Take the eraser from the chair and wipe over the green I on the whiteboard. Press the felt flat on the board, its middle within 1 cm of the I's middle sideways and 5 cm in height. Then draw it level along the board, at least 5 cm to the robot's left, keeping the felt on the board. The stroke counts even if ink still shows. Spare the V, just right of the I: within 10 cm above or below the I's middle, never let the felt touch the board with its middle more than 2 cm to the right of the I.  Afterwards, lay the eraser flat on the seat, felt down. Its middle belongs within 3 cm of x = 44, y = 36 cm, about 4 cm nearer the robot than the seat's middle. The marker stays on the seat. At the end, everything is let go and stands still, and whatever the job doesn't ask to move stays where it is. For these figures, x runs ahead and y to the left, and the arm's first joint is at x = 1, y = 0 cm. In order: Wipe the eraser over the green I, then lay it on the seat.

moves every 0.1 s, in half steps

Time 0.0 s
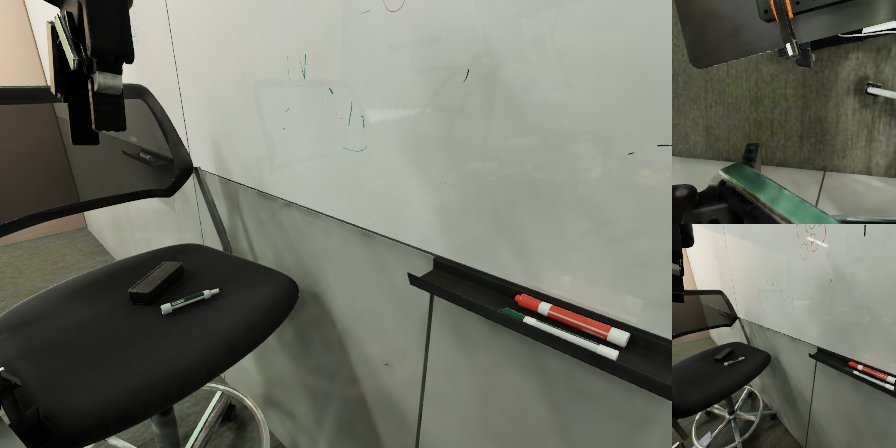C522 R449517327504596472430523568089e385417250

R487514525502494501500
R476526549504490501500
R466538570506486502500
R470534559505490504500
R468536563505490504500
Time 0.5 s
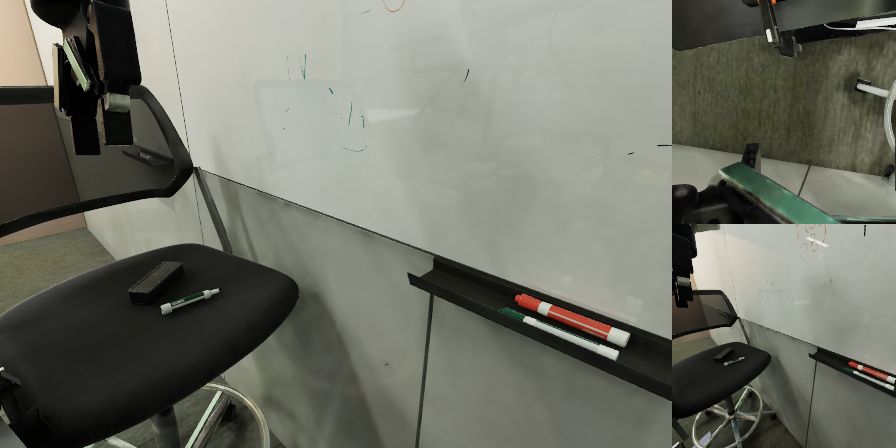C522 R445521335506596474425522563089e388416253

R468538569507490505500
R462540582509488505500
R470528564507492505500
R469530567505492504500
R469532574507490505500
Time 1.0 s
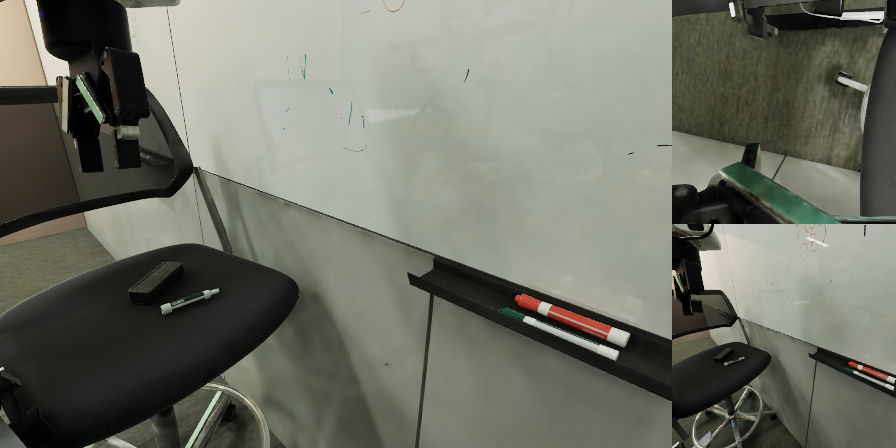C522 R440528345506597478420518557089e392414259

R464538587507488505500
R471528568505492504500
R469532572504492506500
R468536576506492507500
R462542586508490507500
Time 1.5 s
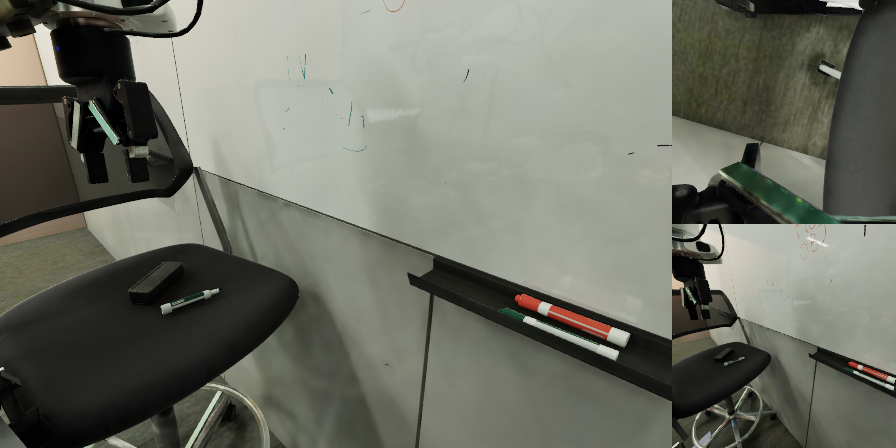C522 R434534356507598482415515551089e396413268

R471532568506492507500
R469534572504492506500
R468536576506490507500
R462542586507488505500
R471534568505492504500
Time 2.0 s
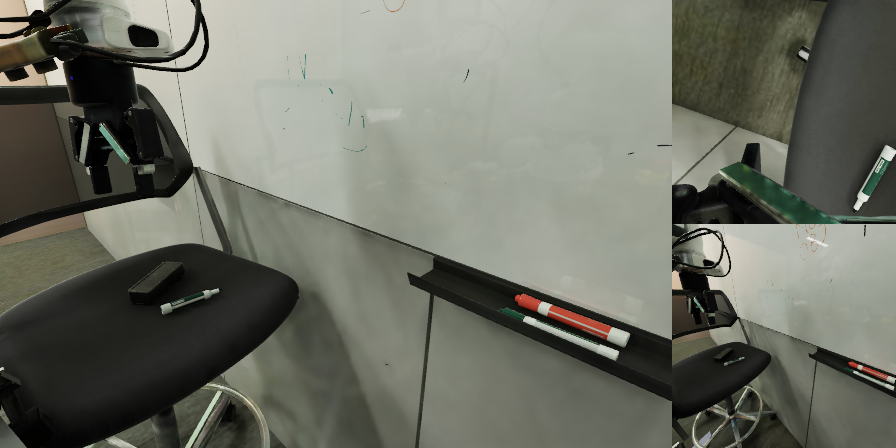C522 R428542368505599485411511544089e401414278

R471538568505490504500
R473542573505490504500
R470548583507486505500
R478536566506490502500
R477540568504488501500
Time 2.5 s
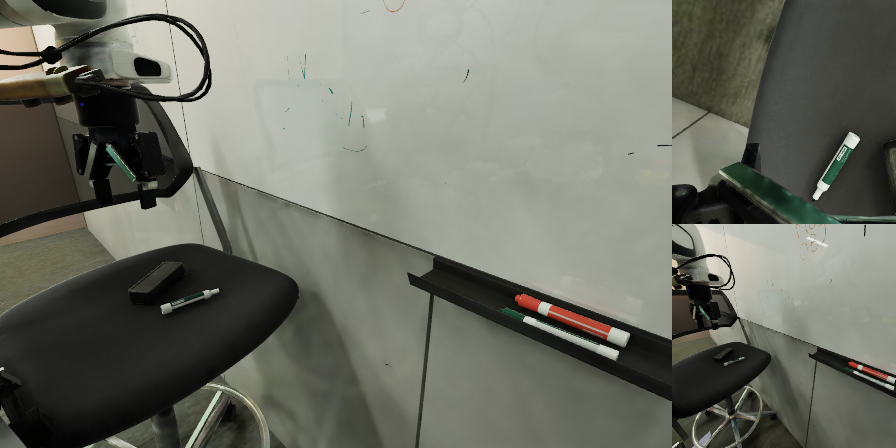C522 R422549378503599489408507538089e405416289

R478544573506486502500
R472550581506484502500
R480540565504488501500
R480544567504488501500
R478548573506488500500
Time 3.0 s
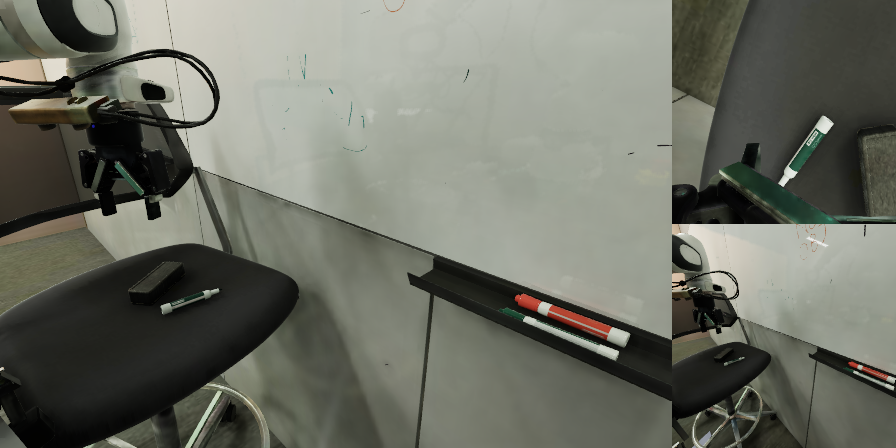C522 R418557388502600492405505530089e409420299

R472554581508486501500
R478544566506490502500
R476548566506490502500
R476552572506488502500
R473558580508486501500
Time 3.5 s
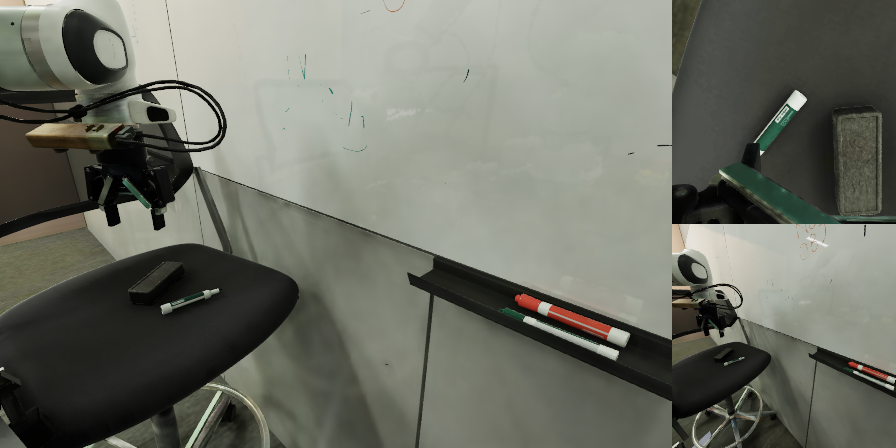C522 R412566398501600496403502522089e413426309

R478546565506490502500
R479548563506490502500
R484546560504492499500
R487544559506490500500
R486540555504492499500
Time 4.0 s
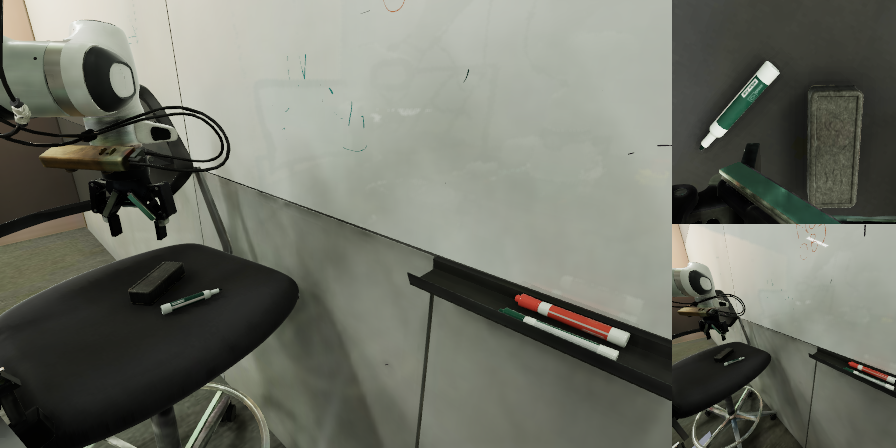C522 R408574407500600498401500516089e415432318

R492532546504494499500
R496526541
R500522536
R501520532
R502518530
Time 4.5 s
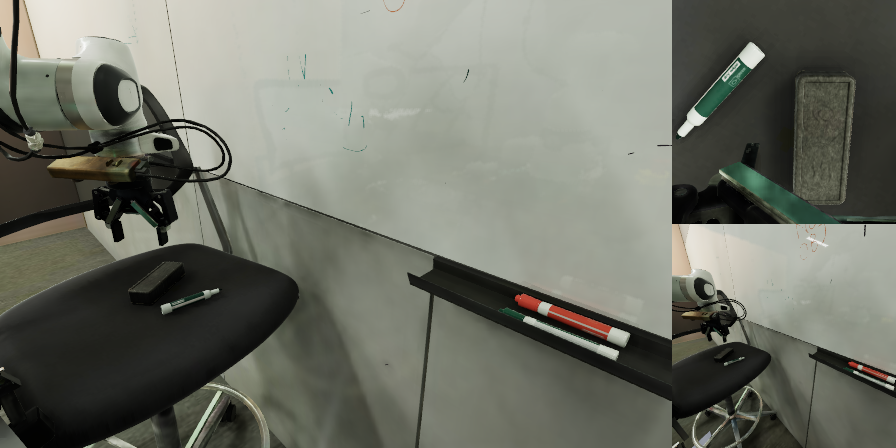C522 R405579411499600499401499514089e416437323

R502518530
R502518530
R500518528
R502514524
R503508520
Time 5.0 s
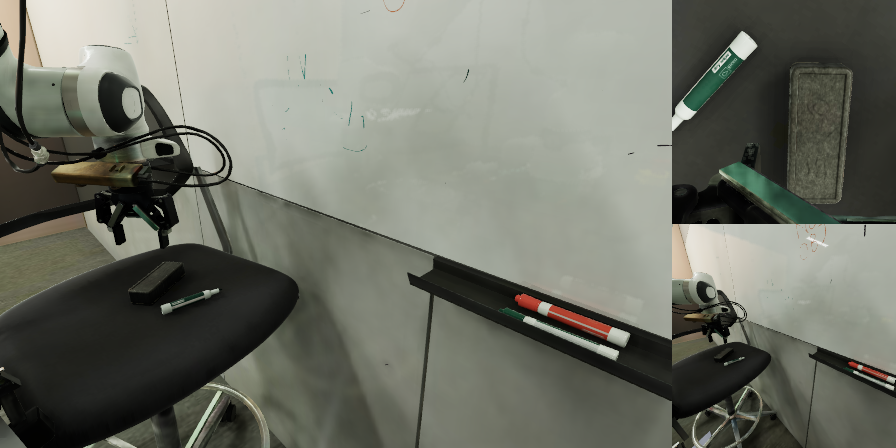C522 R404581413498600499401499513089e416439326

R506504517
R507502515
R508502514
R508502514
R506502513
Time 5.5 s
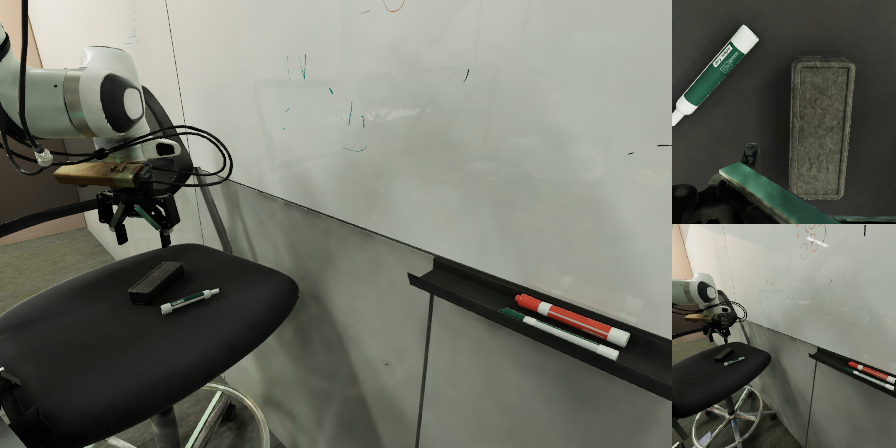C522 R405581414499600500401499513089e416440326

R504502508
R502502505
R502502505
R502500505
R502500505
R501500504
hold
hold
hold
R503502503
R503502503
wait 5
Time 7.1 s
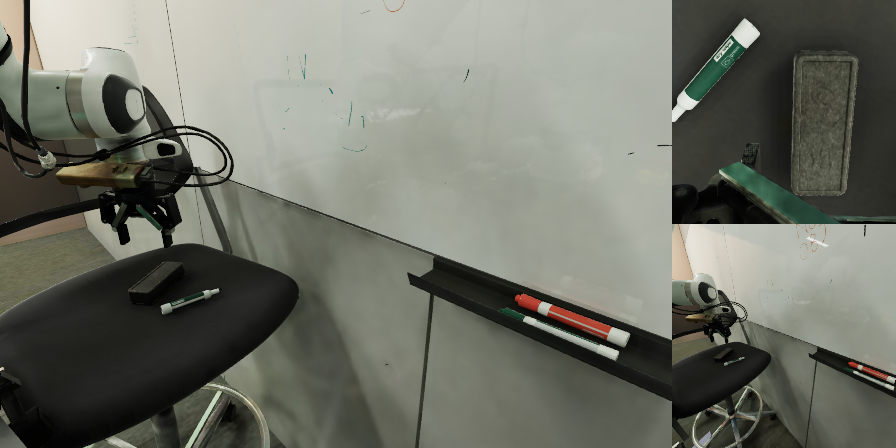C522 R405582416500600500401500514089e415441327

R500514511
R499528521
R499544525500502500500
R497554525
R498566518
R500566513
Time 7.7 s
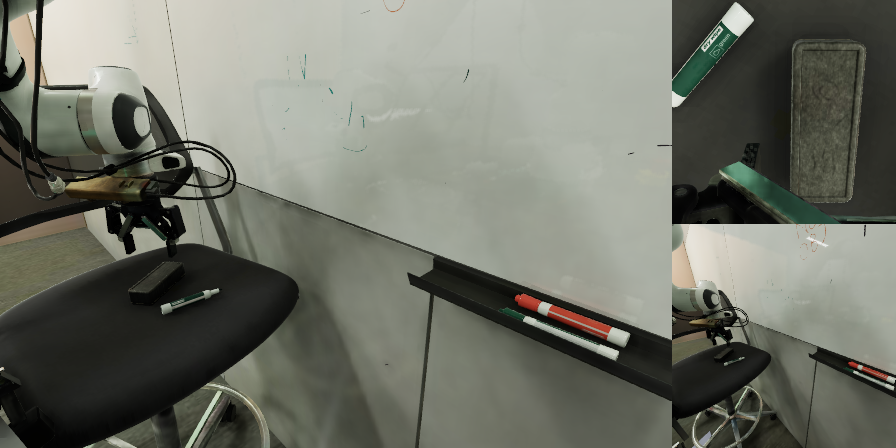C522 R405590418500600500401500514089e415446332

R499558508
R500548506
R500538506
R500530506
R501524504
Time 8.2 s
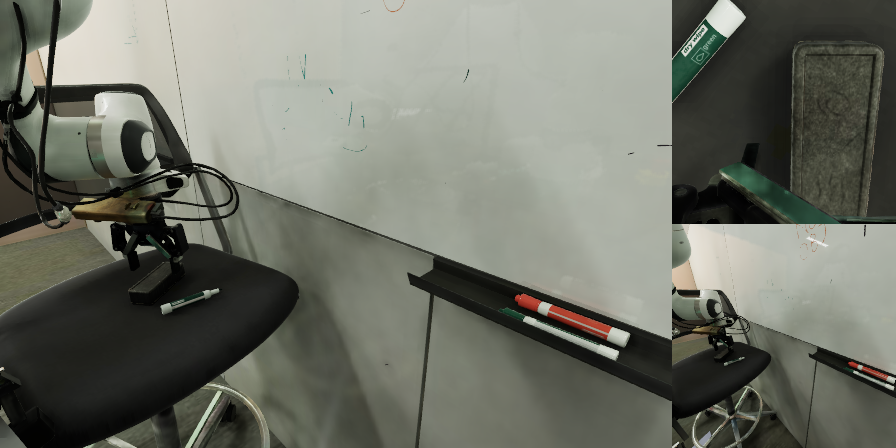C522 R405598419500600500401500514089e416452336

R501516504
R501514503
R501514503
R501516503
R501518503
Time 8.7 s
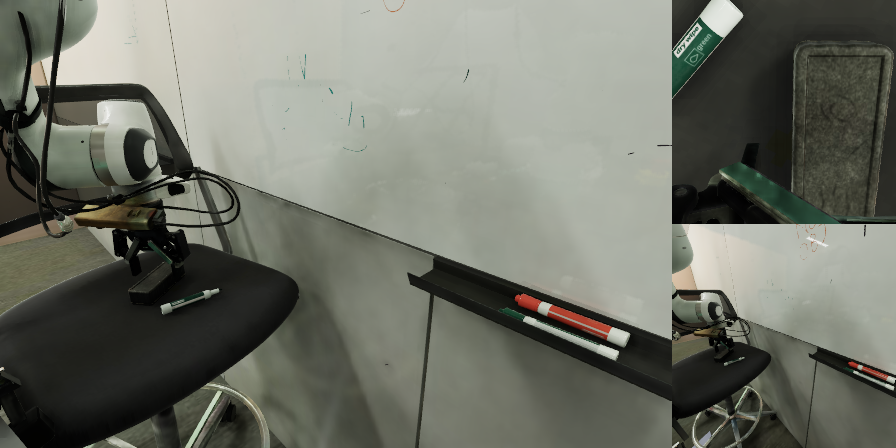C522 R405602419500600500401500514089e416454337

R499514502
R499510502
R499504502
hold
hold
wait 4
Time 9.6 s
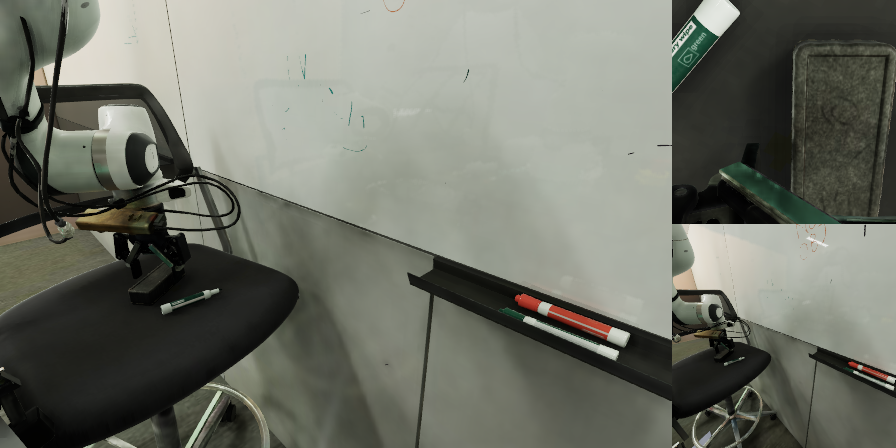C522 R405603419500600500401500515089e416455338

R500500500500502500460
R500500500500502500460
R500500500500500500460
R500498500500500500460
R500498500500500500460
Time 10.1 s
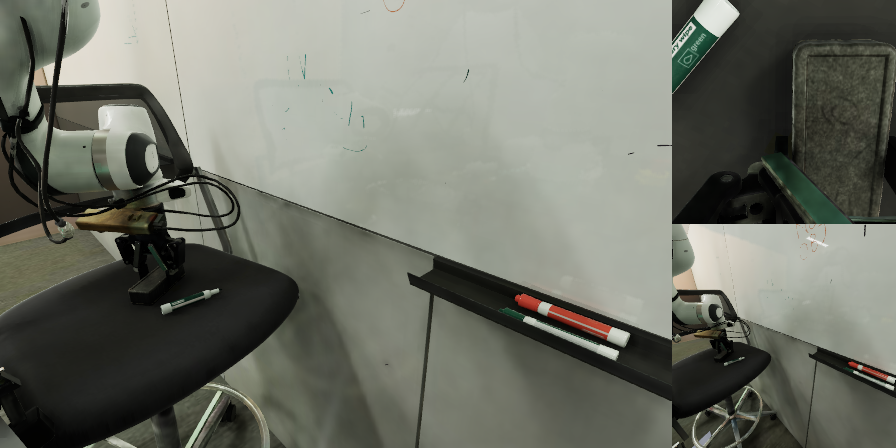C522 R405603419500600500401500515054e416455338

R500500500500500500460
R500500500500500500460
R500500500500500500460
R500500500500500500460
R500500500500500500460
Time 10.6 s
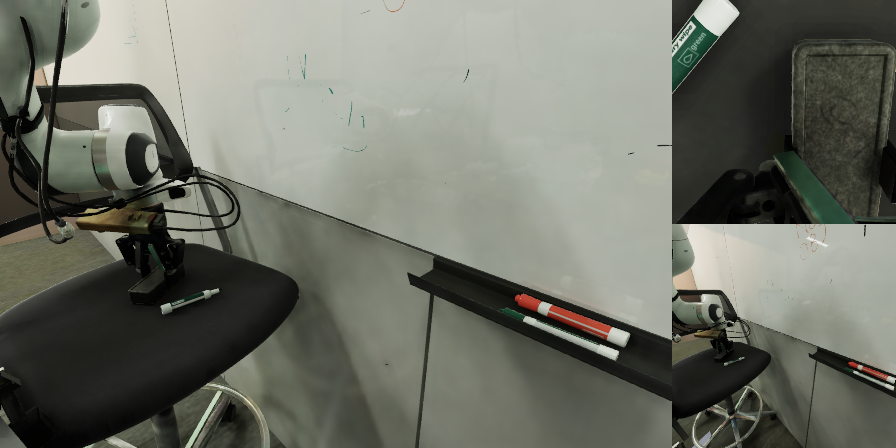C522 R405603419500600500401500515047e415455338

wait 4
R504452501499502496490
R508404503498504493490
R519360507502508477490
R528332504500514464490
R535326498504518455490
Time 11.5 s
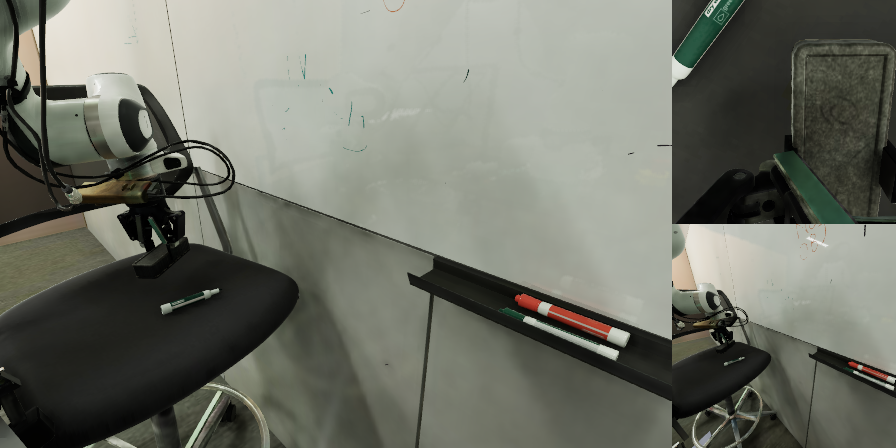C522 R408587425511599503402510520047e411448333

R537334492507522451490
R542350490513522452490
R549364488515522452490
R555376488520522456490
R557384489524522458490
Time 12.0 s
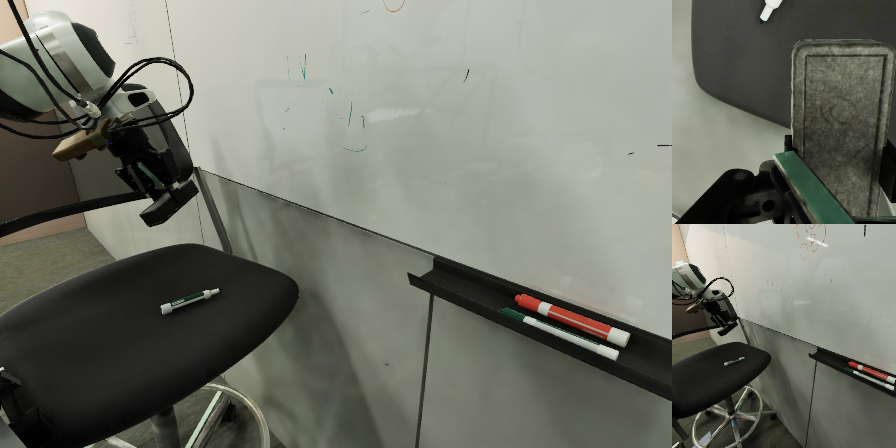C522 R415560431541590513413535535047e399436324

R558388492527520461490
R558392492529520462490
R556396493532518465490
R555400495536516466490
R555404495537514469490
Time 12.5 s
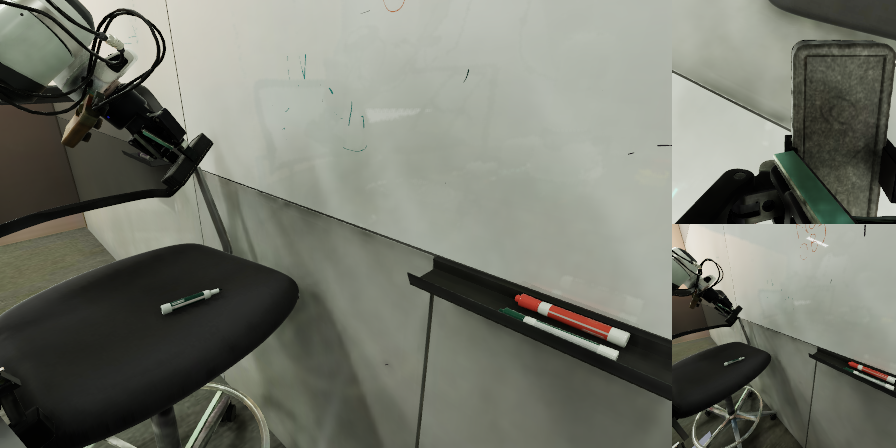C522 R425541436563572528427543553047e395431318

R558406493538512471490
R558410493542510473490
R557410495543508475490
R557414495544504478490
R557416495544502478490
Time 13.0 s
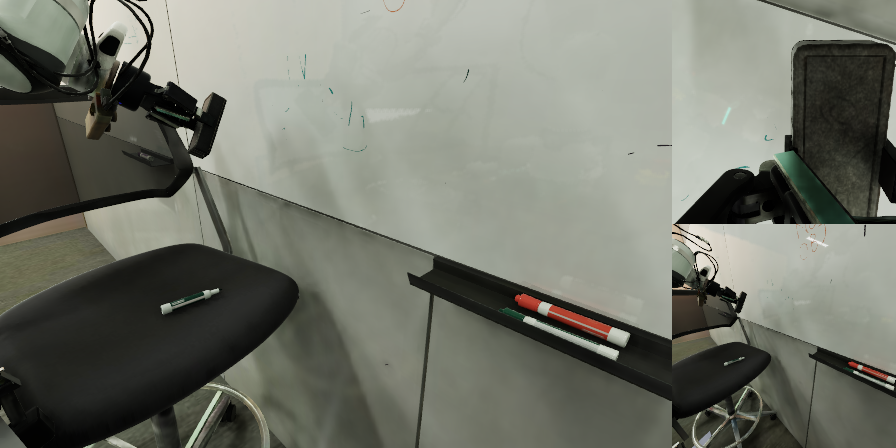C522 R436524442575549544436536568047e395428314

R557418495545500480490
R557422495547498483490
R556424497548496486490
R558424498548494486490
R558426498547492487490
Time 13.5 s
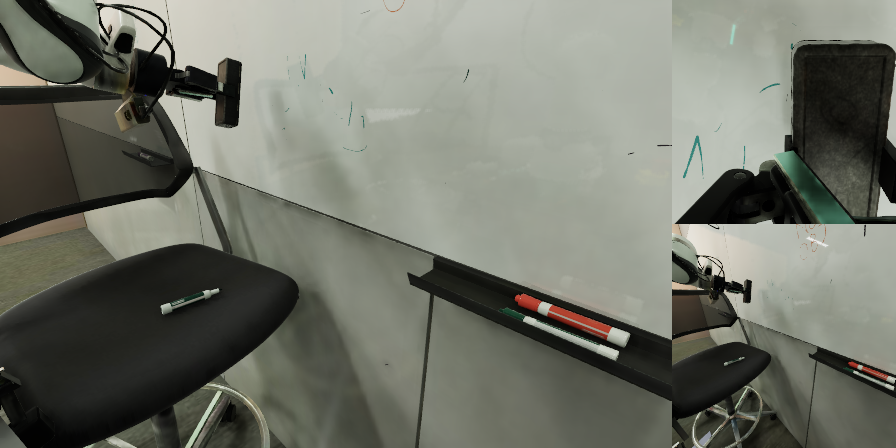C522 R447509447577523560436518575047e396426312

R558428500548490490490
R558434498546486491490
R558438498545484493490
R544460491529490496490
R527478484515496499490
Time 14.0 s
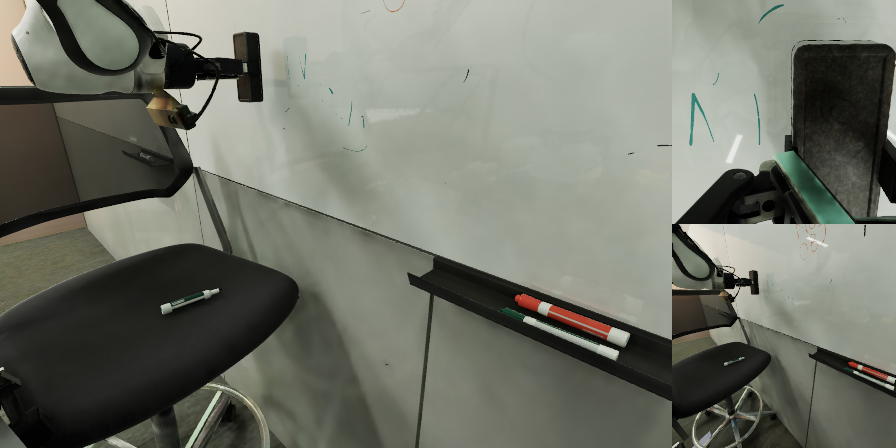C522 R456498450571502570430501571047e398426311

R509490482
R501494481
R501494481
R501494481
R501494481
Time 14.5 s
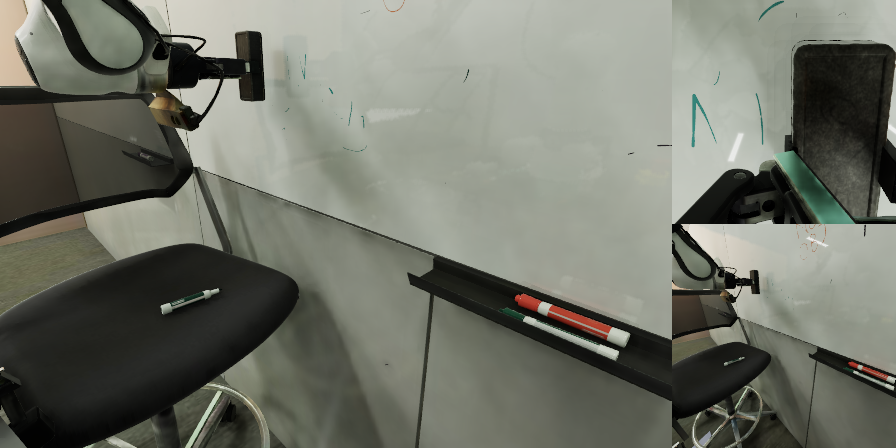C522 R457498451571501570430499571047e399426311

R501494481
R501496481
R501496485
R503498491
R505498493
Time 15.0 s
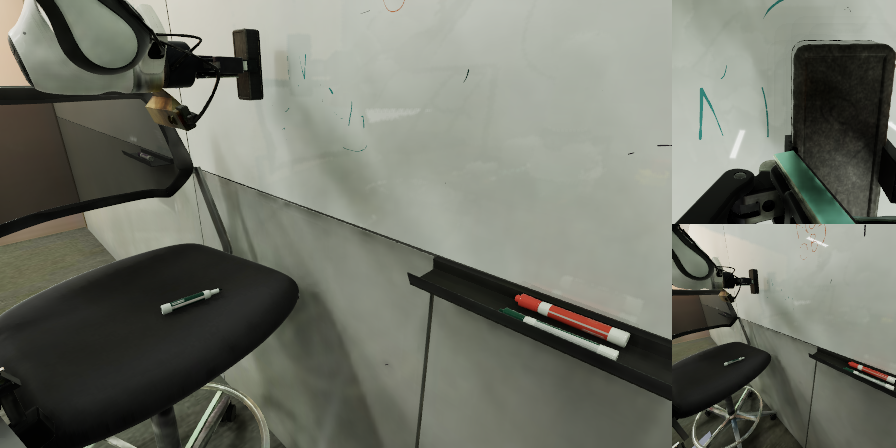C522 R456497449571500570430499571047e399425310

R506500496
R505500498
R505500498
R505500498
R505500498
R505500498
R505500498
R504500499
hold
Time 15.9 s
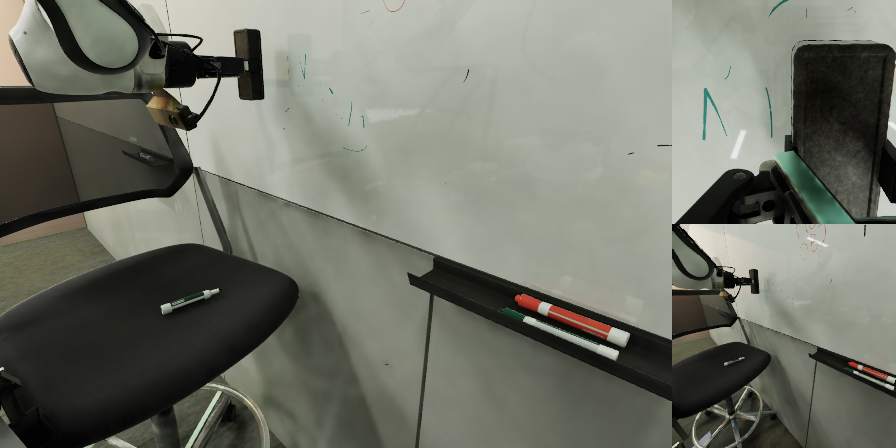C522 R457497448571500570430499571047e399425309

hold
hold
hold
R517500495
R533502491
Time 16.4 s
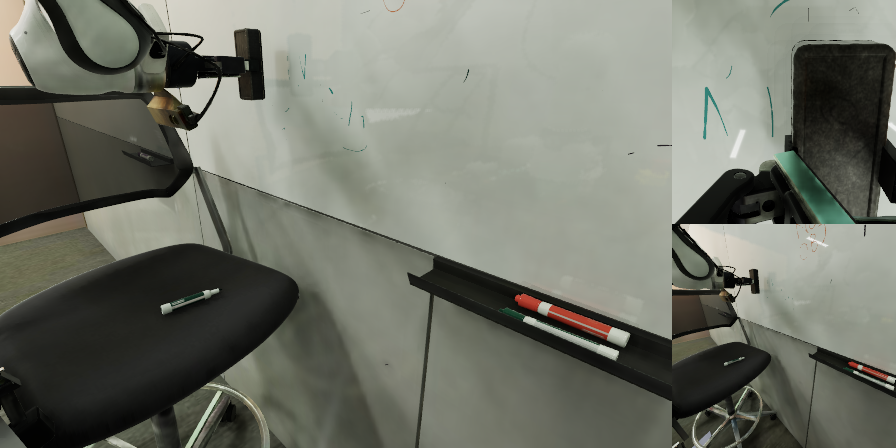C522 R457497448571500570430500571047e400425309

R548504490
R555506488
R555508497
R550510503
R536512507
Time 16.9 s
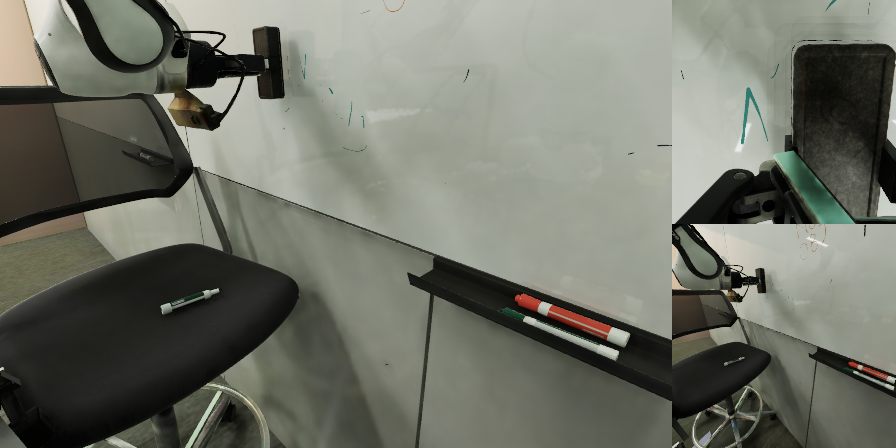C522 R468497446572498569431502572047e402425310

R527512519500498506490
R520510527500498506490
R515510529501496504490
R515510533501496504490e513516524
R517514536501496504490e516518527
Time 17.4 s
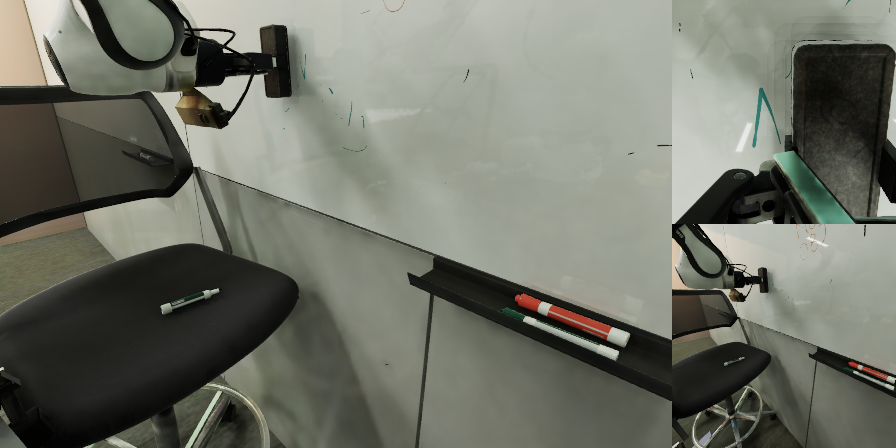C522 R471496446572498569431502572047e404425310

R517516536500498506490
R517516536
R516518538
R515518540
R512518536
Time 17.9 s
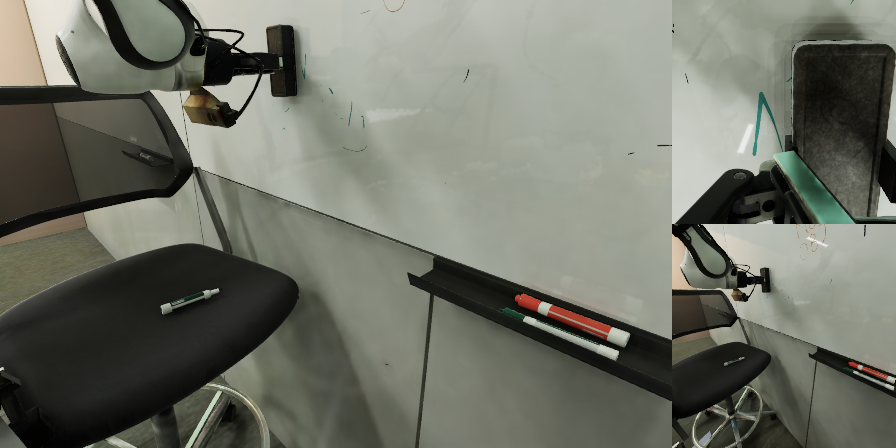C522 R473496448572498569431501572047e405426311

R510518531
R507518528
R505518527
R505518527
R505518527
R506518525
R506518525
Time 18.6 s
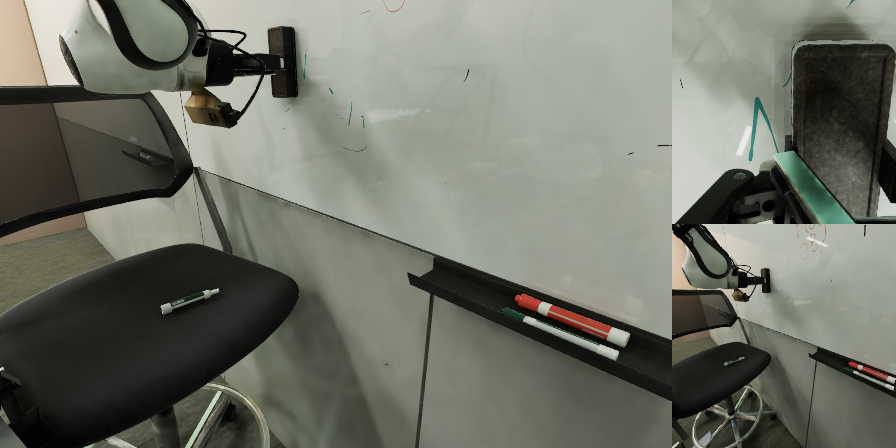C522 R473496449572499569431501572047e406426312

R506514524
R507512522
R507512522
R507512522
R507512522
R507512522
R507512522
R510510521
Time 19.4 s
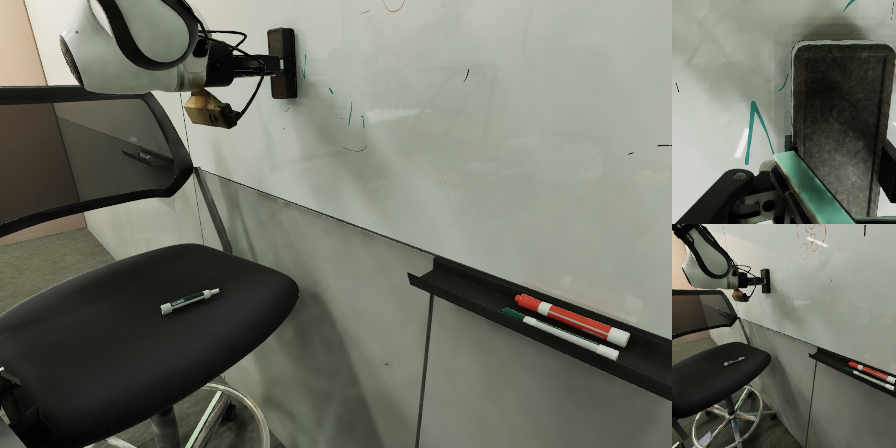C522 R473497450572500570430501572047e405427312

R510510521
R510510519
R510510519
R510510519
R510510519
R510508519
R510508519
R510508519
R510508519
R499508525
R489508530
R482506538
R478506543
R477502545
R477500545
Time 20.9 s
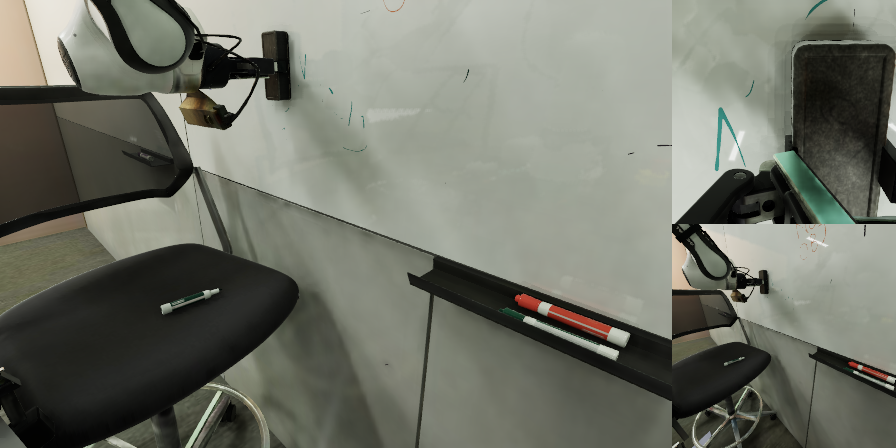C522 R469498453571500571429500571047e405428314

R475500546
R475498546
R478498543e503520527
R481498540e504518525
R490498533
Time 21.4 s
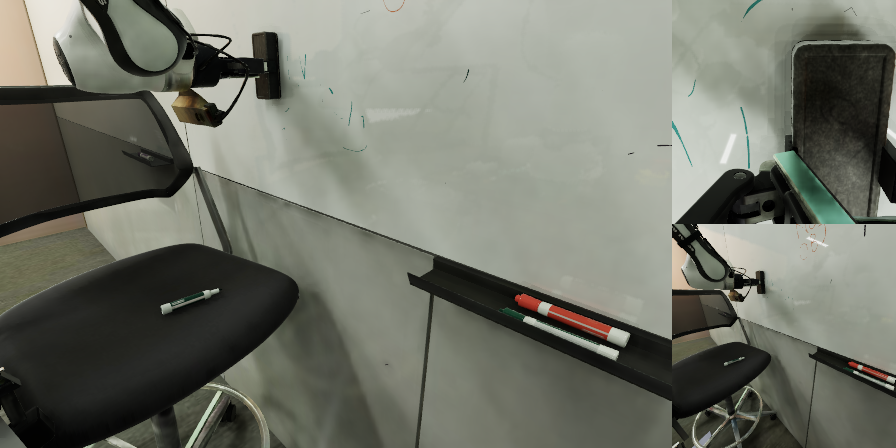C522 R463498459570501571429500570047e404430317

R501500522
R501498522
R499498521
R496498524
R496498524
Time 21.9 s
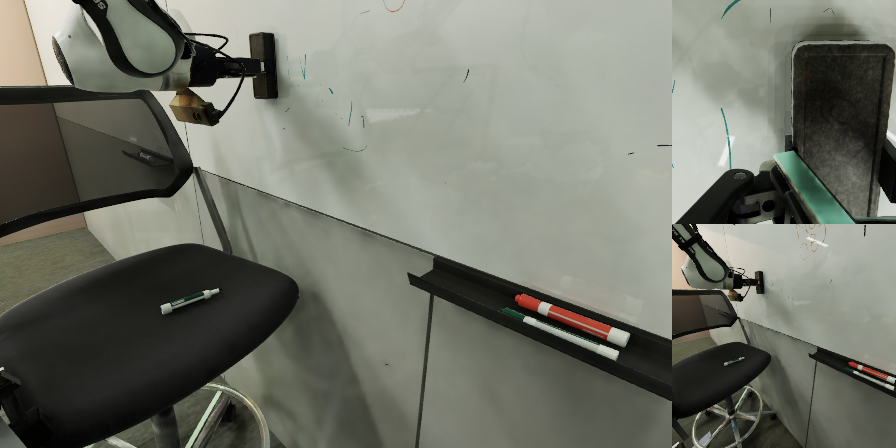C522 R461498462570501571429500570047e404431318

R499498521
R503498516
R506498513
R507498511
R507498511
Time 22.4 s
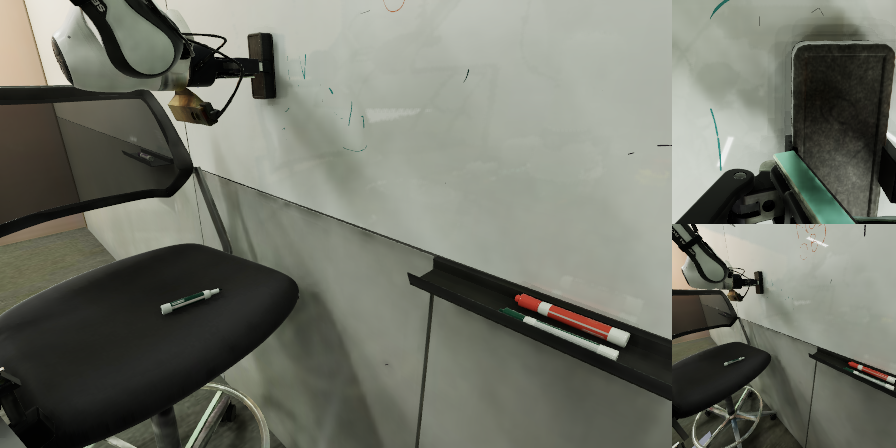C522 R460498463570501571429500570047e404431319

R507498511
R507498511
R507498511
R507498511
R507498511
R507498511
R507498511
R507498511
R486506493497506501490
R463514474492508504490
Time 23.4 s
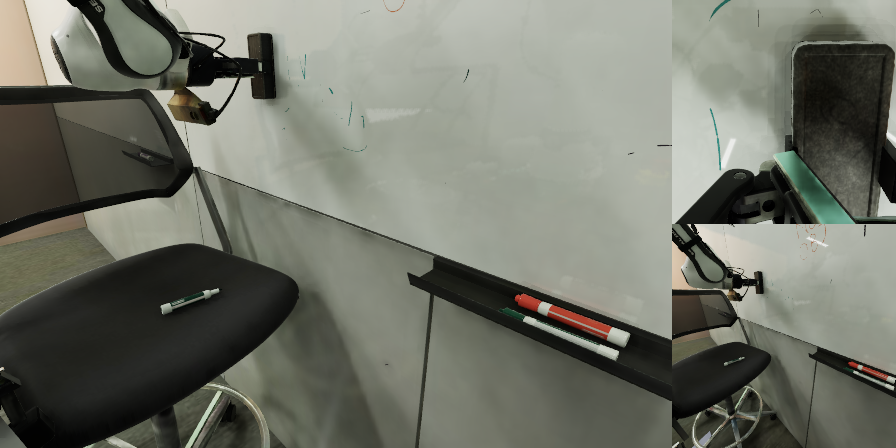C522 R460498463571502571429500571047e404431319

R445522459487508506490
R431530443479510510490
R427536426474512514490
R435532421471512515490
R435536415470512517490
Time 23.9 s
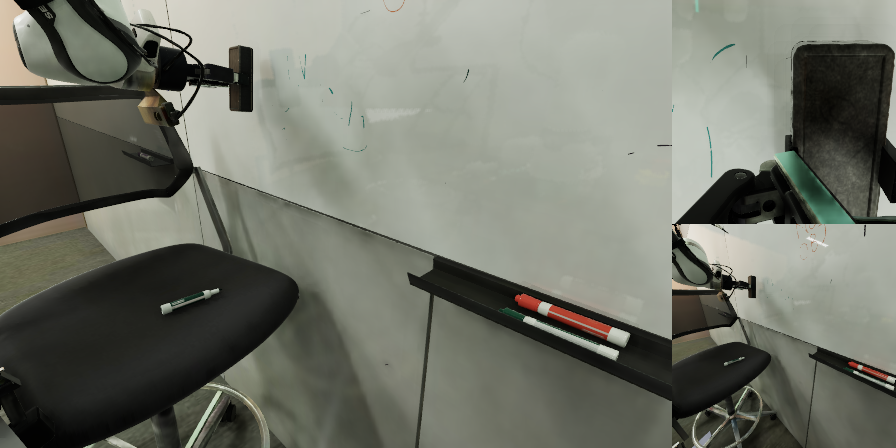C522 R448505458574516565434505575047e401429317

R436542413467510520490
R441544417467510520490
R440550419466508522490
R439554418466506522490
R443554422469506521490
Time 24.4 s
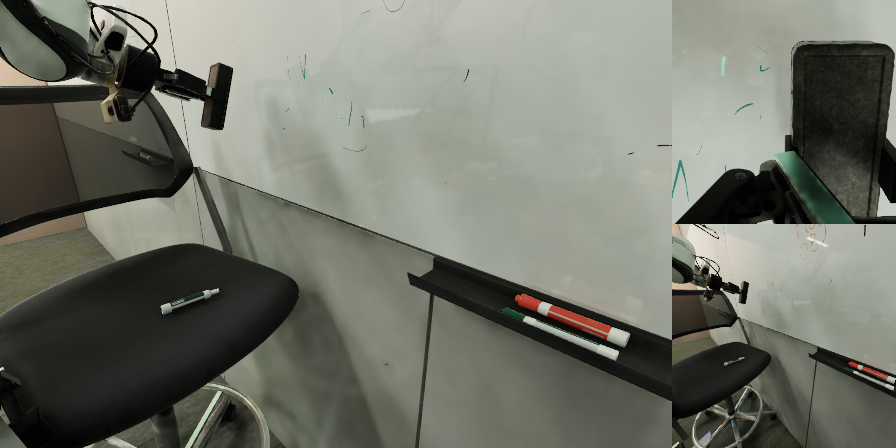C522 R438513448575537556437511577047e400426312

R442558421468504522490
R442560421468504524490
R445558424470504523490
R445560424470504523490
R443564424470504525490
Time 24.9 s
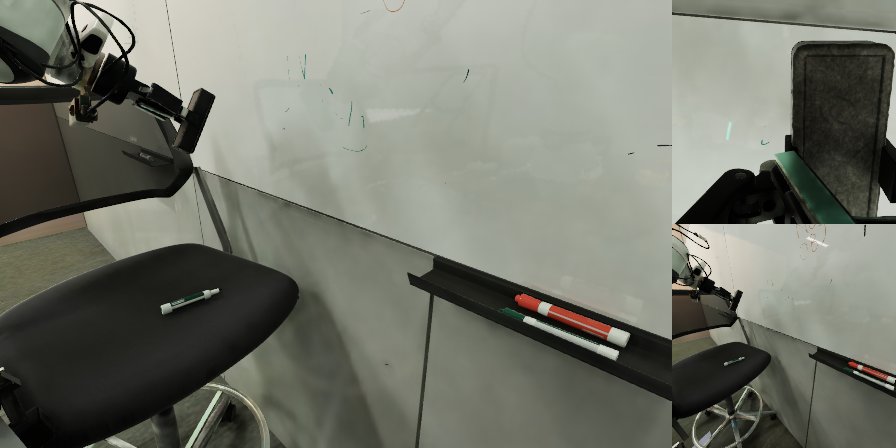C522 R427525440569556545437516576047e399426311

R445564424471502526490
R446566427471502526490
R448570426471502528490
R450570426473502528490
R451574429473502528490
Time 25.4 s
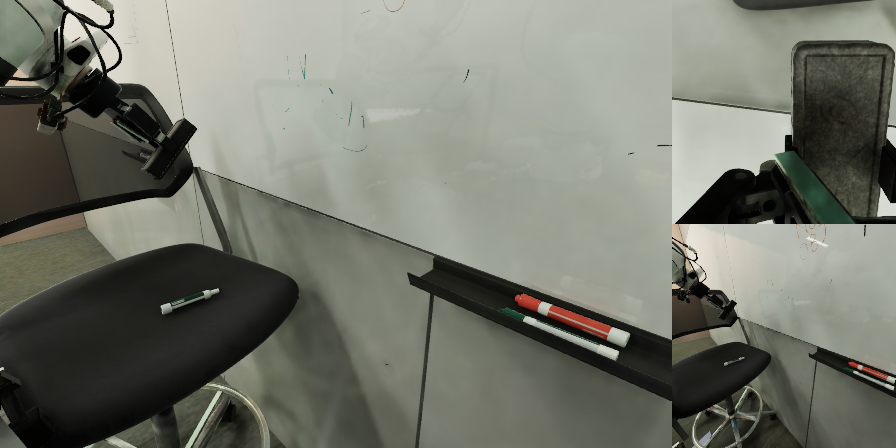C522 R417537431559573534435518574047e398426311

R451578431473500528490
R452582433474500529490
R451588435474500529490
R453590436476502530490
R453592436476502532490
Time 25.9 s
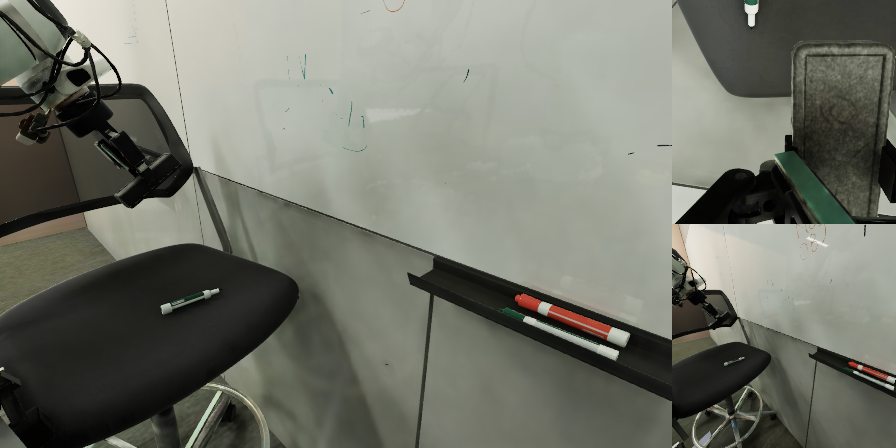C522 R408550423545587522432517571047e399427313

R466568447481502523490
R467568450483502524490
R464572448483502524490
R457584444481502527490
R467568450485502522490
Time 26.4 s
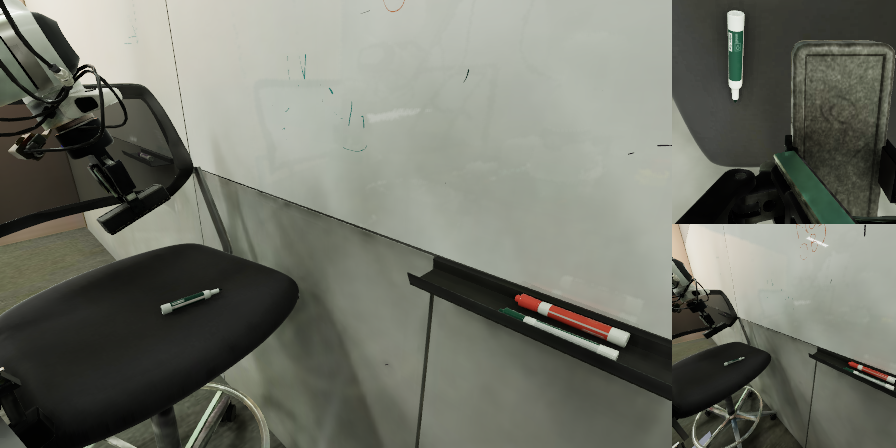C522 R401563418531594514430513570047e402430318

R467574450485502522490
R467578450487502525490
R462588446485502529490
R471570451487502523490
R474576454487504523490
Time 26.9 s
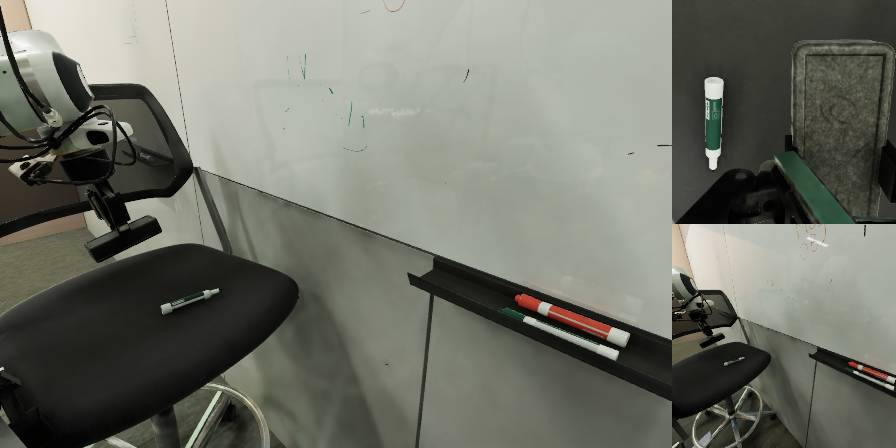C522 R396576414517598508428507569047e405435323

R472580454487504525490
R468590454486504527490
R470594455487504523490
R474590461491504520490
R478580466493502514490
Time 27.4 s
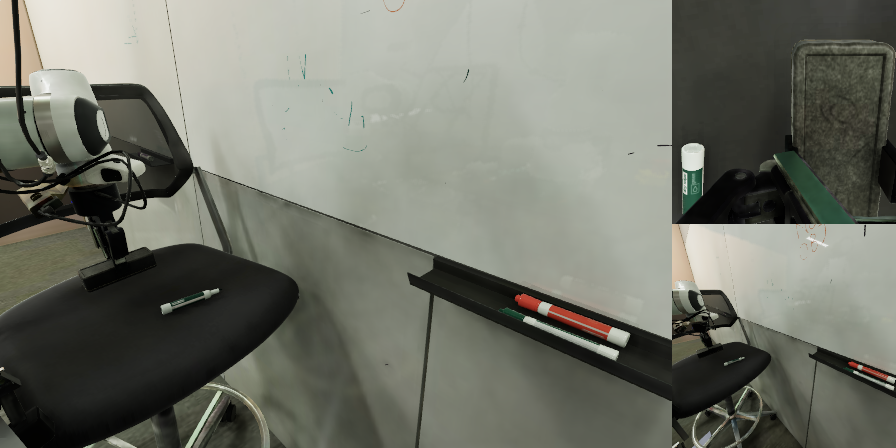C522 R392591409503600503429500570047e411442329

R480566473493502508490
R484554479494502504490
R487542483
R489536483
R494526483
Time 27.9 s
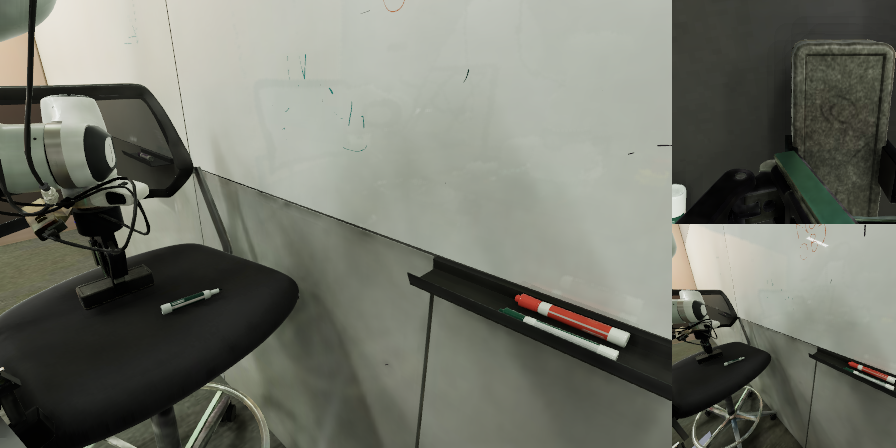C522 R390599408499600501429498570047e412448334

R496524482
R498524482
R501526481
R501528481
R501526481
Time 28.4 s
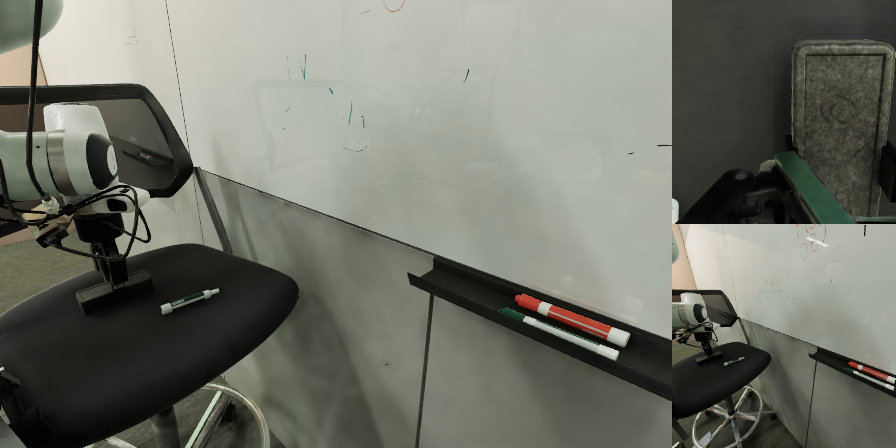C522 R389602408498600501429498571047e413450335

R502522484
R502516484
R502514484
R502514482
R502514482
R502512482
R502512482
R502512482
R502512482
R503512480
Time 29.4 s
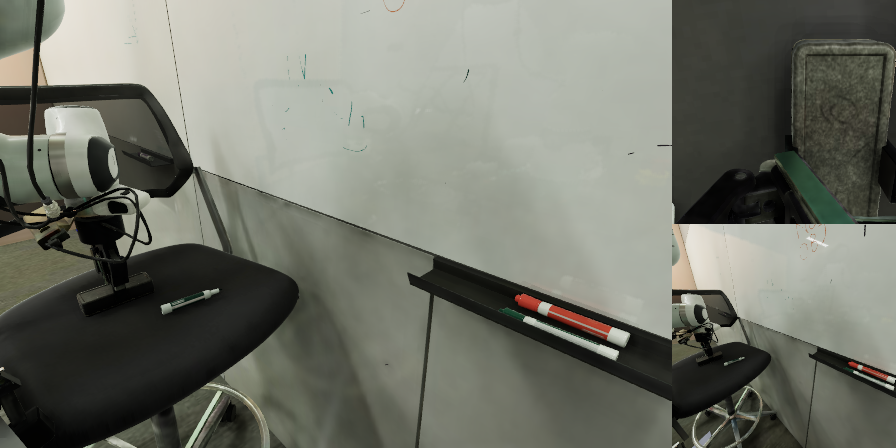C522 R389603408499600501429498570047e412450335

R503512480
R501512481
R501510481
R501510481
R501510481496502499540
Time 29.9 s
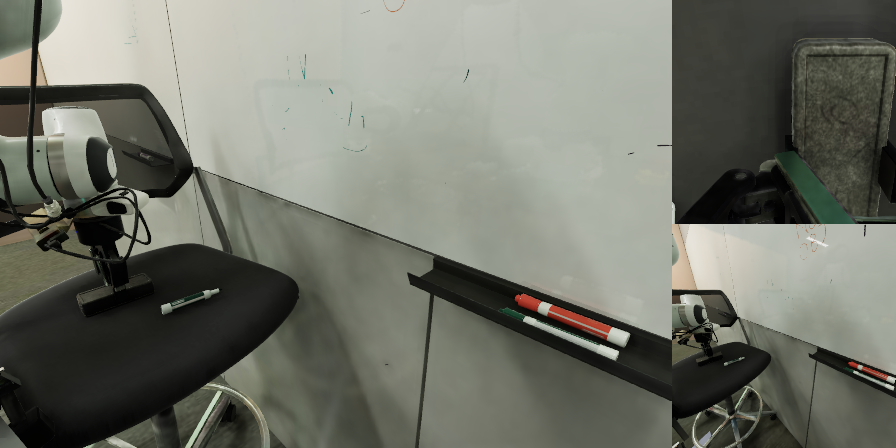C522 R389603408500600501429499570047e411451336

R501510481496502499540
R501510481496502499540
R502506484496502499534
R502502488498502499525
R502498490499502497516
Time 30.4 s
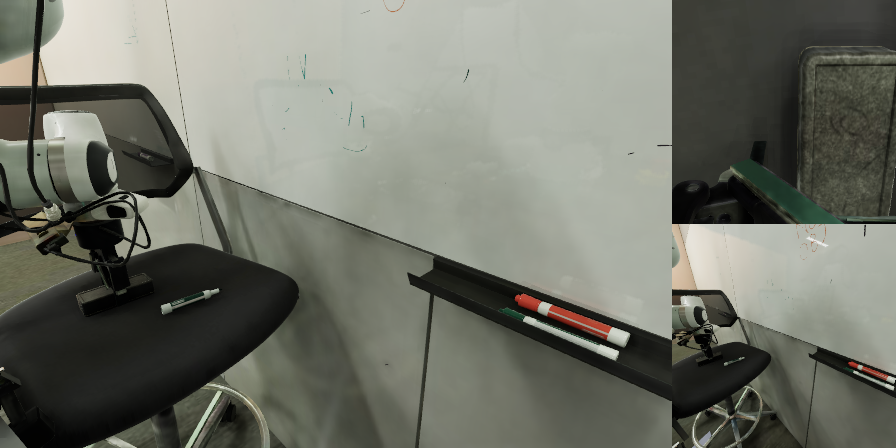C522 R389605407499600500429499570085e412451336

R501496492499502497508
R501496492
R501496492
R501496492
R503496492
R501496492
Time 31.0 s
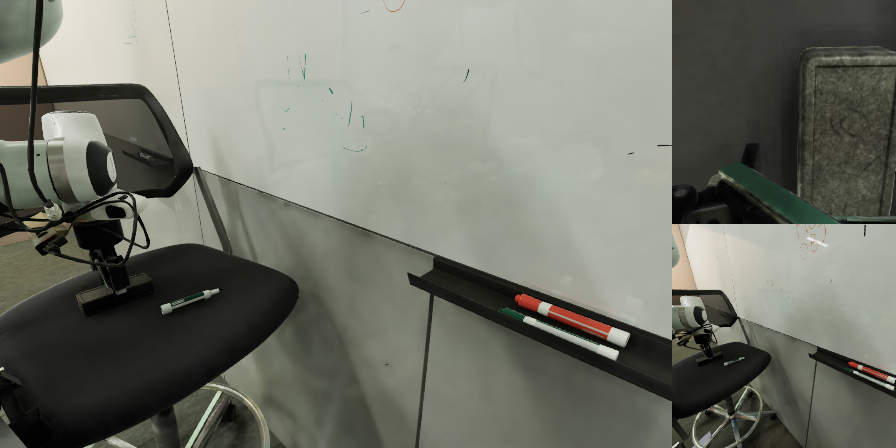C522 R389605407500600500429500570089e411451336

R503496492
R503496492
R503448492
R503402492
R502366490
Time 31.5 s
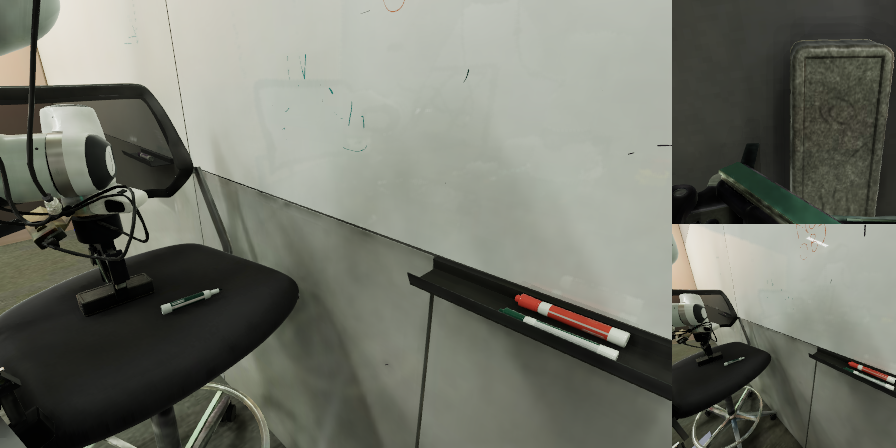C522 R389600409500600502429499570089e411449334

R505346481
R506380472
R506424466
R503466463493498502500
R499490463492498504500
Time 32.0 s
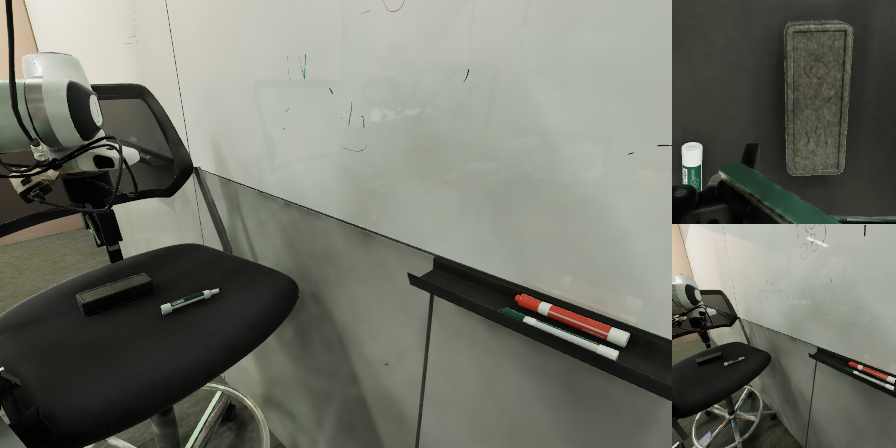C522 R390584409502600502430500571089e412439326

R498496470494498504500
R499492478494498504500
R500488487
R499486491e493488489
R499486491e493488489
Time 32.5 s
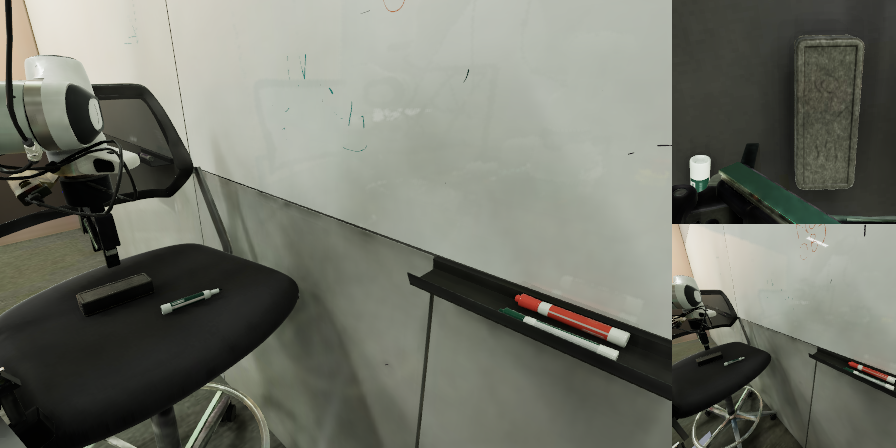C522 R389585407500600500430500571089e413438326

R499486491
R501486492
R501488492
R501488492
R502488494
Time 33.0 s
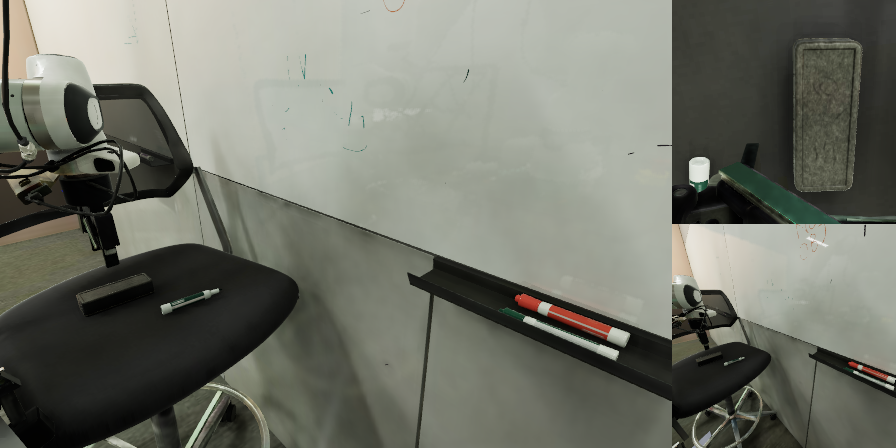C522 R389584407499600500430500571089e412438326

R502490494
R502490494
R502492494
R503492492
R503492492
R502492494
R502492494
R502492494
R502492494
R502492494
R504492495
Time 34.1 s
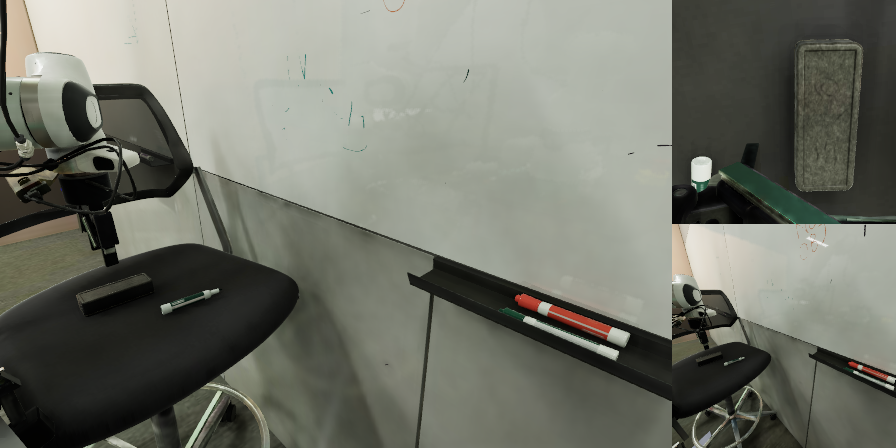C522 R389584406500600500429500571089e412438325

R503494497
R501496498
R501500498
hold
hold
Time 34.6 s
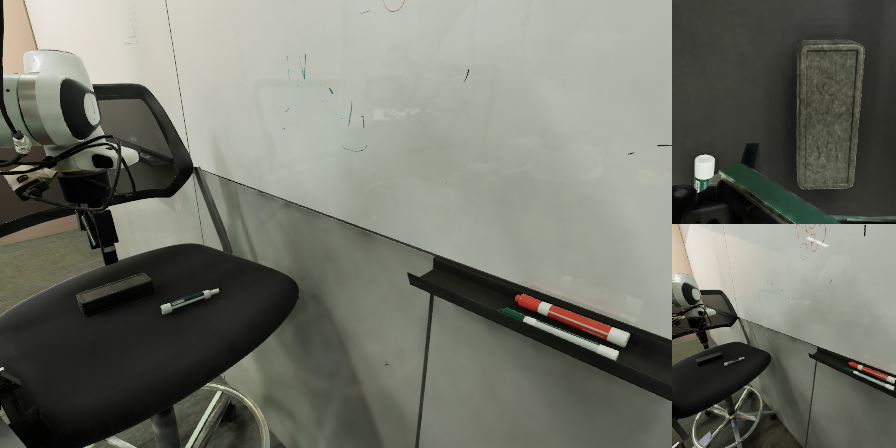C522 R389583406500600499429500571089e412437325

hold
hold
hold
hold
hold
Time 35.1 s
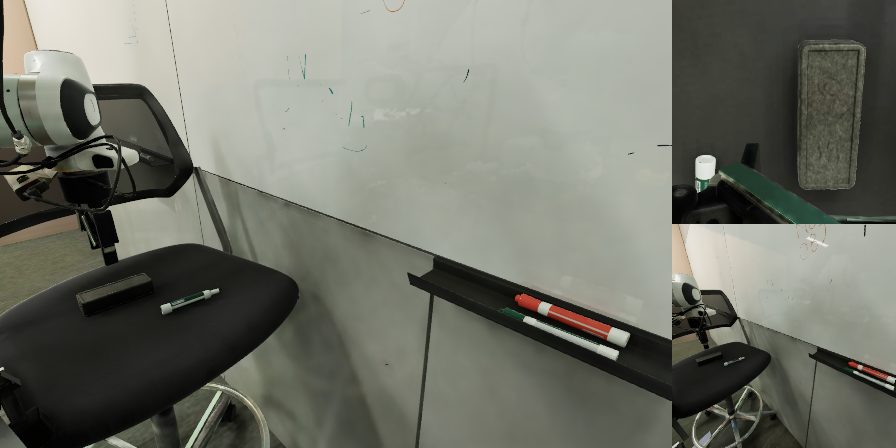C522 R389583406500600499429500571089e412437325

hold
hold
hold
hold
hold
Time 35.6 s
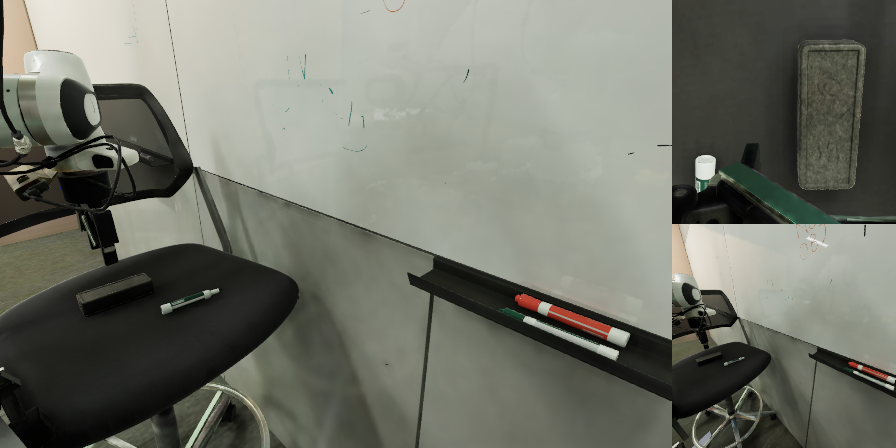C522 R389583406500600499429500571089e412437325

done
